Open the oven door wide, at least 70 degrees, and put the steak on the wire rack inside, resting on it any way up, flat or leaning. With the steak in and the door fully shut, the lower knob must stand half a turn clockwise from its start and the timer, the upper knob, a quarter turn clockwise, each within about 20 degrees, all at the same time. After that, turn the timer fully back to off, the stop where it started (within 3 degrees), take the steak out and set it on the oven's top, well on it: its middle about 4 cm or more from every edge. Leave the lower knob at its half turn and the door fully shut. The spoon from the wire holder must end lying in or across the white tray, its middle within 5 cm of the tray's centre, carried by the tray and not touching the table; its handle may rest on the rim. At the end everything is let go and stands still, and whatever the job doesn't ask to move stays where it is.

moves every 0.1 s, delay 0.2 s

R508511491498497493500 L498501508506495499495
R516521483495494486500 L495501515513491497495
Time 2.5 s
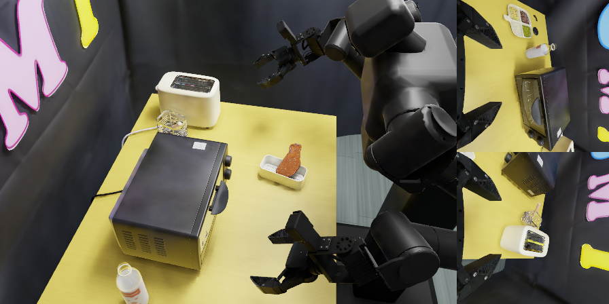C547 R520698529417556495493498600108e641688501 L516704358427560533542501591109e644665347

R510512486497495491500 L495499514510494499500e495508502
R509512487498495491500 L493498512509493500492e496505500
R515520481496493486500 L496503514512491497494
R509513486497494490500 L496501511509494498495
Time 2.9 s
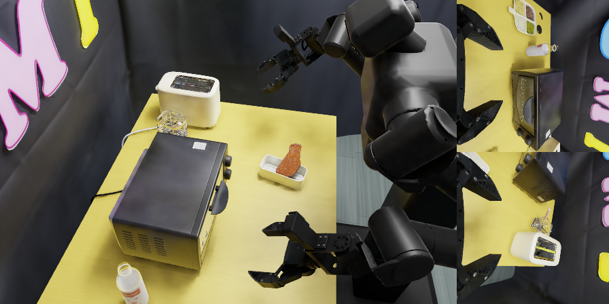C547 R526705523428568487487505599108e639687508 L515705363425557533532487594103e643669351

R510511485497495491500 L494498512509494499493
R517517478495492490500 L494500515512491498494e496506507
R513512486498497489500e502467550 L495499511508494499495e500498496
R506506497500501492500e498466551 L499502503503498499500
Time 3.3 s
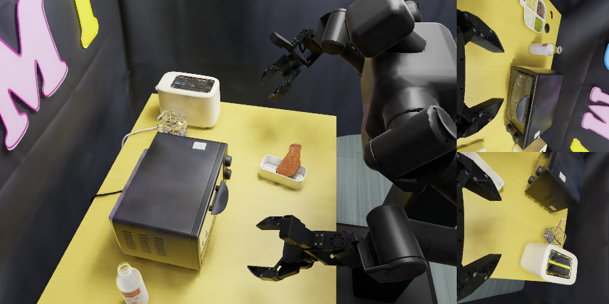C547 R531711514440576474477514596108e638683517 L512705369423554534520470593095e641673355

R511502492502497491500e494462554 L498503508507494498494
R518502482501491488500e489459555 L495502516514490497495e501501504
R521502477504485489494e490452555 L494502521516489497490e502498500
R520503478507481492494e491449550 L495504519515489496493
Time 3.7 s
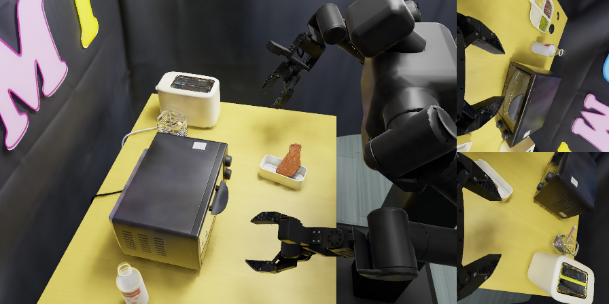C547 R534715509449581471474517595108e637674529 L511705373421552533511459590090e641673356

R518506481508480494490 L496504521516489496490
R517507477506481495493 L495503520516489496493e503496500
R515504476506481496491 L496505521516489496490e504495498
R514502475506481497494e475459528 L496505521516490496493
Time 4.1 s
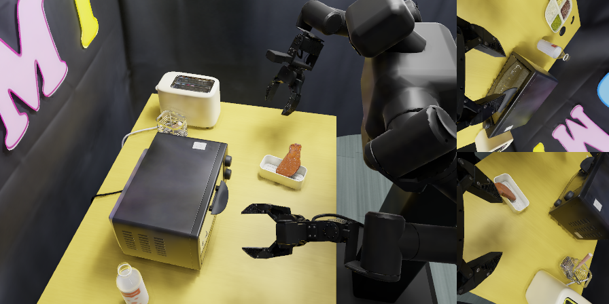C547 R541717501465588467451512586099e632657546 L508705380418549531494440579079e642672358

R514501475506481497492e468452528 L497505523516490496490
R517503477507481496494 L494503521516489496493e501500502
R516501475507480496492 L495503523517489496490e500500500
R514499475507480497494e456506501 L496504523516489496493
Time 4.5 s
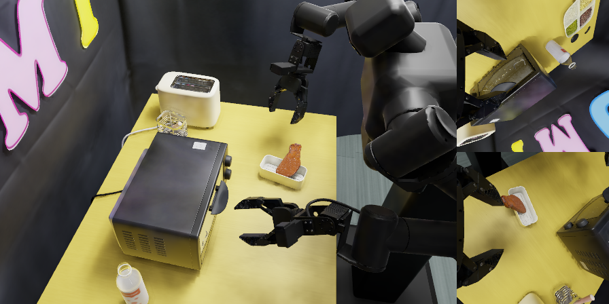C547 R547718490478592467431509571090e621647553 L506706387416546528479424562069e643672360

R511498474507480498492e455529491 L497504523516489496490
R509497472505481499494 L495503521515490497492e496505503
R502496480502488500500 L497502515510494498495e495503493
R503497486503490500494e469491499 L498502514508496498493
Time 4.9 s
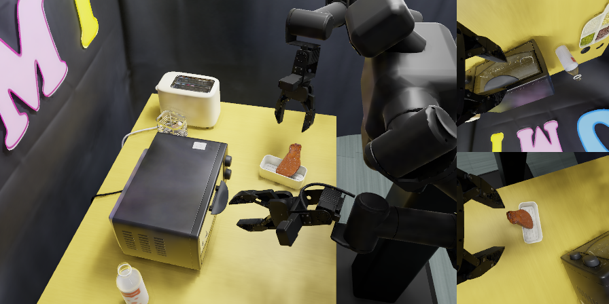C547 R554718480491595471415508552082e605647554 L504708394414545523466414539059e643673362

R505499487504490499495e466487498 L497502512508495498494
R504499488503490499500 L497501512509494498495e496505502
R502499491503492499500 L498501509507495499500e494504494
R502500495502496500500 L500501508504498499500
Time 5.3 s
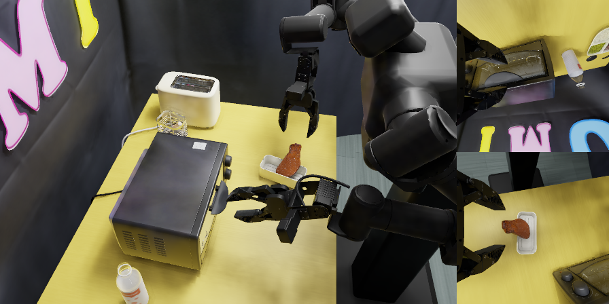C547 R556718474497597474408508539077e592647552 L502708399413544522461411525052e641675363

L499501507504498499494
Re498487504 L498501506505497499495e493505492
Re497484504 L498501507505497499500e491506487
R499500502 L499501508504498499500
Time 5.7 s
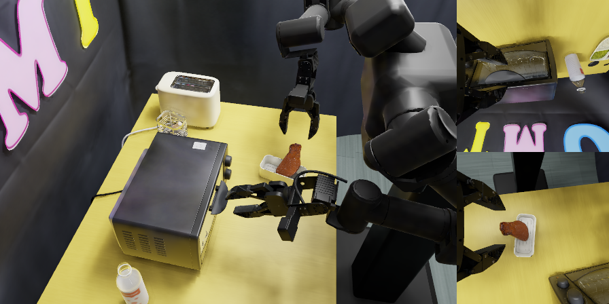C547 R556718473498597475407507537076e588645552 L502708401413544521459410518047e640676362

L499501507504498499500
L498501506504497499500e491506492
Re498484504 L498501506504497499500e488507487
Re497482504 L499501507
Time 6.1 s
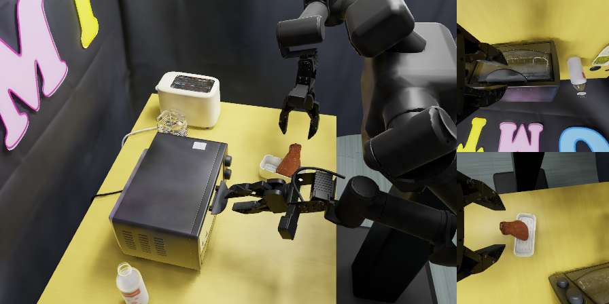C547 R556718473497597476407507537076e587642552 L501708402412544519458410512047e637678360

R499500503 L500501504
Le497501495
Le497501495
hold
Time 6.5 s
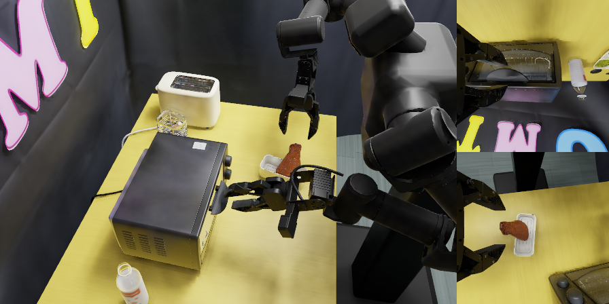C547 R556718473497597476407507537076e587639553 L501708404412544520457410510047e635679357

hold
hold
hold
hold
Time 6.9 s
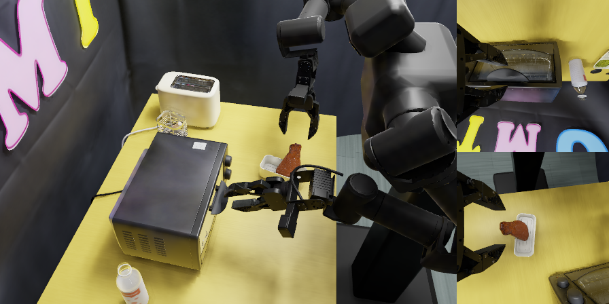C547 R556718473497597476407507537076e587639553 L501709404412544520457410510047e635679357

hold
R503512498499500500489 L494505502
R505522496498500500489 L489508504
R512525495498500498492 L488508504e479512491
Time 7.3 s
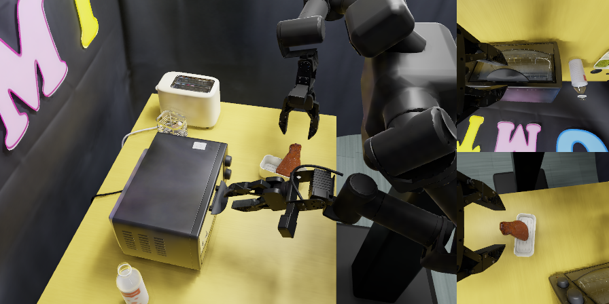C547 R555720473496597475407506537071e588640553 L500710405412544520457410510047e632681355

R510515497 L492504502e480509483
R507512497 L493503504500500500494
R502513497e496500499 L492503504500500500494
R503514496e495500499 L491504502500500500495e481507488
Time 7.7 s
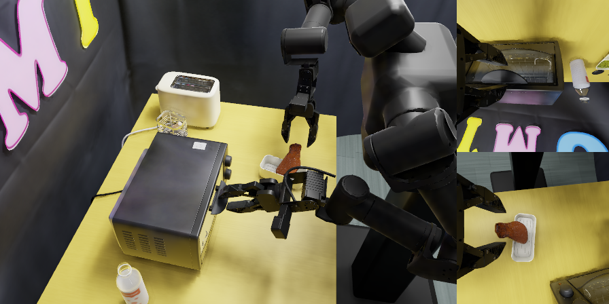C547 R558726472497596474407507537066e589642553 L497712406412544519457410510046e627684353

R500508499 L494502501e481505483
R499506498500500500495 L497499502
R499506498500500500495 L500499502
R501507498
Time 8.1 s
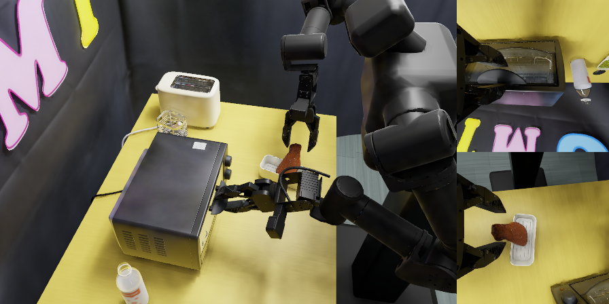C547 R558730471497596474407507537064e588643553 L494713406412544519457410510041e622686349

R501506498 Le491500489
R500506498 Le490500487
R500506498
R501506498e496497500
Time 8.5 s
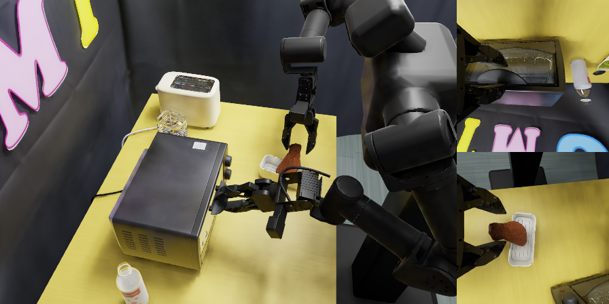C547 R558732470497596474407507537062e588643552 L494713407412544520457410510041e620686348

R501504499e496495500
R500501501500500500460 L500501499500500500479
R499500500500500500460 L500501499500500500479e494500493
R500501500500500500469 L500500500500500500484e495500494
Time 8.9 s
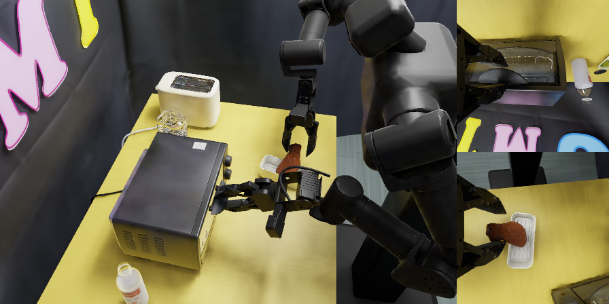C547 R558733470498596473407508537046e587643552 L494713406412544520457410510035e619686347

R500501500500500500483 L500501500500500500487
R500500500500500500483 L500502500500500500487
R500500500500500500483 L500501500500500500487
hold
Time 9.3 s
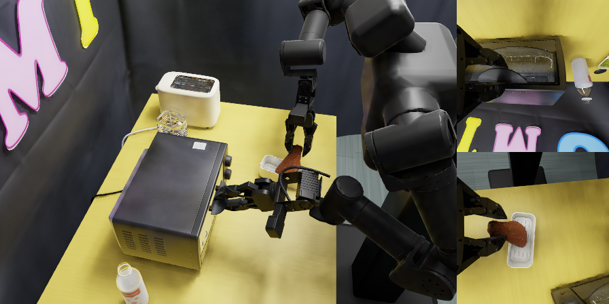C547 R558734470498596473407508536040e587643552 L494713406412544520457410509033e618686346

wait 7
L501503500
L501506500
L503508499
L506509499
L512512497
L517515496500500499490
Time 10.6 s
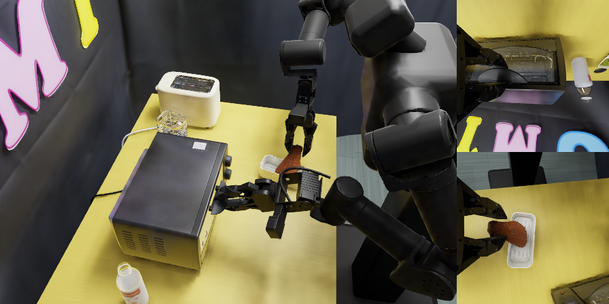C547 R558734470498596473407508536040e587643552 L494713406411542520459409509033e620685345

L522519495
L526522494500500498490
L527525494
L525527495499500497490
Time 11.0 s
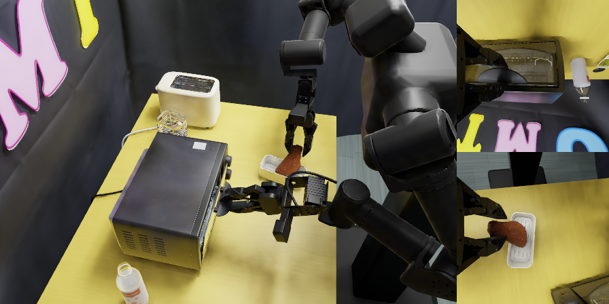C547 R558734470498596473407508536040e587643552 L499714405410538520463407508035e623682344

L523527495499500497490
L518525496499500495490
L516526497499500494490
L516526497499500495490
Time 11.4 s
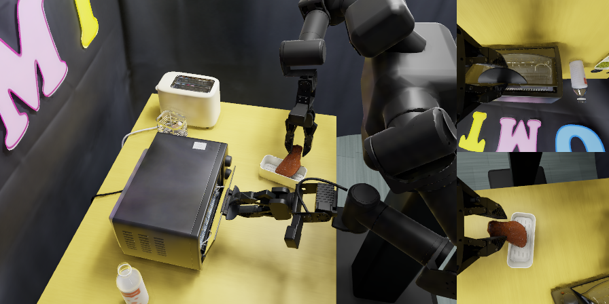C547 R558734470498596473407508536040e587643552 L505716404408535520466406508036e628678342

L517527497499500494490
L516526497499500494490
L515525497499500494490
L515525497499500494490
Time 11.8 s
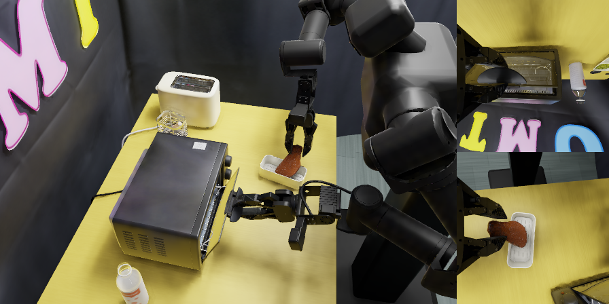C547 R558734470498596473407508536040e587643552 L507718403408534520467406508037e629677341

L514524498499500494490
L513524498499500495490
L512524498499500495490
L511523498499500494490
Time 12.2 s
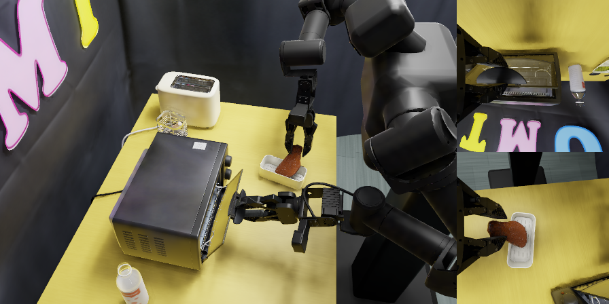C547 R558734470498596473407508536040e587643552 L508719403408534520467406507037e630676341

L511522498499500493490
L510521499499500493490
L510520499499500494490
L500500500500500500490
hold
L501501500
L502500500
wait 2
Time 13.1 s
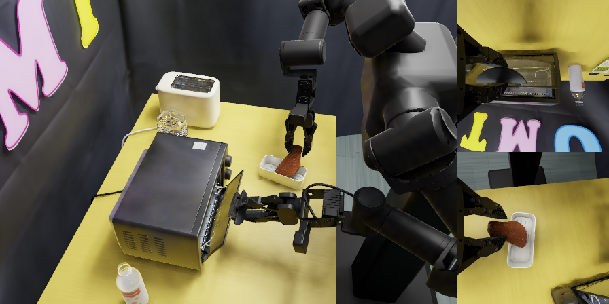C547 R558734470498596473407508536040e587643552 L509720403408534520467406508037e630676341

hold
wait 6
R501486504 L501501500500500500514
R501471507 L501501500500500500511
R497474506 L501500500500500500509
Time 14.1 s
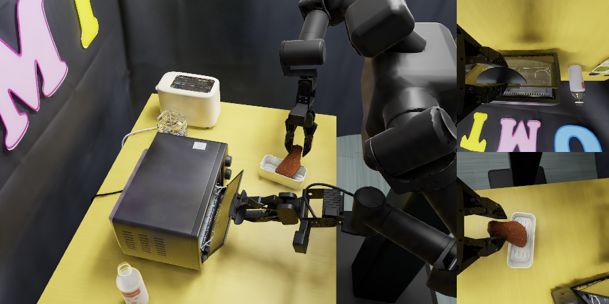C547 R560730471499596473407509537040e587641553 L509720403408534520467406508041e630675340

R491474503 L507494490499500496500
R493469501500501501490 L513488481499501492500
R486475498497506507490 L503488471499500494500
R486487496495510510490 L492491466499500496500
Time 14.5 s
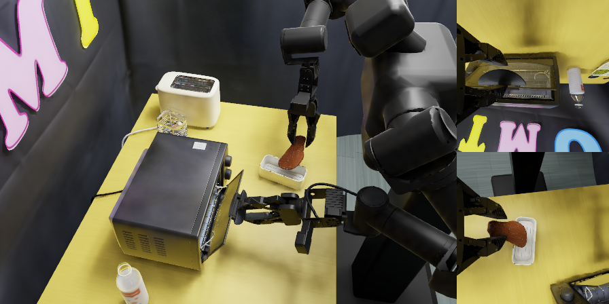C547 R559721471499596473408509537040e590637554 L512719400411540520461408509047e630673337

R495495496495509506490 L489493469
R495497493494509506490 L482489474498500498500
R489498490493511509490 L477487476498500496500e486498487
R496500493495508505490 L477484483499500499500e489500492
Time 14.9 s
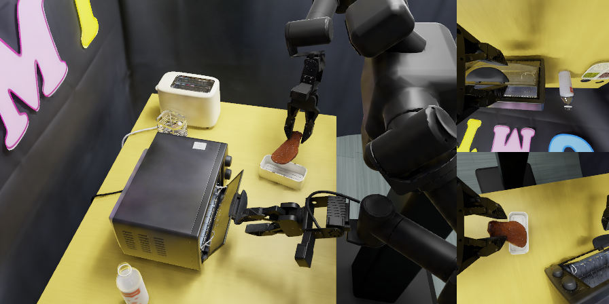C547 R553717469483593467413501549040e596634557 L509718388414547520454412510047e628667327

R496502490494508505490 L477494488499500500500
R488501486492512509490 L476505492499500498500
R490503485491514509490 L485511493499500500494
R492504484491513508490 L497514496500500503494
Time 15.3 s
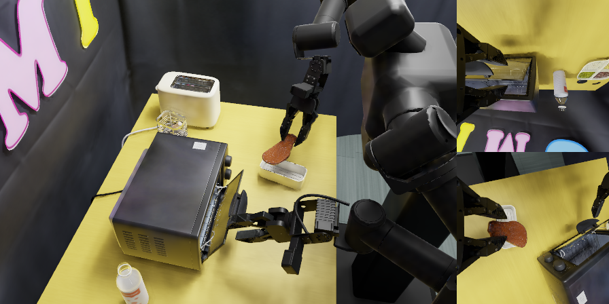C547 R547716464463585462423495564040e603635557 L500717383416551519450414511047e624667324

R492504484491513508490 L514519496501500504491
R492504483491513508490 L523519495501500505494
R492505483491513508490 L528525494501500504491
R491505483491513508490 L530531494501500504493e521490509
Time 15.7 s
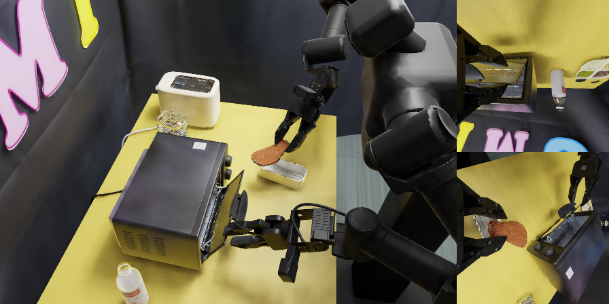C547 R541716459446574461436494577040e605639556 L503720381412543520458410510039e625667325

R493505484492512507490 L527536494501499503489e517497512
R494504486493510506490 L522535495501499502491
R496504488494508505490 L515527496501500503493
R498503493496504503490 L509516498
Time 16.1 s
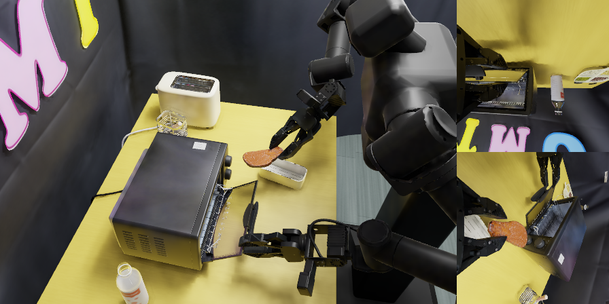C547 R536717453429561465452496588040e605649553 L513732379409536520465407508029e631664327

R499503494497503502490 L505514499500500501500
R496501495497504503490 L503513499501500502500
R497501494497504503490 L504514499
R497501496498504502490 L503511499500500501500
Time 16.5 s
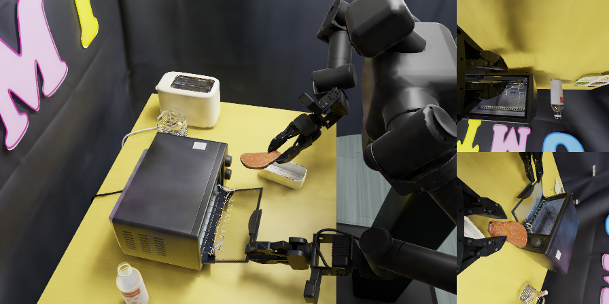C547 R534717451425557466457498590040e604654551 L515737379408533521468406507027e632665329

R498501496498503501490 L502509499e502505508
R498500496498502502490 L502509500500500501500e502505507
R498500497 L501506499
R499500497499502501490 L501506499500500501500
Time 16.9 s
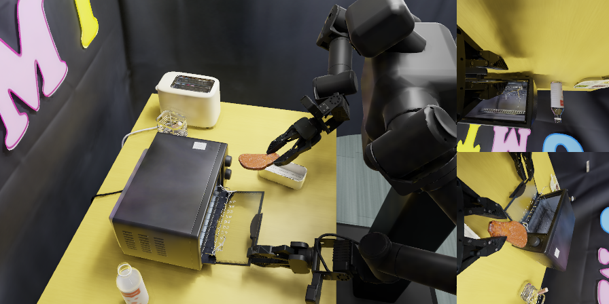C547 R533718450422553468461499592040e604658549 L516740378408532521469405507027e632667331

R498499498 L501506499
R498500497498502501490 L501507499501499501500
R498500498 L501505500
L501504500
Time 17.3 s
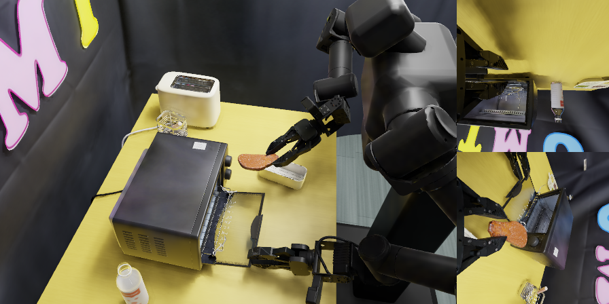C547 R533718449420552469464500593040e603660548 L516742378407530521471405506027e632668332

hold
hold
hold
R492501487500501501490
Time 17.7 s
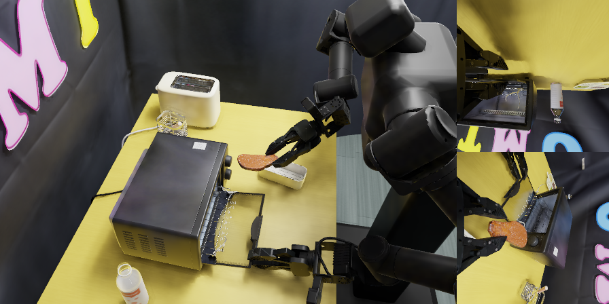C547 R533718449420552469464500593040e602663546 L516742378407530521471405506027e632668332

R485502474500503502490
R483500468499503502490
R483500468499503502490
R482501467499503502490
R483501468499503501490
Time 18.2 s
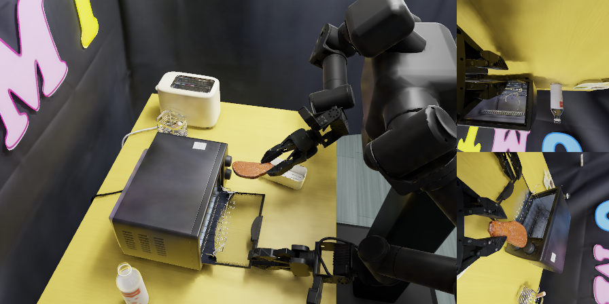C547 R526719437417550473469499595040e595673536 L516743378407530521471405506027e632668332

R482502469499504501490e493527464
R480502469499504502490e496526461
R481502471499504501490
R477503476500504501490
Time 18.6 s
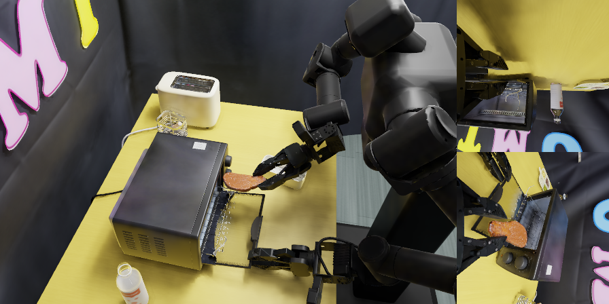C547 R520720426415548476473500596040e590682524 L516743378407530521471405506027e632668332

R472504477500504501490
R473503481500503500490
R470503486500503500490e494509473
R465504489500504500490e495507473
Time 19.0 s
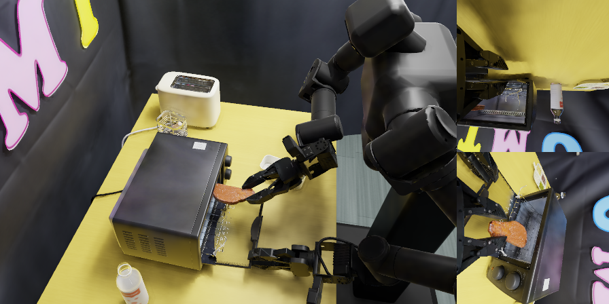C547 R510721416414548481478500598040e586688510 L516743378407530521471405506027e632668332

R470505492500504499490
R470505492500503498490
R466505492500503499490
R468502494500503500490
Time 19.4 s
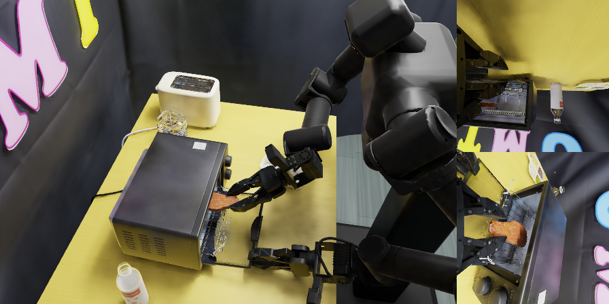C547 R497724412414549485483500599040e582690500 L516743378407530521471405506027e632668332

R470505494500503500490
R469509493500503499490
R475512495
R483513498
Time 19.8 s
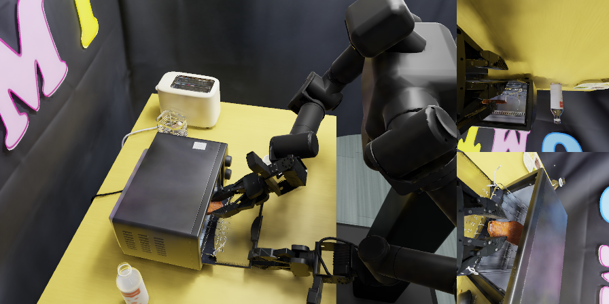C547 R486727409414550488486500599040e578689494 L516743378407530521471405506027e632668332

R492511501
R497506501
R499501499500500500525
R500501498500500500525
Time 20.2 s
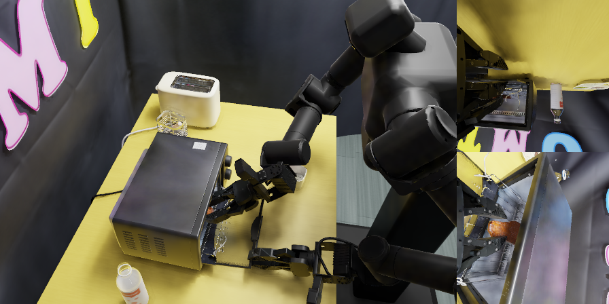C547 R482731409414550489487500599041e576689490 L516743378407530521471405506027e632668332

R500500499500500500521
R500501500500500500508
hold
hold
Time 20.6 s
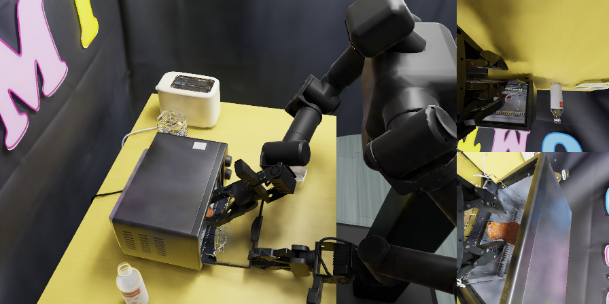C547 R482731409414550489487500599063e576689490 L516743378407530521471405506027e632668332

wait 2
R512491502
R524482503
R527482502
R528484505500498500500
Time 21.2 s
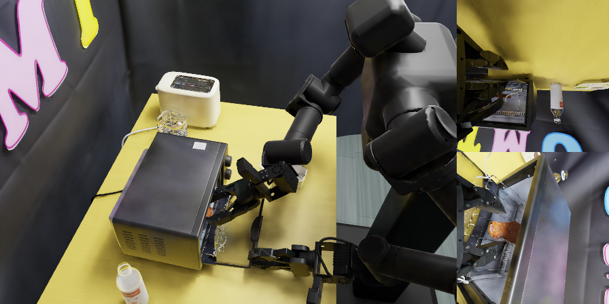C547 R486728410414550490488499599064e578689493 L516743378407530521471405506027e632668332

R530485509500497500500
R530486510500497500500
R530488513500496500500
R531490516499494500500
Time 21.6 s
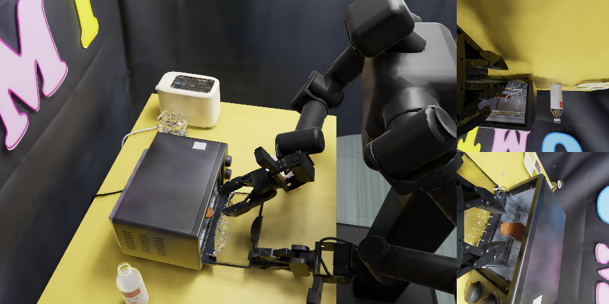C547 R497721413414549487485499599064e582690501 L516743378407530521471405506027e632668332

R532491519500494500500
R522494513500496500500
R519493516499498499500e519497521
R520491523497498499500e525494527
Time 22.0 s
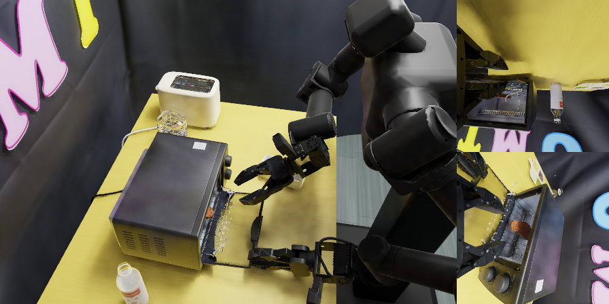C547 R509718419415549481478500598064e588688512 L516743378407530521471405506027e632668332

R518491525497499499500
R512492527493505495500
R509490527488510492500
R504489532487513491493 L496488500
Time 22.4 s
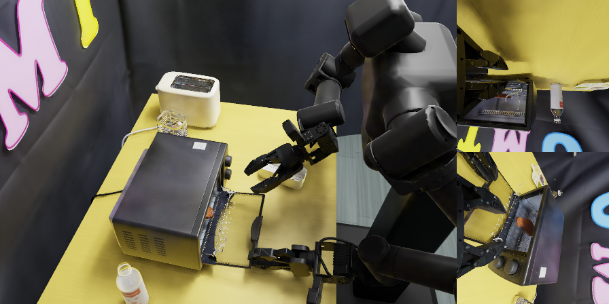C547 R516714429417552478481510598064e596685522 L516743378407530521471405506027e632668332

R502490533487512491493 L492476499
R499489535487512491492e523493514 L487465499499500500500
R500489535488513491495e523493513 L487462500498500499500
R500490531489512492494 L482458502499500500511
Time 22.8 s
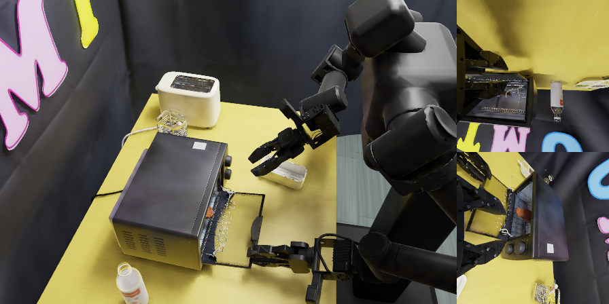C547 R517711440421558481497527596057e603682527 L515737379408533521468406506027e632666330

R499491527490509493495 L477457503500500501511
R499492524492508494500 L477460503499500501508e499500499
R498491524492509495500e511491510 L473462504499500501514e496506501
R499492525491509494500e512491510 L470463505500500501512
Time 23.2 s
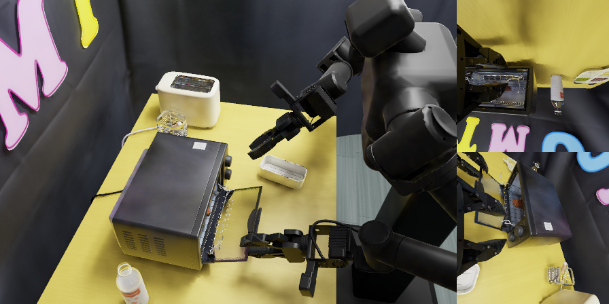C547 R517708450425564483514541590051e608679532 L509725380410538520463407508037e631664328

R499493523492508494500 L470465504500500502508
R497493523492509495494 L468468504499500502513
R495493524490510494494 L465470505499500501511
R495494520492508494495 L468472505500500502508
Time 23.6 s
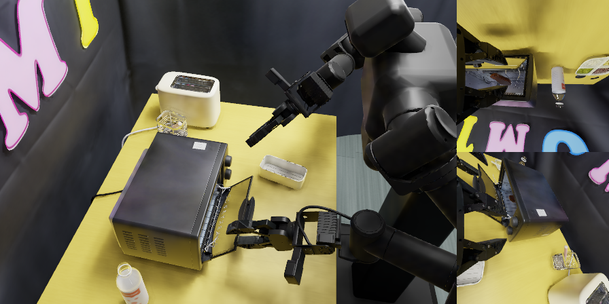C547 R517706459430569483529550582050e612675537 L500716382411541520460409509051e627668328

R492493522491508494495 L470477505500500502506
R489494524489511492500 L469481505
R480495530489512493500 L473484504500500501500e480519509
R475496530489511493500 L480489502e486514509
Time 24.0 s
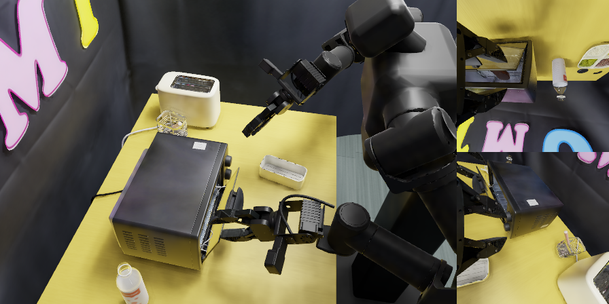C547 R514704468436575480548558566043e612671541 L488710385412543520458410509062e618676330

R478496525493508496500 L486492501
R474497521494508496500 L490493500
R471502519492509494500 L493495500
R469500518492509495500 L494495499
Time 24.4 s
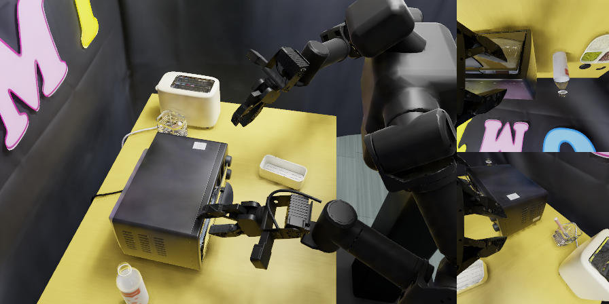C547 R505705477441578478560560553042e608670541 L484708386412543520458410509063e614680332

R469500517492508495500 L495496499499499500500
R467501517491508495500 L496496499
R467501517492508495500 L496496500
R468501516492508495500 L496496500
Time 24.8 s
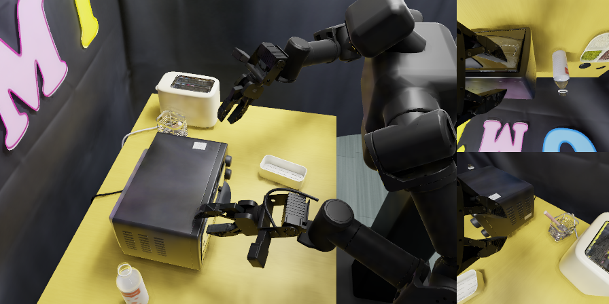C547 R495706483445580476570560539042e602672539 L483708386412544520458410510063e613681332

R466501516491509494500 L496496499
R468501516492508495500 L497497499
R467500515491508495500 L498497499
R468501515491508494500 L498497499
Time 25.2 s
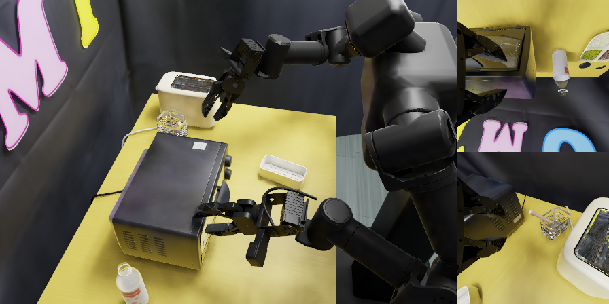C547 R483709489449581472579557524042e593674535 L482708386412543520458410510063e612681333

R470500515492508495500 L498497499
R480498509495505497500 L498497499
R484498507496504498500e486492501 L499497499
R485499507496504498500e486491501 L499498499
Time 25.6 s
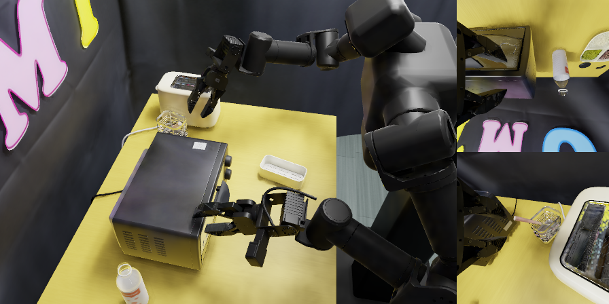C547 R473710494452582469584553510042e584673532 L482708386412543520458410510063e612681333

R485501509497504497500 L499498499
R487500506497503498500 L499498499
R490499503497502498500
R492499503497501499500
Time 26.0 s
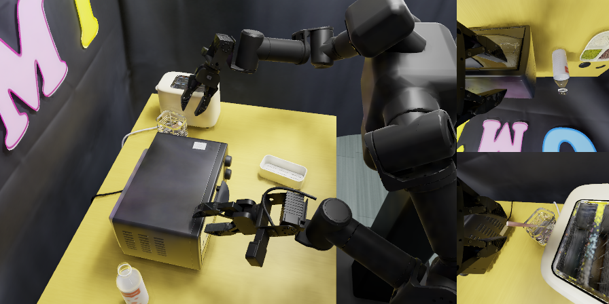C547 R467711497453582467587550502042e580671531 L482707386412543519458410510063e612681333

R494499502498501499500
R494499502
R494498501499501499500e495493504
R495499501498501499500e495492504
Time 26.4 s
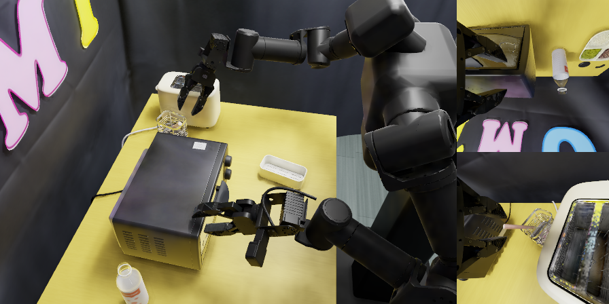C547 R465711498454582466587549499042e577670531 L481707386412543519458410510063e612681333

R495499504
R496499503
R498498500
R499498499
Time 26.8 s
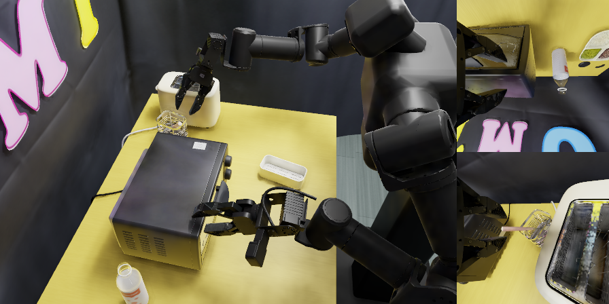C547 R463711499455582465588547498042e575669531 L481707386412543519458410510063e612681333

R499498499
R499498499
R499499499
R500499499
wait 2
R495508495 L515501499
R489516491499499499500 L530502497
R488521489499498499500 L539508497
R488517492499498499493 L539510500500501499500
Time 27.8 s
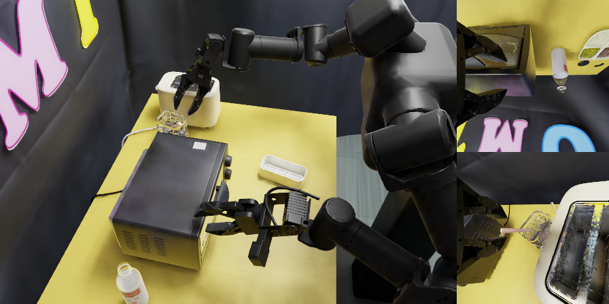C547 R461714496455582464588547498042e573669530 L486706385411541519460409509063e617678332

R490516494500499499493 L539511504
R491514494500499500495 L538512507500501499500e533478505
R493513494500499500494 L529515518502505502500e523486506
R494512496 L521519528503508505500
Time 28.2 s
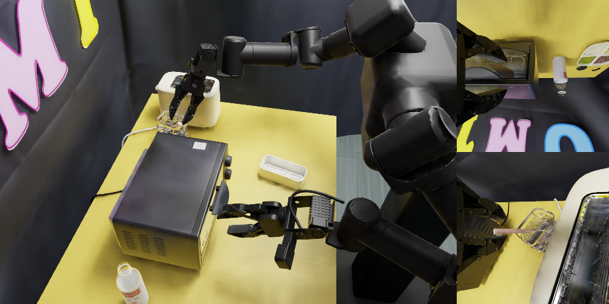C547 R457720493457582462588547500036e569669526 L500708386411540520461408510063e627670331

R494510496 L517522528502508505500
R497506498500501500467 L515522531501508504494
R499502500500500500468 L511521533501509505494
R500501501500500500478 L509519535502509506495
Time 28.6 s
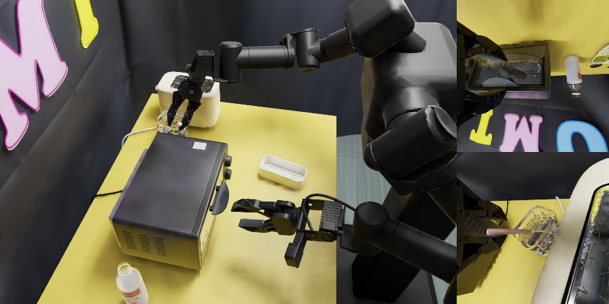C547 R455724491457582461588547500022e567669523 L507714397410531531471405511062e631669333

R500501501501500500487 L509520534502508506495
R500501501500501500487 L510520535502508506500
R500501501500501500487 L510520534502508505500
L510519534502508505500e495515516
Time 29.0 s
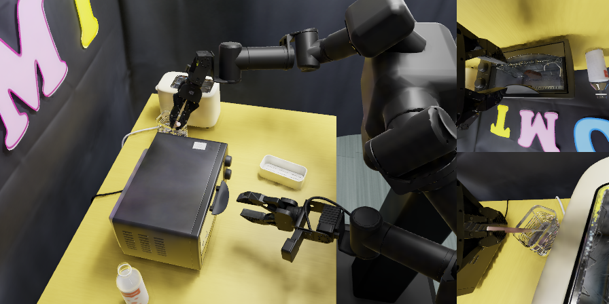C547 R455724492457582462588547500014e567669523 L510720410412521542483402512055e629674336

L509518535502509506500e494515518
L509519534502508506500
R502493499 L507519534502508507495
R504486498 L507519536502510507495
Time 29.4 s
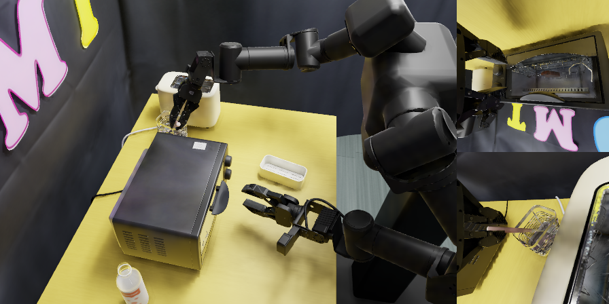C547 R455724492457582462588547499014e567669523 L513726423416511553494401510054e625680342

R503482498 L506517533502509506500
R504480499 L494512531501505503500
R506477498 L484509532
R505476498 L480505529
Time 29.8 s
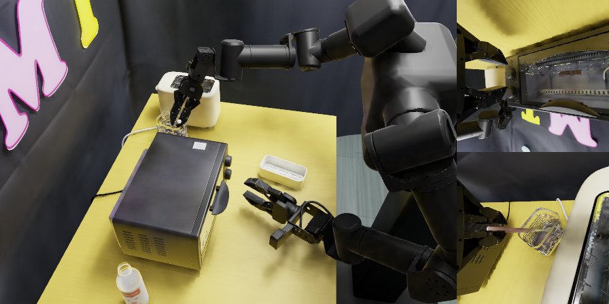C547 R457717490457582462589546499014e568669525 L512732438421502562503400508050e618687348

R506471496 L490504517e483509506
R507468496 L499502507e488503496
R506469496 L503503503
R503481499 L503503503
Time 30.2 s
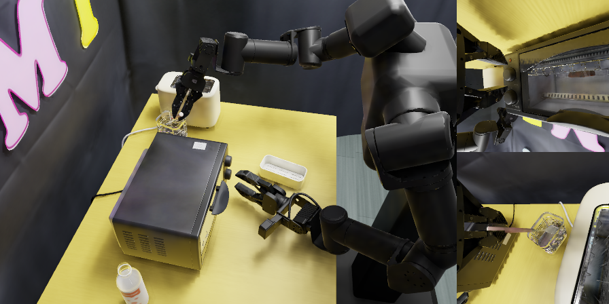C547 R459708489457582462589546499014e569668526 L508733443421502562504400508050e613690352

R502485499 L502503501
R503485499 L502503501
R502483498e499490509 L502502501e494500494
R502486499e499488510 L502502501e493500494
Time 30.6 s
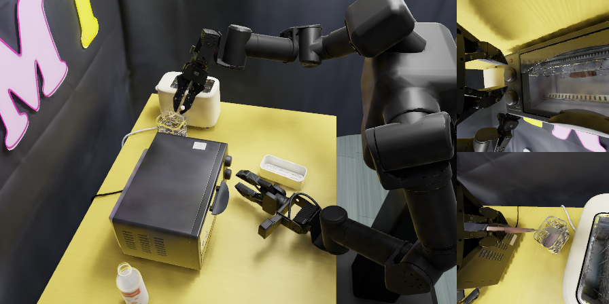C547 R461702488457582462589546499014e569667528 L508733443421502562504400508050e612690351

R502489501
R501491499
R501493498
R501494499
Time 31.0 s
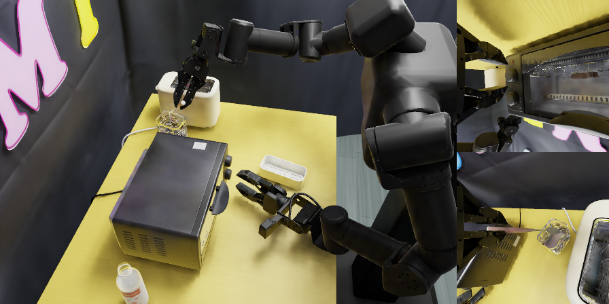C547 R462697488456582462588547499014e569664530 L509733444422502562503400508050e611690350

R502494499e499491507
R502494499e499490508 Le494500495
R501493501 Le493500494
R500496500
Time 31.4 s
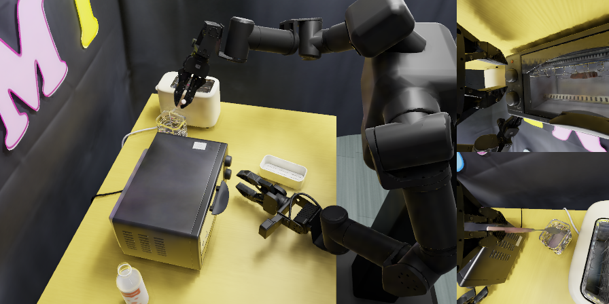C547 R462695488457582462588547499014e569663531 L508733443421502562503400508050e610690350

R500498500
hold
hold
L494500504
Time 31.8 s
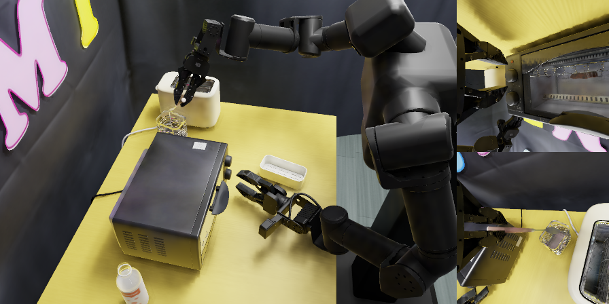C547 R462694487456581462588547499014e569662532 L509733444422502562503400508050e609691349

L489500507500501501500
L488499508
L490499507
L492499507
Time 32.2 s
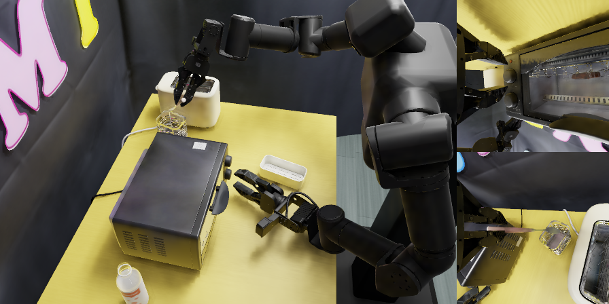C547 R462694487456582462588547499014e569662532 L505734446422502563504400508050e606692350

L494499505
L496500504
L496500504
L496500504e491502498
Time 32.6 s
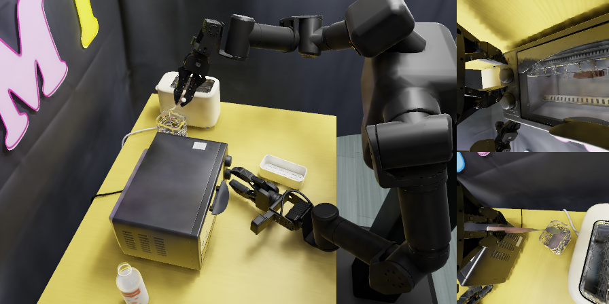C547 R462694487456582462588547499014e569662532 L503733447422502563504400508050e604693352

L496500504e490501498
L498500503
L499500501500500500477
L499500500500500500477
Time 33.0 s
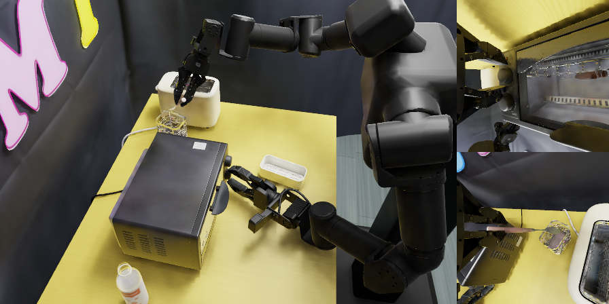C547 R462694487456582462588547499014e569662532 L501733449422502563504400508047e602693352

L500500500500500500482
L500500500500500500492
L500500500500500500492
L500500500500500500491
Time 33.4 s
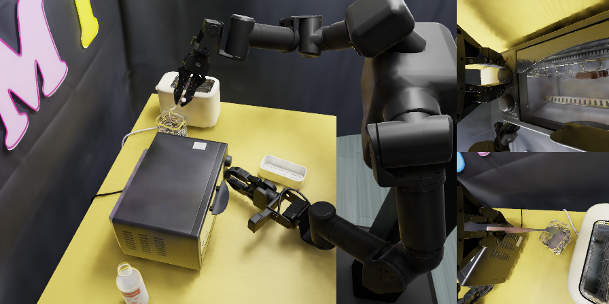C547 R462694487456582462588547499014e569662532 L501734449422502563504400508036e602693352

L500500500492500502490
L500500500483500504490
L500500500480499504490
L500500499481499504490
L500501499481500504490
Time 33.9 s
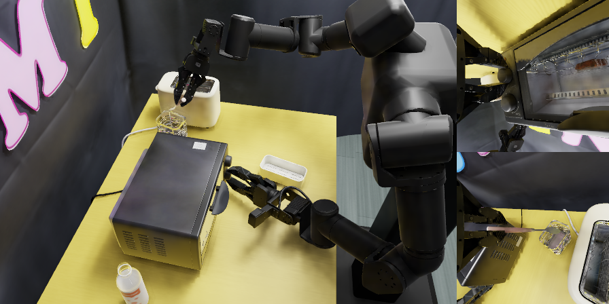C547 R462694487456582462588547499014e569662532 L501734449421512561510405531036e601693350

L500501499481500504490
L500501499481499504490
L500501499481499504490
L500501499480500504490
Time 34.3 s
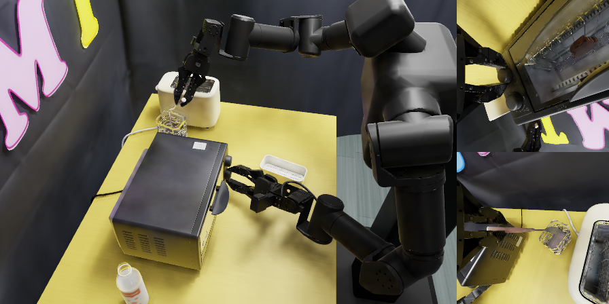C547 R462694487456582462588547499014e569662532 L501734449420522556514417553036e600693349

L500501499480500505490
L500501499480500505490
L500501499480500504490
L500501499481500504490e498502505
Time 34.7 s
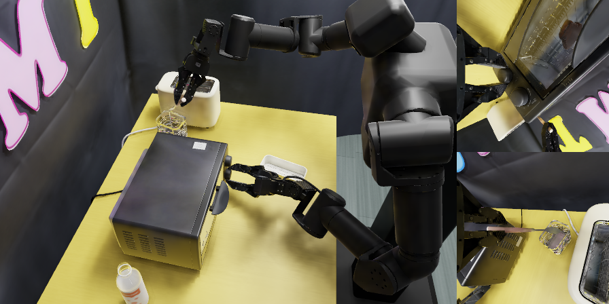C547 R462694487456582462588547499014e569662532 L501734448418532547519437575036e598693349

L500501499481499504490e498503507
L500501499480499504490
L499501499480499504490
L499501499481500505490
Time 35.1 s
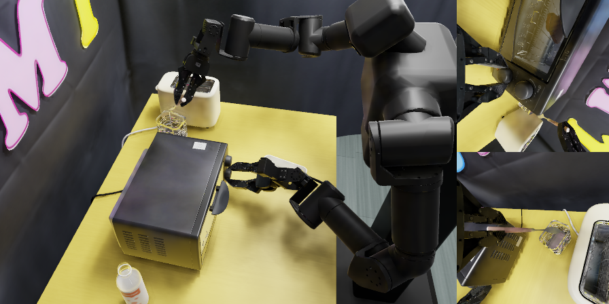C547 R462694487456582462588547499014e569662532 L501734448415539537522462590036e595694351

L500501499480500505490
L500501499480500504490
L499501499480499504490
L499500499480499504490
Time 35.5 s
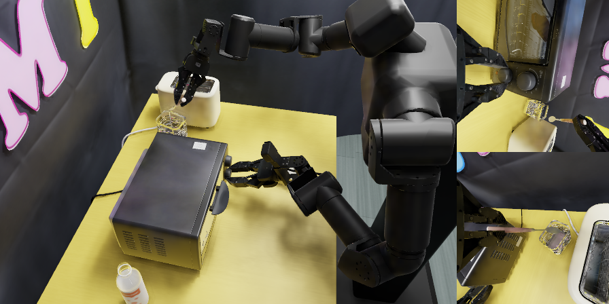C547 R462694487456582462588547499014e569662532 L501735448412541525523491597036e591695354

L500501499480499504490
L499500499480500505490
L499500498479500505490
L499501499488500503490
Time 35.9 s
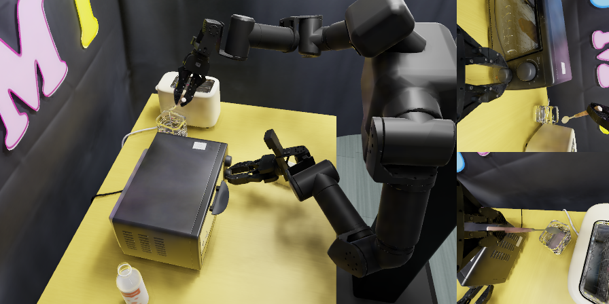C547 R462694487456582462588547499014e569662532 L501735448410541512522520596036e587697359

L499501499496499501490
hold
hold
hold
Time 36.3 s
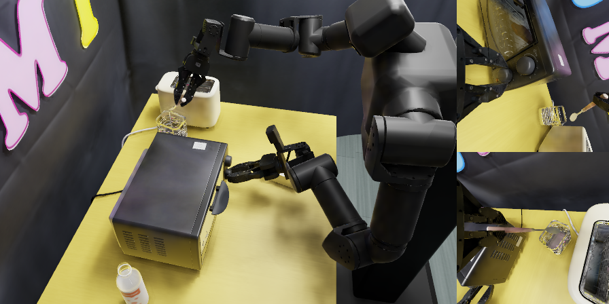C547 R462694487456582462588547499013e569662532 L501735447409540507521531593036e585697363

hold
L500501499500500500514
L500501499500500500513
L499500499500500500510
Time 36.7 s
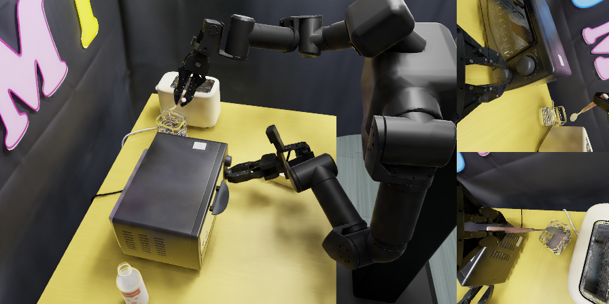C547 R462694487456582462588547499013e569662532 L501735447409540507521531593037e585697363

hold
hold
hold
hold
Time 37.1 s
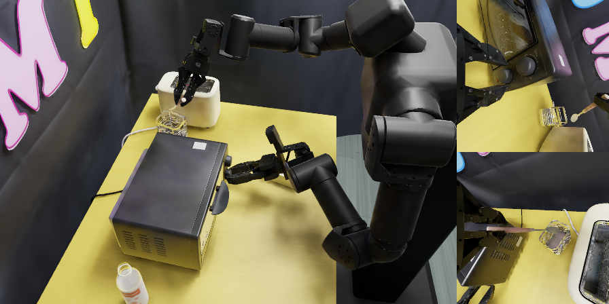C547 R462694487456582462588547499013e569662532 L501735447408540507521531593046e586697361

L506500500509500498500
L511500499517500496500
L513502496519500495500
L513501496519501495500
L508501497519500495500
L503502498519500495500
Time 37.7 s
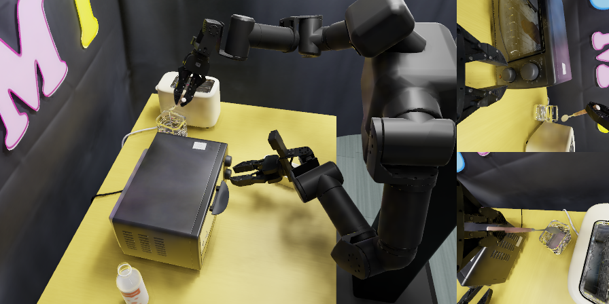C547 R462694487456582462588547499013e569662532 L505734447411542519523504597046e591696355

L500501498520500495500
L500503497519500495500
L501503497519500495500
L501503498519500495500
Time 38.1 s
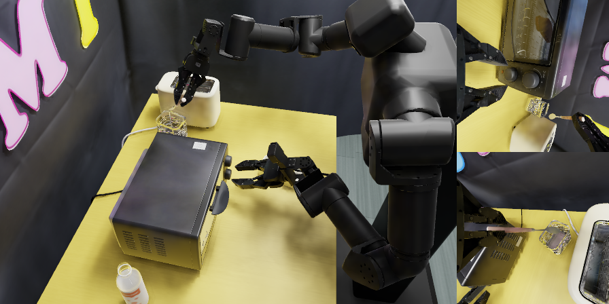C547 R462694487456582462588547499013e569662532 L506734448415540534523470593046e595694350

L500503497518499495500
L500502498519499495500e516497500
L500502498519500495500e516497501
L500503497519499495500
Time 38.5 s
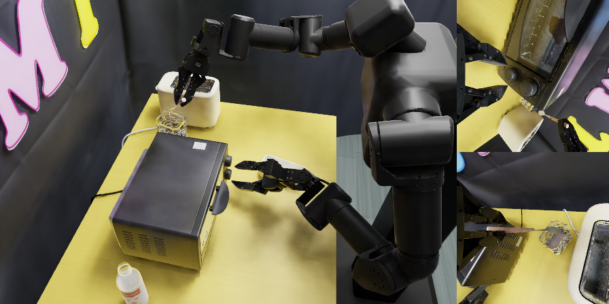C547 R462694487456582462588547499013e569662532 L506734448417535544521447582046e599693348

L496503498518499495500
L493503500515500496500
L491501500511500497500
L492500500509499498500
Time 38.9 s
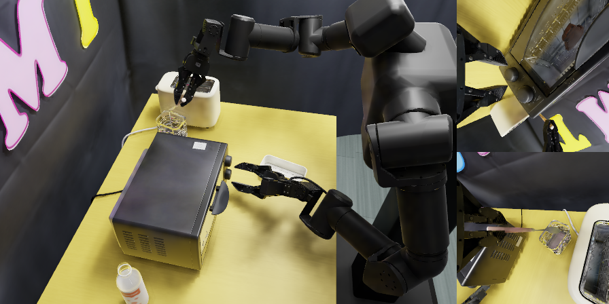C547 R462694487456582462588547499013e569662532 L505734448420528553517426565046e603692348

L493499500509499498500
L494501500508500498500
L494501500507500498500
L494500501507500498500
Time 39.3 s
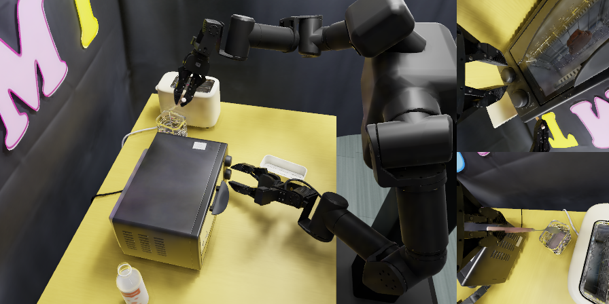C547 R462694487456582462588547499013e569662532 L503734448420523556514417554046e602692349

L496500501504500499480
L498501500501499500480
L499500500500499500484
L499500500500500500492
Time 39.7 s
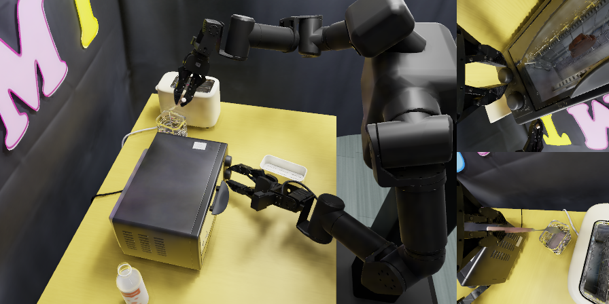C547 R462694487456582462588547499013e569662532 L502734449421521557514414550036e602693349

L499500500500500500492
L499500500500500500492
L499500500492500502490
L499501500484500504490
L499501500481499504490
L499501500480499504490
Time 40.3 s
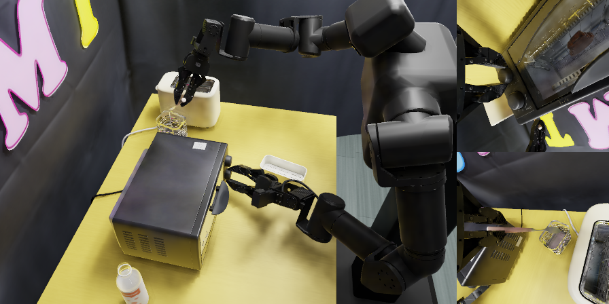C547 R462694487456582462588547499013e569662532 L502734448420525554516421559036e601693350

L499501500480500504490
L499501500481500504490
L499501499481500505490
L499501499480500505490
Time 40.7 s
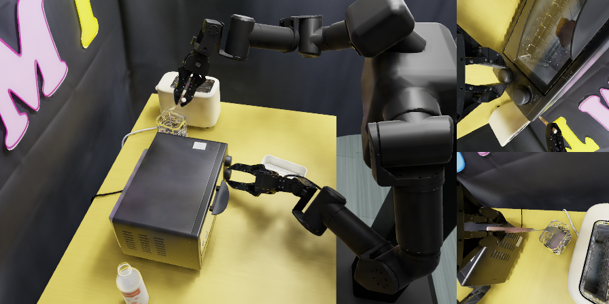C547 R462694487456582462588547499013e569662532 L501734448417534545520443579036e598693350

L499501499480500504490e495503507
L499501499480499504490e495503508
L499501499480499504490
L499501499480499504490
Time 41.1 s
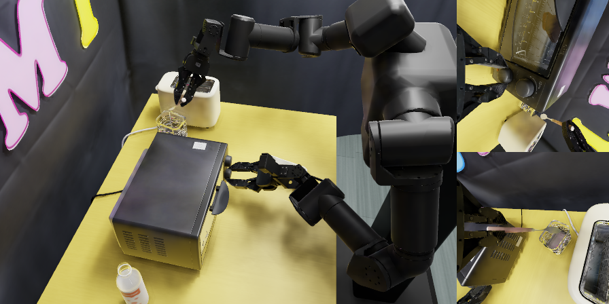C547 R462694487456582462588547499013e569662532 L501735448415540534522469592036e595694352

L499501499480500505490
L499501499480500505490
L499501499480499504490
L499501499480499504490
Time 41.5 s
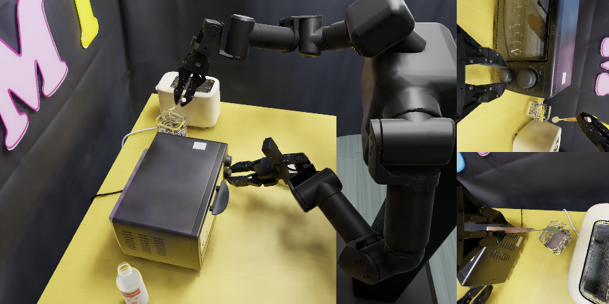C547 R462694487456582462588547499013e569662532 L501735448412542522523498597036e591696356

L499501499480499505490
L499501499480500505490
L499501499488500503490
L499501499496500501490
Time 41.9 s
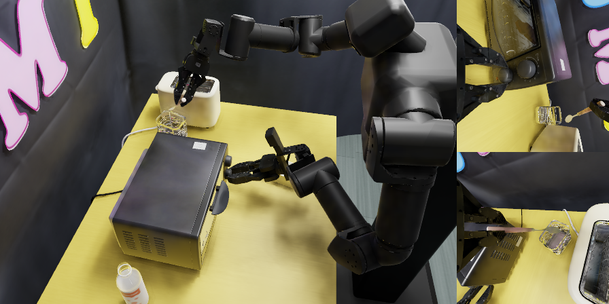C547 R462694487456582462588547499013e569662532 L501735447409540509521527594036e588697361

hold
hold
L499501499499500500514
L499501499499500500514
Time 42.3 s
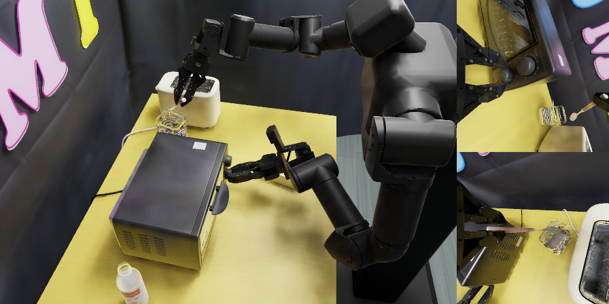C547 R462694487456582462588547499013e569662532 L501735447409540508521531593036e587697363

L499500499500500500511
L500500500500500500505
hold
hold
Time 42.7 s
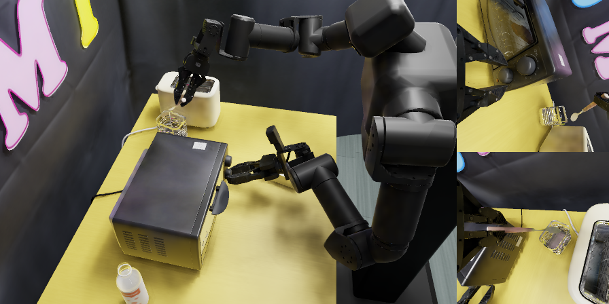C547 R462694487456582462588547499013e569662532 L501735447409540508521531593048e587697362

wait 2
L512498498508500498500
L524496495516500496500
L521496495519500499500
L510494497519499503500
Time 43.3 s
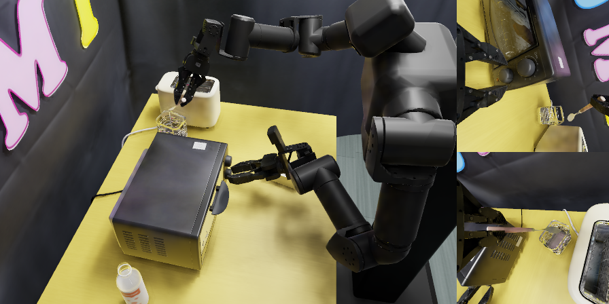C547 R462694487456582462588547499013e569662532 L505734447409541512522520596048e589697360

L505493498518498504500
L504493499518498503500
L503492499518498504500
L501491498518498504500
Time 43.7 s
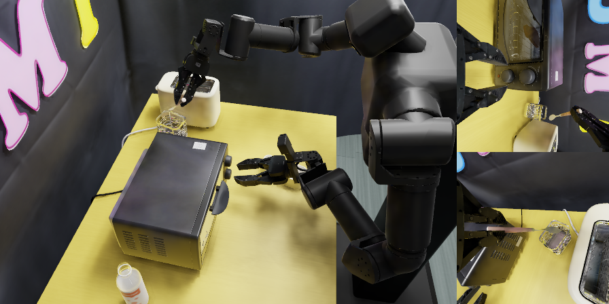C547 R462694487456582462588547499013e569662532 L507728446407530521519490598048e596695354

L502491498518498504500
L501490499519498504500
L501492499518498504500
L501491499518498504500
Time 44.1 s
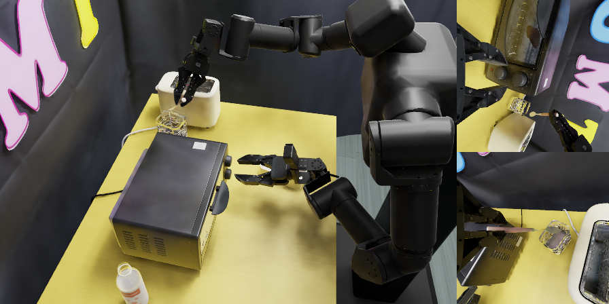C547 R462694487456582462588547499013e569662532 L507724446405518525518467593048e599695355

L500491500518498504500
L500492500518498504500
L496493501517498503500
L492494502516498503500
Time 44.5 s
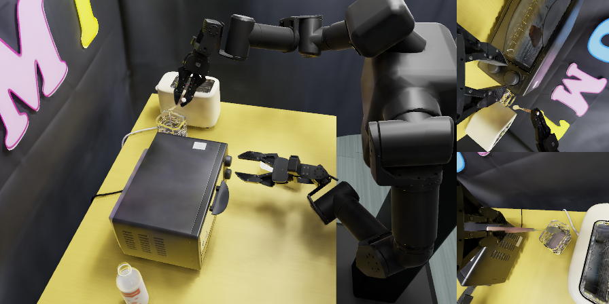C547 R462694487456582462588547499013e569662532 L507719446403504525518442580048e600696361

L491495503511499502500e487504512
L493499504505500501500e485503505
L494499504502500501500
L495499503502500500500
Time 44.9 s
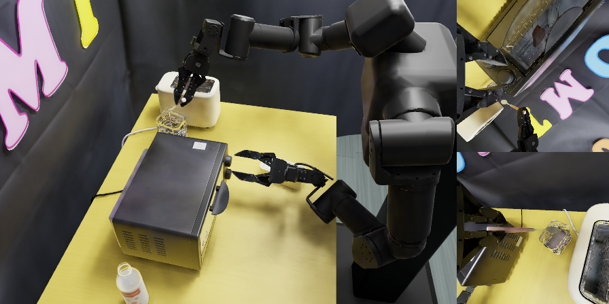C547 R462694487456582462588547499013e569662532 L504718446403499523518432572048e598697365

L496499502503500500500
L496499501
L496499502502500500500e487501502
L496499502e485501501
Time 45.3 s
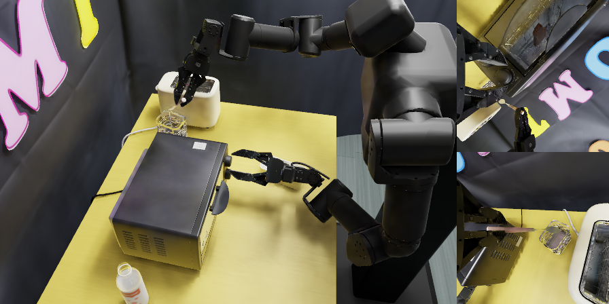C547 R462694487456582462588547499013e569662532 L502718447403499523517430570048e595697366

L498498503501501501478
L500500501500500501478
L501500501500500500483
L501501500500500500491
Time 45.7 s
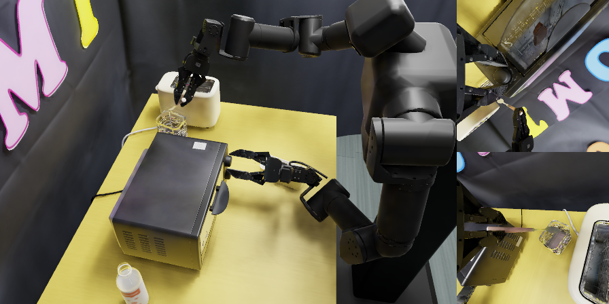C547 R462694487456582462588547499013e569662532 L501717448403498522517429568036e592697366

L501501500500500500491
L501501500500500500491
L501501500477500505490
L500501500455499510490
L500501500447499512490
L500501500447499512490
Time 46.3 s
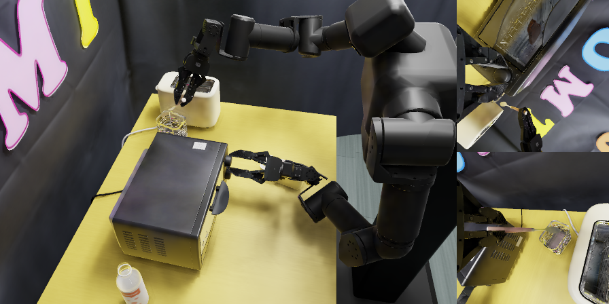C547 R462694487456582462588547499013e569662532 L501717448402497522521456587036e591697363

L500501499447499511490
L500501499448499511490e499497489
L500501499447499511490e500499498
L500501498448498511490
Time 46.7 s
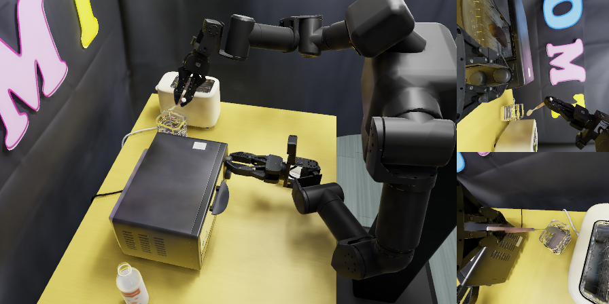C547 R462694487456582462588547499013e569662532 L501717448403497523520533592036e587696355

L500501498469499506490
L500501498491499502490
L500501498
L500501498
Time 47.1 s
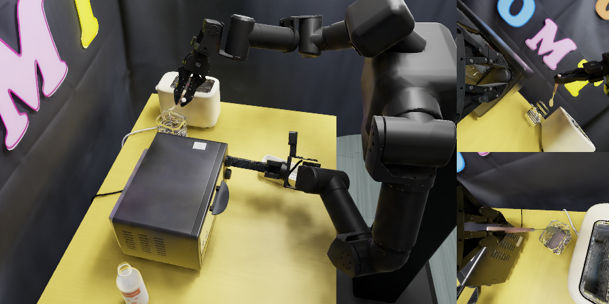C547 R462694487456582462588547499013e569662532 L501717448403498523515571569036e586696356

L500501498
L500501498
L500501498
L500501498
L500501498522500495490
L500501498545501490490
L500501497554501488490
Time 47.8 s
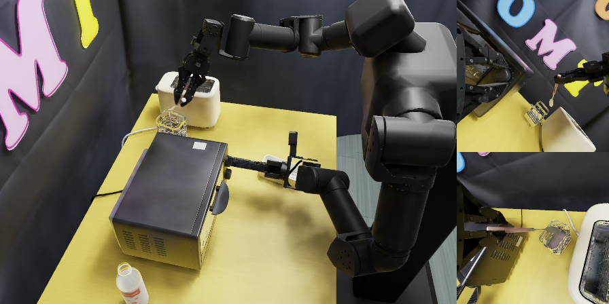C547 R462694487456582462588547499013e569662532 L501717448403498522516562577036e587696356

L500501498555501487490
L500502498557501487490
L500502498557501487490e516504527
L500502499557501487490e515504531
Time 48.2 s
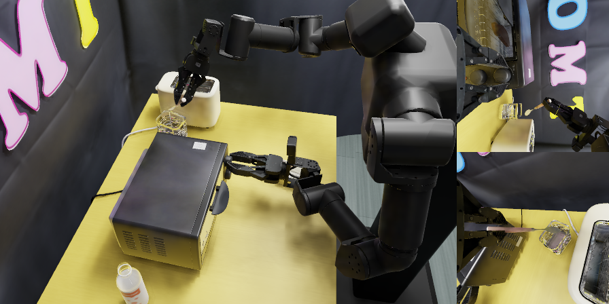C547 R462694487456582462588547499013e569662532 L501717448403498523523488597036e591696359

L500502499554500488490
L500502500533500492490
L501501501514500496490
L500501500505500499490
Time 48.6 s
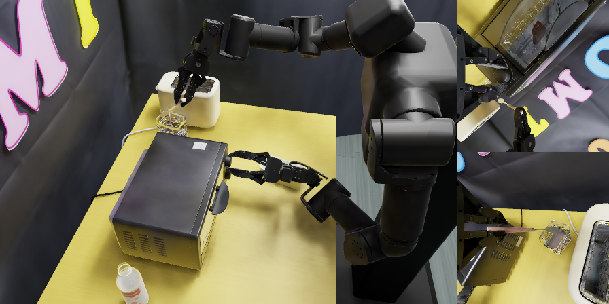C547 R462694487456582462588547499013e569662532 L501717447403498522516425564036e595697367

hold
hold
hold
hold
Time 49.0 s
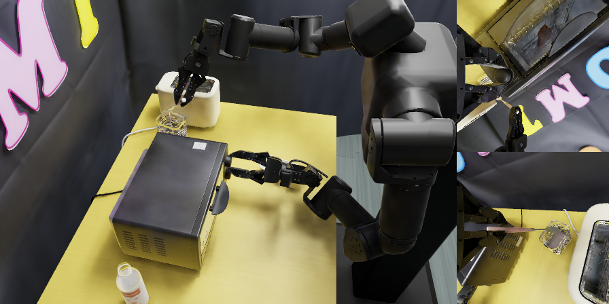C547 R462694487456582462588547499013e569662533 L501717448403498522516422561036e595697369

R514503497502497502490 L500501500500500500514
R529506495504494504490 L500500500500500500514
R537510494504493504490 L500500500500500500511
R526508496503496502490 L500499501500500500505e491500497
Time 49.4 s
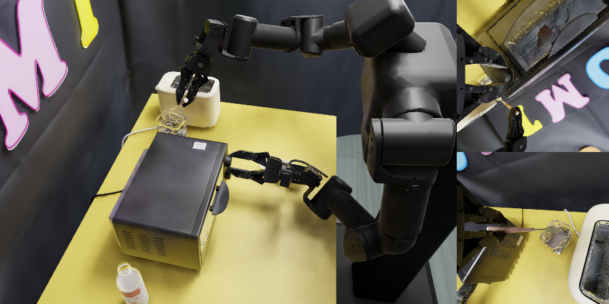C547 R467695486456581462587549504013e573662535 L501718447403498522515422561044e595697369

R526507496503496503490 L513499496e498500492
R530506495503494504490 L525498493
R537510495504493504490 L533501490
R526507496503496503490 L523501493
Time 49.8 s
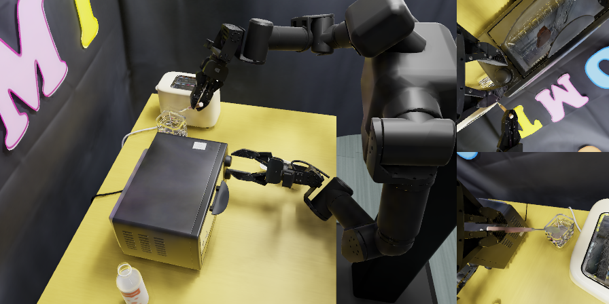C547 R479697484454581463584553513013e583664540 L505717446403497522516423561048e595697367

R527508496503496502490 L511500488503500496500
R531507495504495504490 L505497482506499493500
R537509495504493504490 L505497480507499491500
R526507496503495502490 L504497488506500494500
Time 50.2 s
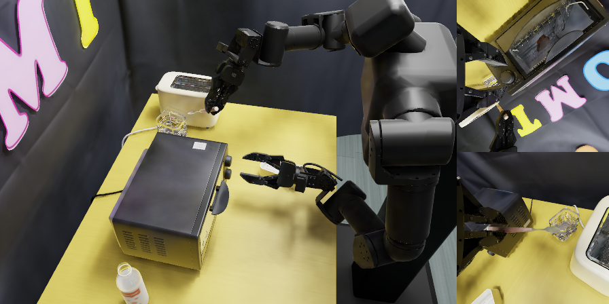C547 R492700482452580463579558523013e595662545 L511717440402503522510419557048e599696360

R526508497503496502490e522495506 L500496485506500494500
R531507494503495504490 L498495479507499492500
R538510493504493504490 L496494476508499491500
R527507496503495502490 L498496485506500493500
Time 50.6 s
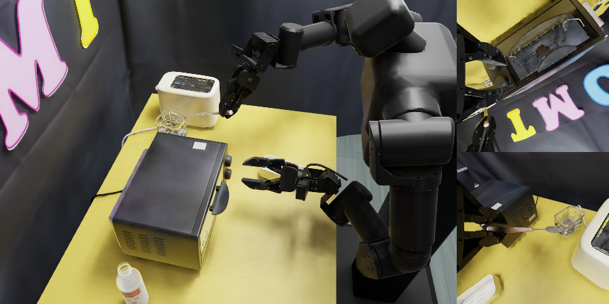C547 R502702480451579463574560529013e603658549 L511716434403509521503414551048e599694353

R528508496503495502490 L498496484506500493500
R531507495504495504490 L497496480507499491500
R539510493505493503490e523470511 L496494476508499491500
R528508495503495501490 L498495484506499494500
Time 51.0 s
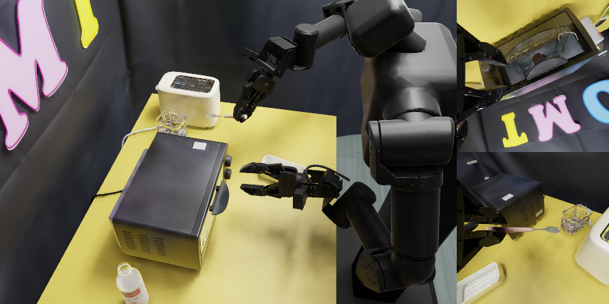C547 R515704478449578464567563539013e613649553 L509714425404520522491409541048e597691342

R528509495503495502490 L498495484505500494500e500490482
R531508494504494504490 L497497481507500491500
R540511492505493503490 L494494475508499491500
R528509495503495501490 L496494484506499494500
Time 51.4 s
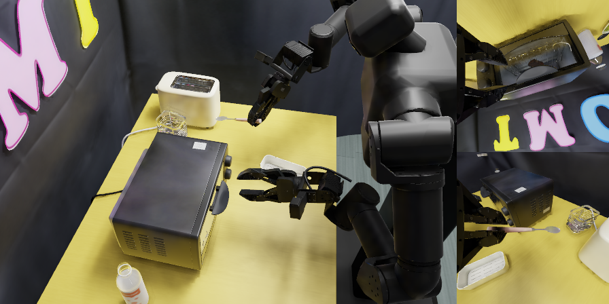C547 R524707476448577463561564546013e617639556 L508713419407527524482408534048e595687335

R530512492503495501490 L495495486505497495500
R531511491504494504490 L494497484506495492500
R541514486504492502490 L492495481507495491500
R529512492503495501490 L494495488505497495500
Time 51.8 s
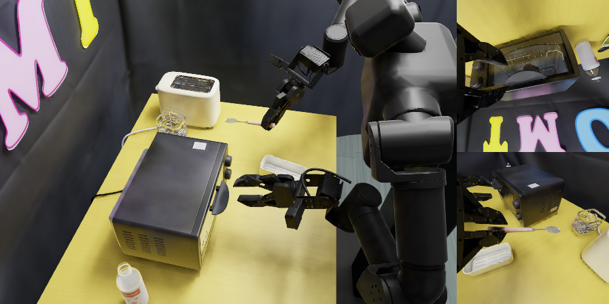C547 R535709473445575463553565555013e617628558 L506712412409534523472407525048e593683329

R528512489 L493496489505496495500
R530513486 L492497487507495492500
R536516482498501497490 L489494484507494491500
R526512488498501497490 L492495489505496495500e500497496
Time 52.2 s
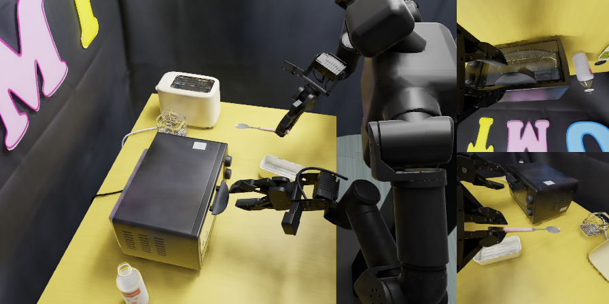C547 R546713469445575464548564560013e619629558 L503711407411541521462409515048e591681326

R523513486 L496496495e503498498
R523515483 L501501498
R529519479
R522514485e527521485
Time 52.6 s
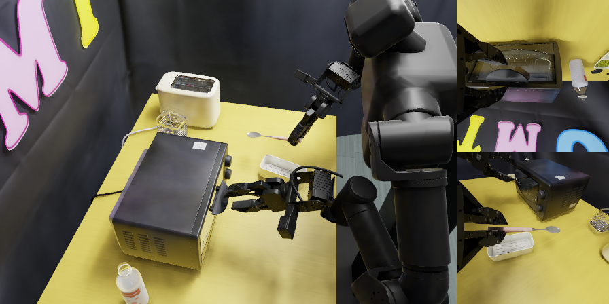C547 R555718463446575463549564559013e627638555 L501709404412543520458410509048e591680325

R518512487e524516486
R514511489
R515511489
R513509491
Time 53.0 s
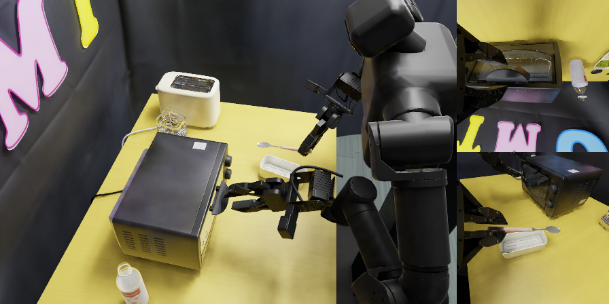C547 R562723457446575463549564559013e637647549 L501709404412544520457410509048e591680325

R510507493
R508506494
R507504495
R506504496
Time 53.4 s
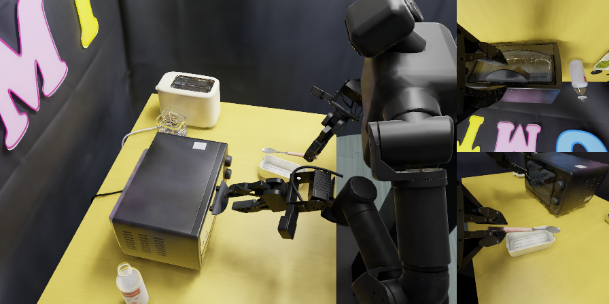C547 R566725454446576463550564558013e641650546 L501709404412544520457410509048e591680325

R505504496
R505504497
R505503497
R505503496
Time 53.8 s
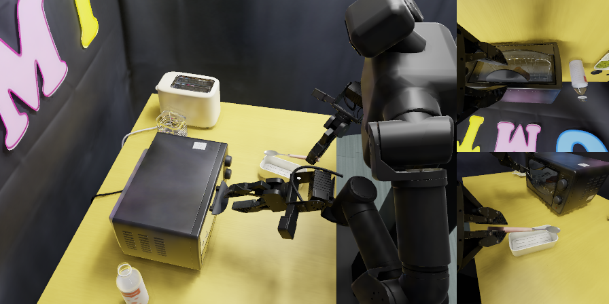C547 R567726453446576463550564558013e643651545 L501709404412544520457410509048e591680325

R504502497
R503502499
hold
hold
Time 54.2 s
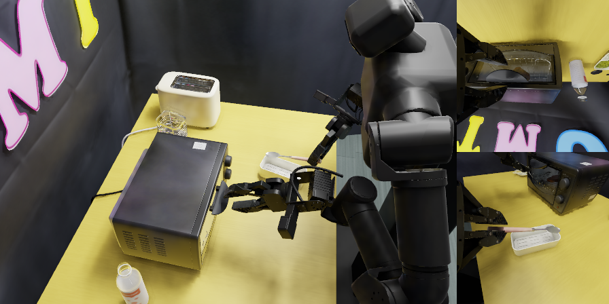C547 R568727452446576463550564558013e644652543 L501709404412544520457410509048e591680325

hold
R500511496 L494503502
R499519493 L489506504
R498520493 L487504503
R498513495 L490502502
R498511496 L491502502499500501492
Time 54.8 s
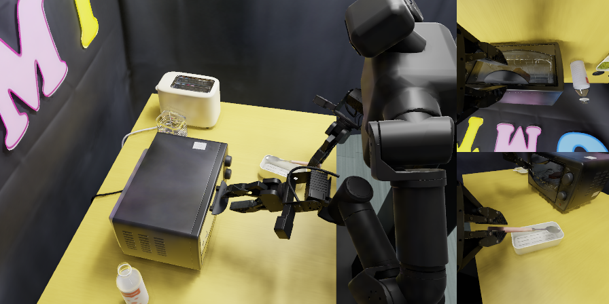C547 R568733450447576463550564559013e646656541 L498712405413544520457410509048e589681326

R499510497 L492503502499500500492
R499510498 L492503501500500500494
R500508498 L493502501
R499505498 L495500500
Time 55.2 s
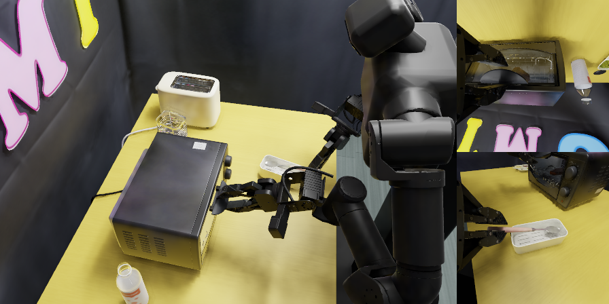C547 R568737449447576463550564559013e646658538 L496713406413545520456411510042e588682327

R500504499 L497499500
R499504499
R500505499
R500505499
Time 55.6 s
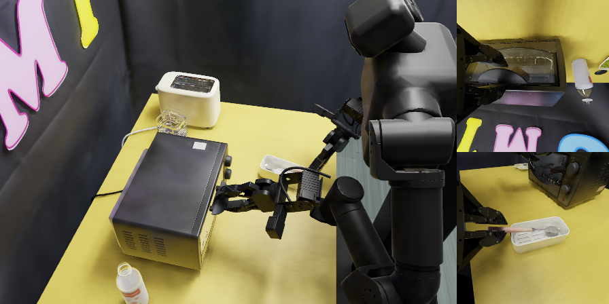C547 R568739449447576463550564559013e647660537 L495713406413545520457410510042e587682327

R500504499
R500502499500501500523 L499500500500500500478
R499501499500501500523 L499500500500500500478
R500501500500500500520 L500500500500500500484
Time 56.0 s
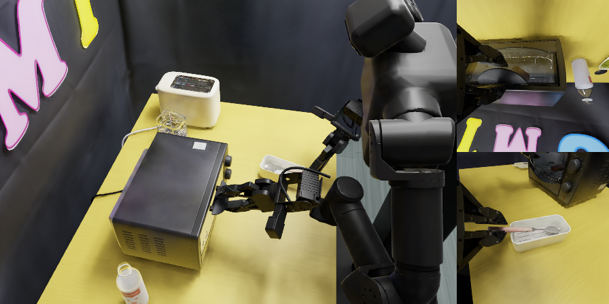C547 R568740449446576463550564558015e647660537 L494713406413544520457410510036e587682327

R500501501500500500508 L500501500499500500487
R500500500 L500501500499500500487
L500501499500500500487
hold
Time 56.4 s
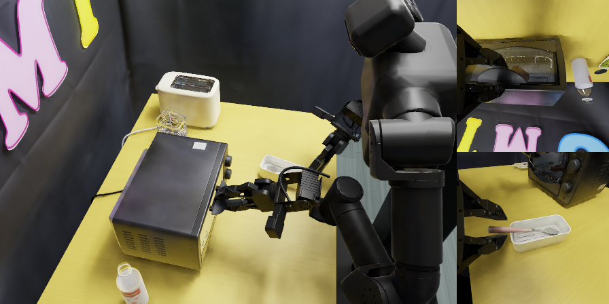C547 R568740449446576463550564558035e647660537 L494713406413544520457410510034e587682327

hold
hold
hold
hold
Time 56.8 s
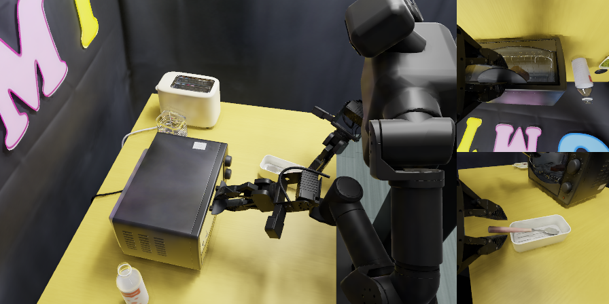C547 R568740449446576463550564558035e647660537 L494713406412544520457410510033e587682327

hold
L501502500
L501505500
L503507499
L506509498
L512512497500500500490
L517515496
L523519495
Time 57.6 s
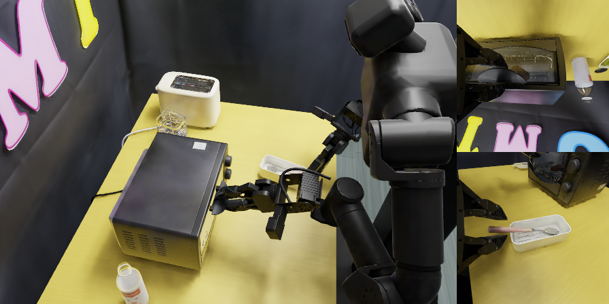C547 R568740449446576463550564558035e647661537 L495713406411541521460409509033e589682327

L526522494499500498490
L528526494
L526528494499500497490
L524530495499500496490e518497499
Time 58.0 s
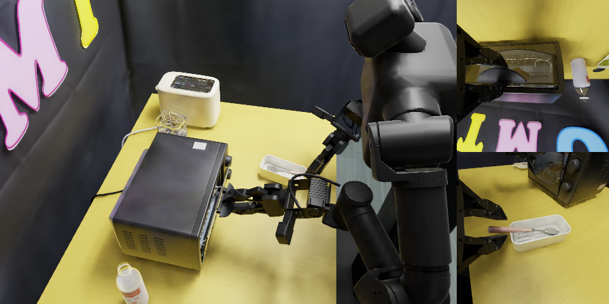C547 R568740449446576463550564558035e647661537 L501715405409537521464407509035e593680325

L519528496499500494490e514498500
L517528496499500493490
L517529496499500494490
L517529496498500494490
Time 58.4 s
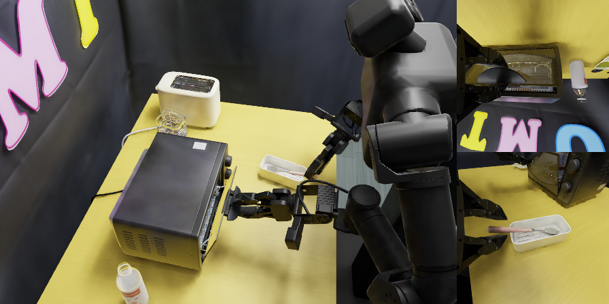C547 R568740449446576463550564558035e647661537 L505717404408534521467406507036e598679325

L516528496498500493490
L516528497498500493490
L516527497498500493490
L515526497498500493490
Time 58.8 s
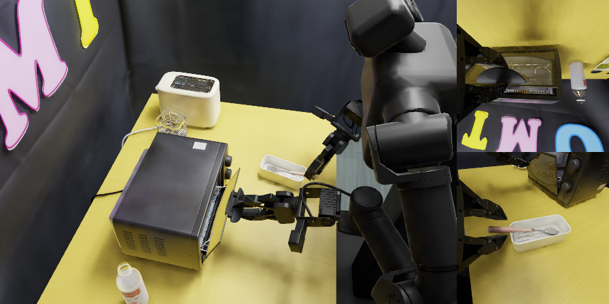C547 R568740449446576463550564558035e647661537 L507718403408533521468406507037e600679324

L515525497498500493490
L514524497499500493490
L513523498499500493490
L512522498498500493490
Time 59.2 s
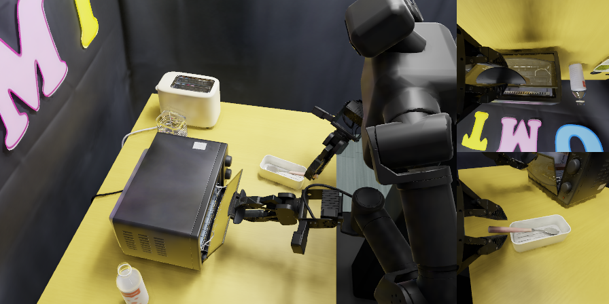C547 R568740449446576463550564558035e647661537 L508719403408533521468406507037e600679324

L511522498498500493490
L511522498498500493490
L500500500500500500490
hold
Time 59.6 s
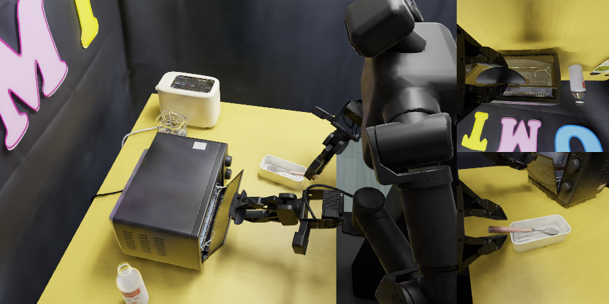C547 R568740449446576463550564558035e647661537 L508720403408533521468406507037e601678324

L501502500
L501502500
L501502500
L501502500
L501502500
L501502500
L501502500
L501502500
L501502500
L501502500
L501502500500500499514
L501502500500500499511
L501501500500500500509
L499498500
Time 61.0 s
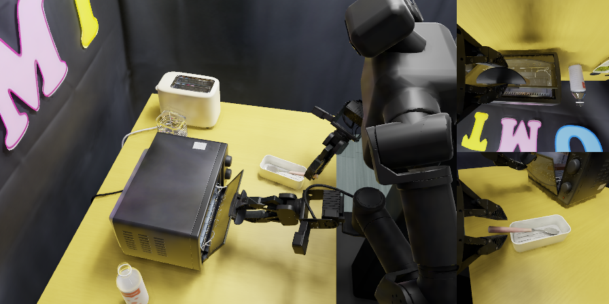C547 R568740449446576463550564558035e647661537 L509721403409535521466406508045e600678324

L499497501
L499497501
L499498501
R506487504 L505494493499500496500
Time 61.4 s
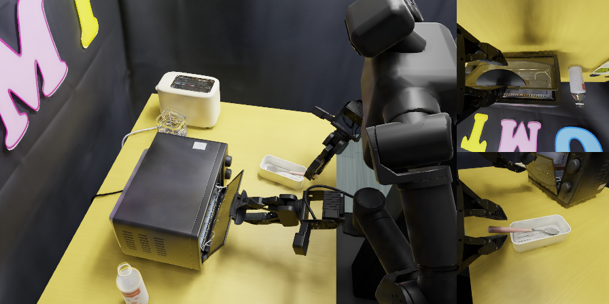C547 R568740449446576463550564558035e647659538 L509721403408534521467406508047e600677323

R511474508 L511490484499500493500
R512477507 L510489486499500495500
R497480502503498502506 L500494480499500496500
R484478499506497504506 L492495471500500496500
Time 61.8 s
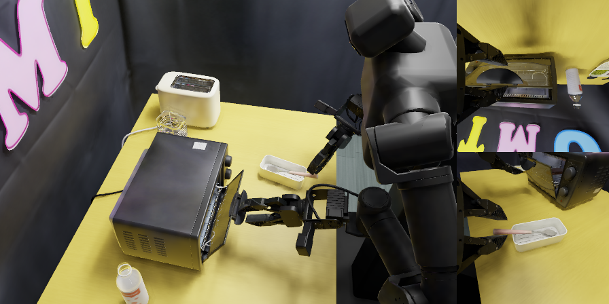C547 R571733451446576464550563559036e646656540 L512718398411542520459409509047e598672318

R480478497504497504505 L489493471
R474483495505497505511 L485490478499500498500e490478483
R467487493507496506509 L482489482499500497500
R460486492507496507507 L478485482499500498500
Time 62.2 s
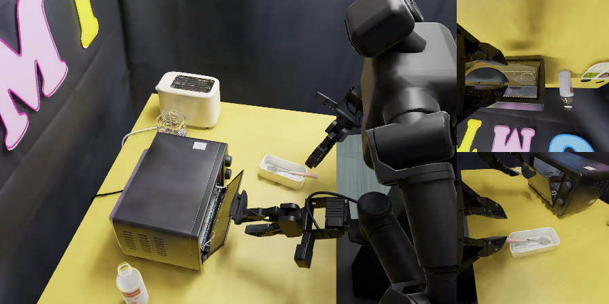C547 R565727450445577467545561566043e645659539 L509718388414546520455411510047e594664311

R473489496504498505500 L486490490
R473490494504498505510e493521486 L487496495500500500500
R470491492506496505509 L487504496500500498500
R461487491507497508507 L481503493
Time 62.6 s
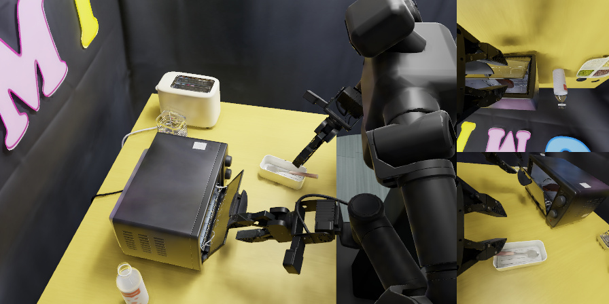C547 R552723447441575471537557573054e641670533 L503716383416550520451413511047e590658307

R474491495504498505500 L487501496
R476494490505497505508 L496504497499500501494
R472496487508495506508 L502510499500500501494
R468493484508495507506 L504513499500500501495e512507504
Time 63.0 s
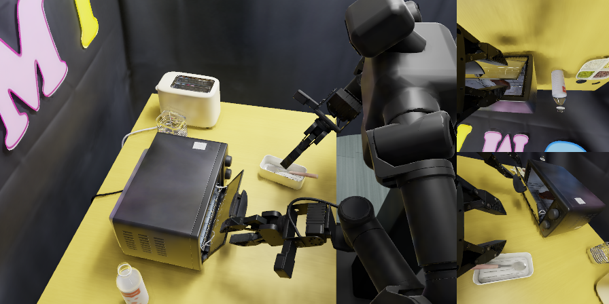C547 R543720445437574475531553579060e635678526 L499717382416550519451413511046e589658307

R470494484511495509500 L514516497501500502494e519504503
R471496480513493510500 L521516494501499505495
R474499475513492510500 L529526492501499504491
R474500476514492511500e478517471 L531532492501500504492
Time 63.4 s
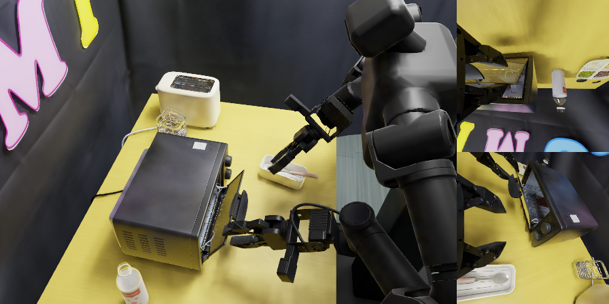C547 R531718438431570481518543588065e625687517 L502720381412544520458410510040e595659308

R478502474514492510500e482514471 L529538493500500503489
R480503473513492509500 L526541493500500503491
R487502481508495506500 L517529495500500502494
R487502483508495506500 L513529496501499502495
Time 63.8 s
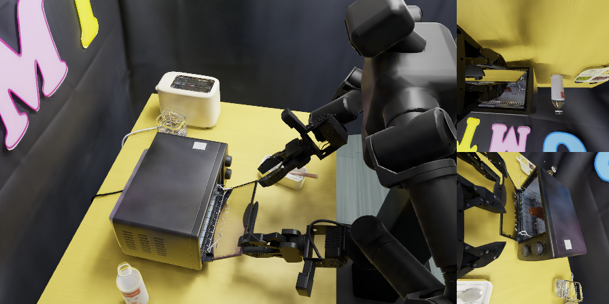C547 R521719428422561486503525597065e616693507 L513733379409535521466406508029e603662311

R483504481511493508500 L510532497502499505500
R487503484509495506500 L509528497
R483503485507496505500e484503485 L504513498e508505507
R476504482507496505500 L501503500e505502503
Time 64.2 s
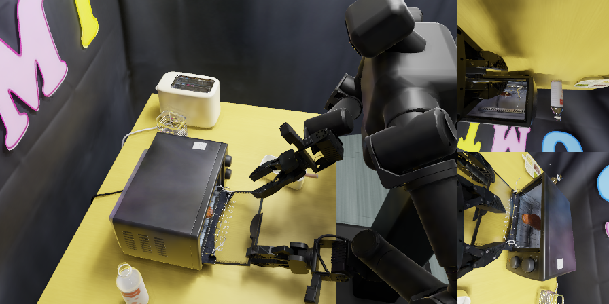C547 R515720422418556488494513599065e608695501 L516742378407530521470405506026e607666315

R476503482506496504500 L501502499
R479502486504497503500 L501502499
R481503490503498502500
R484503492503499502500
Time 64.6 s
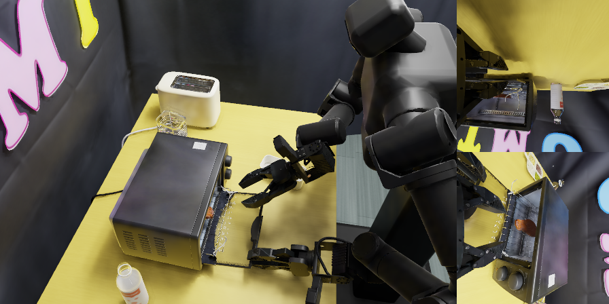C547 R506721415416552488490505599065e602696495 L516743378407530521471405506026e609667316

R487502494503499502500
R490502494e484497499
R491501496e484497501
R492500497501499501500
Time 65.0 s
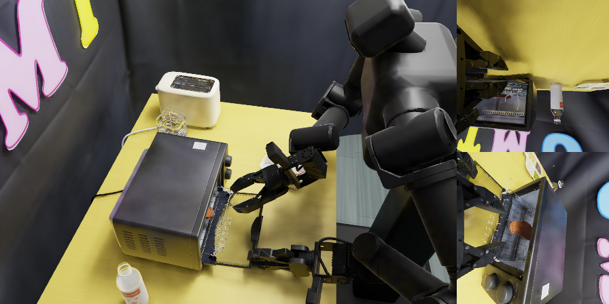C547 R502722413415551489489502599065e597695493 L516743378407530521470405506026e609667316

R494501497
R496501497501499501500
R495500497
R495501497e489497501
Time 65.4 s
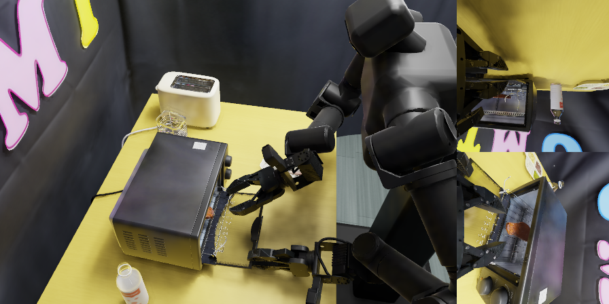C547 R500722412414550489488501599065e593695493 L516743378407530521470405506026e609667316

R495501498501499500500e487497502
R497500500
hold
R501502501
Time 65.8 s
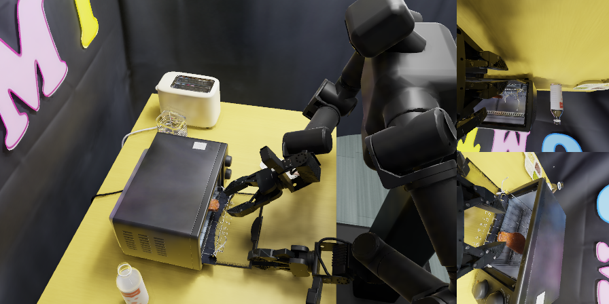C547 R498722411414550489487500599065e591694493 L516743378407530521470405506026e609667316

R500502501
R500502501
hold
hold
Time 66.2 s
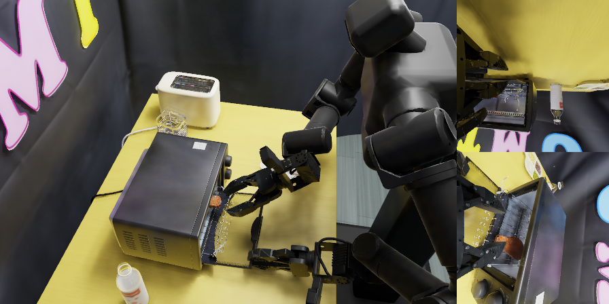C547 R498722411414550489487500599065e591694492 L516743378407530521470405506026e609667316

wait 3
R501502504500508500500
R503505509500515500500
R505506508499518500500
R504507509499518499500
R496510508499514499500
R488513509499511500500
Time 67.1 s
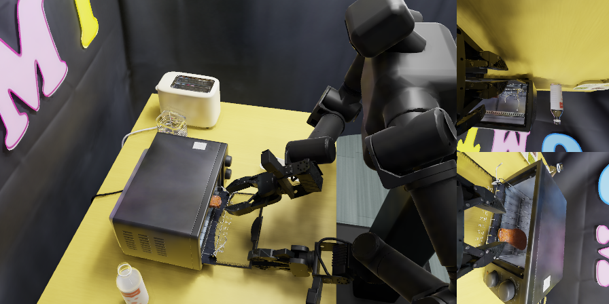C547 R499724416414550509510499599065e594695485 L516743378407530521470405506026e609667316

R484512509500507500500
R485510505
R486506503
R489503503
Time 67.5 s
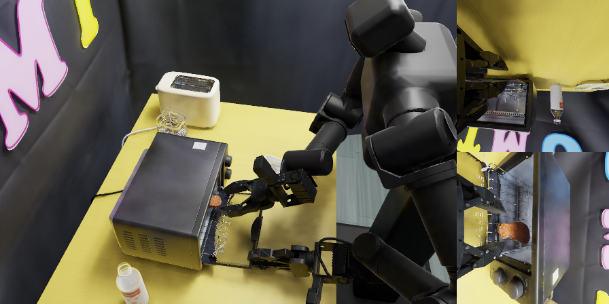C547 R494729419415550517520499598065e593695479 L516743378407530521470405506026e609667316

R491501501500500501495
R493502500499500500495
R494502500
R494501501
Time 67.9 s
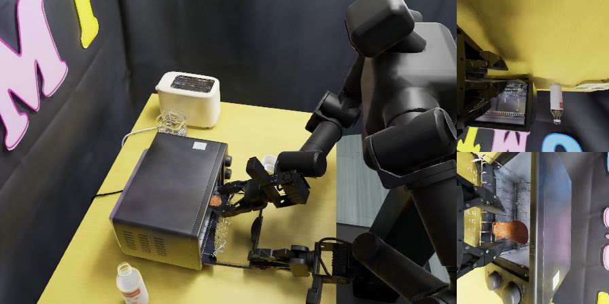C547 R490731420415551517520499598062e590695479 L516743378407530521470405506026e609667316

R493501501
R493502501
R495501500
R498500499500500501461
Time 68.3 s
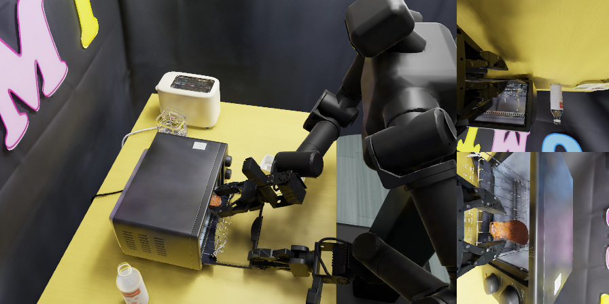C547 R488733420416551517520500598061e589694479 L516743378407530521470405506026e609667316

R499499498500500501461
R499498498500500500470
R499498499499500500482
R499498499499500501482
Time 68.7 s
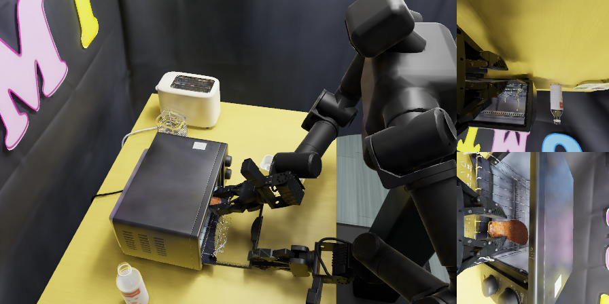C547 R488733420415550518520499598041e588694479 L516743378407530521470405506026e609667316

R500498500500500501482
hold
hold
hold
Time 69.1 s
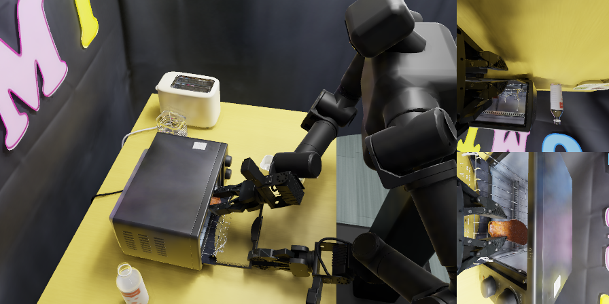C547 R488732420415550517520500598041e588694480 L516743378407530521470405506026e609667316

hold
R506489500
R513479499
R524481495499495500490
R532489493499490499490
R536493495500489499490
R536492495500490500490e524504521
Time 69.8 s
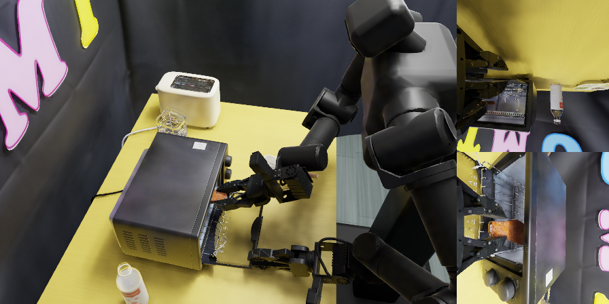C547 R498725419414550510512500599041e592695486 L516743378407530521470405506026e609667316

R538493494500489500490e527503519
R539494494499489499490
R538483496500487499490 L495486501499501501500
R538472497500484500490 L491473502
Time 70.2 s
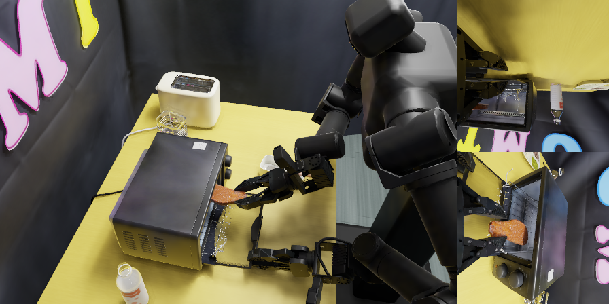C547 R510722417413550499498500600041e599695495 L516743378407530521470405506026e608666315

R522457503499486500490e510496523 L488464502
R506449507499488500490e505498511 L488462502500500499500
R486445512498491501490 L479454504500500499512
R476449513499491501490 L471448506500500500512e489489490
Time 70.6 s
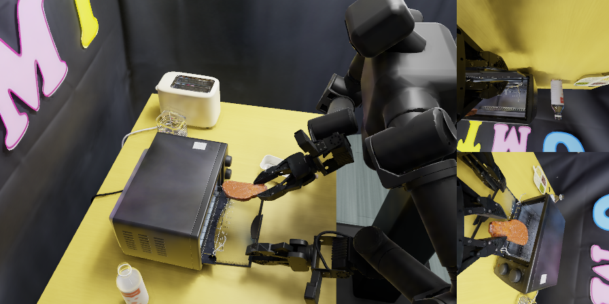C547 R521707417416551481477500597041e600694503 L514733379408534521467406508025e606662312

R464465514500496503490 L468452507500500501521e489495495
R458480511500501503490e480498492 L469460506500500502515
R462493507e483499490 L470467506500500501509
R462495506 L468469506500500502513
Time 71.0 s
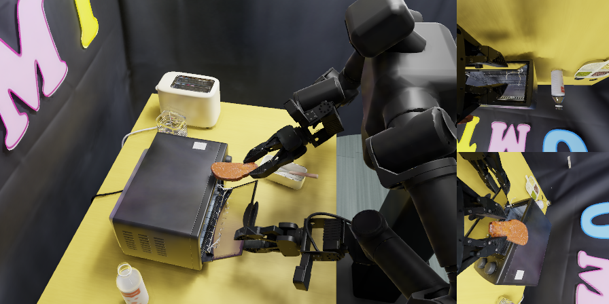C547 R508694421418551474470500595041e592692504 L504719381410539520462408509048e600660309

R461499507 L467470506500500502511
R461501507 L467473506500500501508
R462501506 L470477505500500502506
R463501505 L474481504e493511506
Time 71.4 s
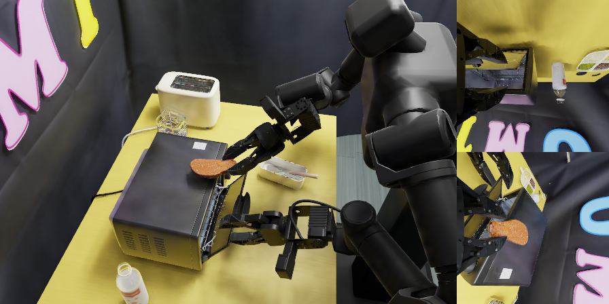C547 R495694423418551474470500595041e585690503 L495713383412542520459409509059e596662309

R467501505 L478485504500500502500e496510506
R475500505 L483488502
R482504503e489492508 L484489502
R486507502e492493510 L485492501500500501500
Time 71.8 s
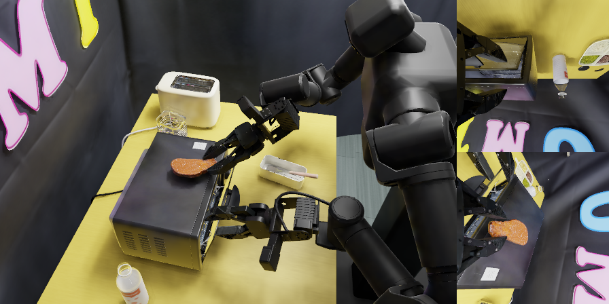C547 R482695424418550474470500596041e579687504 L487708385412542521459409509063e592665311

R491510502 L486493501
R494509502 L490493500
R497508501 L493494500
R498508501 L494495500
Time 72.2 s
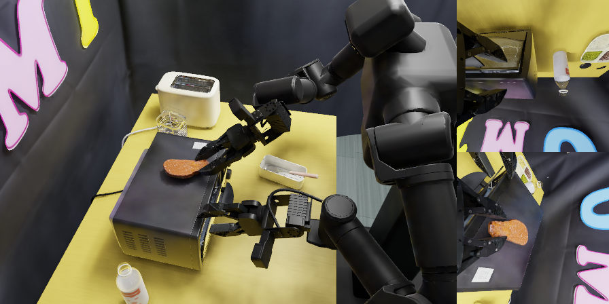C547 R479698425417550474470500596041e577686505 L484707386412542521459409509063e590666312

R498507500 L494496500
R498507501e498497506 L495496500
R499506500e498496507 L496496499
R499504501 L496496500
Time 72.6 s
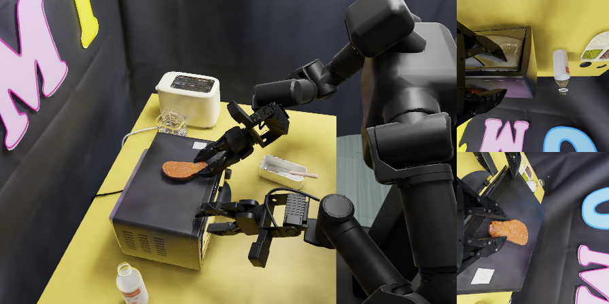C547 R479701425417550474470500596041e577686506 L483707386412542521459409509063e589667312

L495496500
L495496500
L495497500499500500500
L496497500
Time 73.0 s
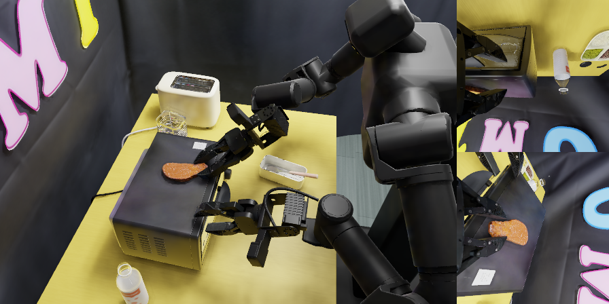C547 R478701425417550474470500596041e576685507 L482707386412542521459409510063e589667313

L497497499
L498497499
L498497499
L498497499
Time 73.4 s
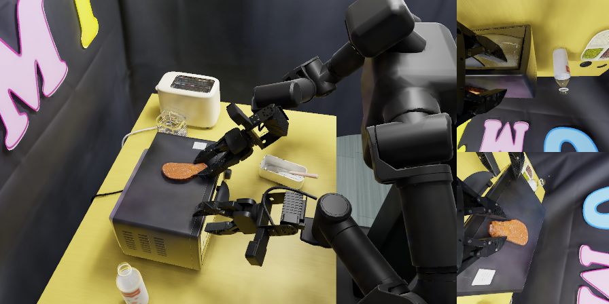C547 R478702425417550475471500596041e576685507 L482707386412543520458410510063e588667313

L498497499
L498497499
L499498499
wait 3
R500500500500500500530 L511497495
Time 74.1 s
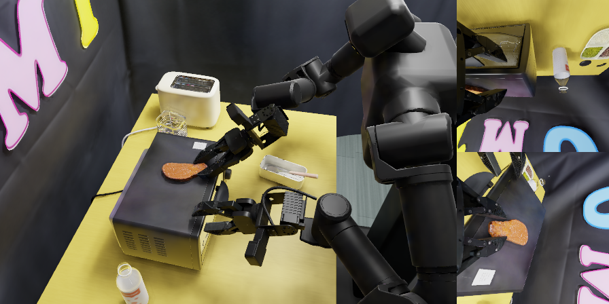C547 R478702425417550474471500596041e576685507 L481706386412542520459409510063e589666312

R500500500500500500530 L523495490
R500500500500500500525 L532498489
R500500500500500500510 L533499488
R511490503 L529500489e518477489
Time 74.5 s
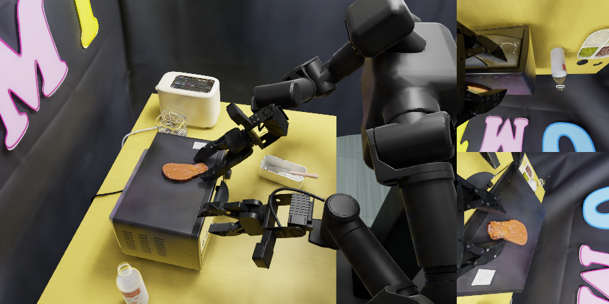C547 R478701425417550474471500596068e577685508 L489703382411541520461409510063e592660308

R521481507 L525500491e517481492
R523477508e505498511 L521500492
R514485505 L514502495
R511488504 L507503498
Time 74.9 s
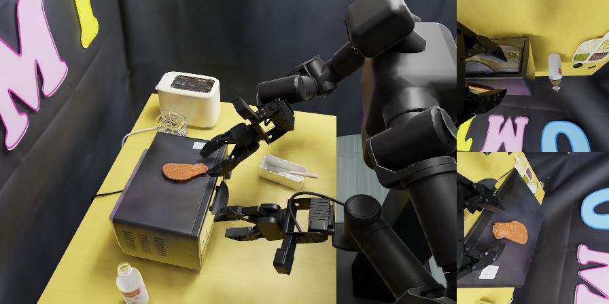C547 R485695427418551474471501596070e578685509 L498702379411541520460409510063e596653305

R512488505 L503503500
R511488505 L501502500e506503502
R509491504 L501502500e507504503
R508493503 L501503499
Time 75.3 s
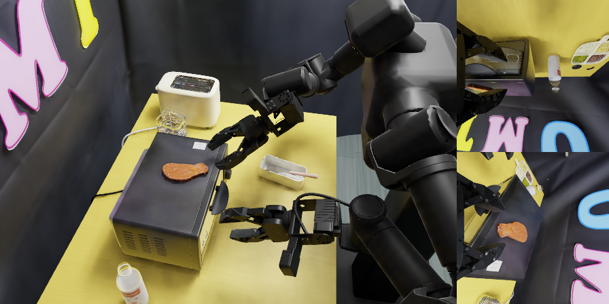C547 R490691428418550474470500596070e579684511 L498702379411541520460409510063e598651304

R507494503 L502503500
R505495502 L502502500
R504496502
R504497502
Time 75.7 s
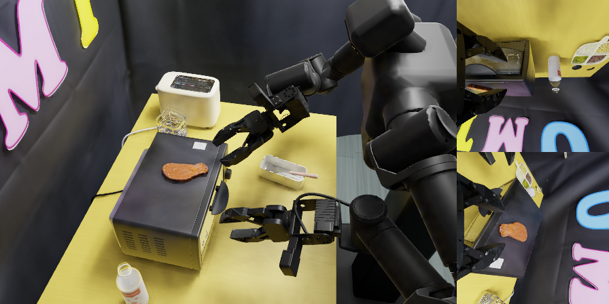C547 R492689429418550474470500596070e579685512 L499702378412542520459409510063e599651304

R504497502
R504497502 Le508504503
R503497502 Le508504503
R501498502
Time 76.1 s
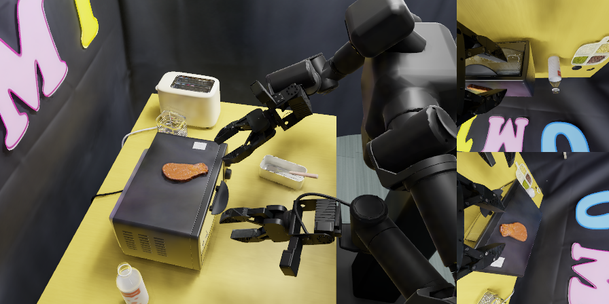C547 R493688429418550474470500596070e579685512 L499702379412542521459409510063e599651305

hold
hold
hold
hold
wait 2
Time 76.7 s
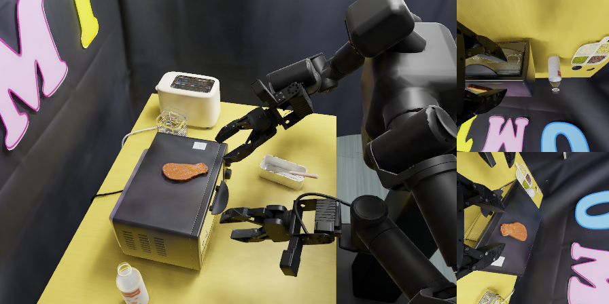C547 R494687430417550474470500596070e579684512 L499702379412542520459409510063e601652305

hold
hold
hold
hold
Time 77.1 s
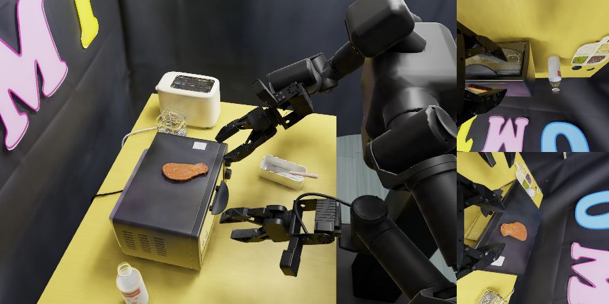C547 R494687430417550474470500596070e579685512 L499702379412542520459409510063e601652305

hold
hold
hold
hold
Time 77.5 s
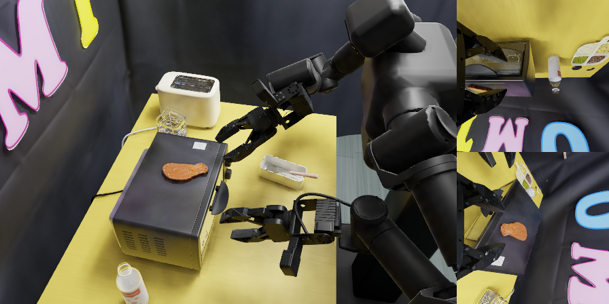C547 R494687430417550474471500596070e579685512 L499702379412542520459409510063e601652305

done
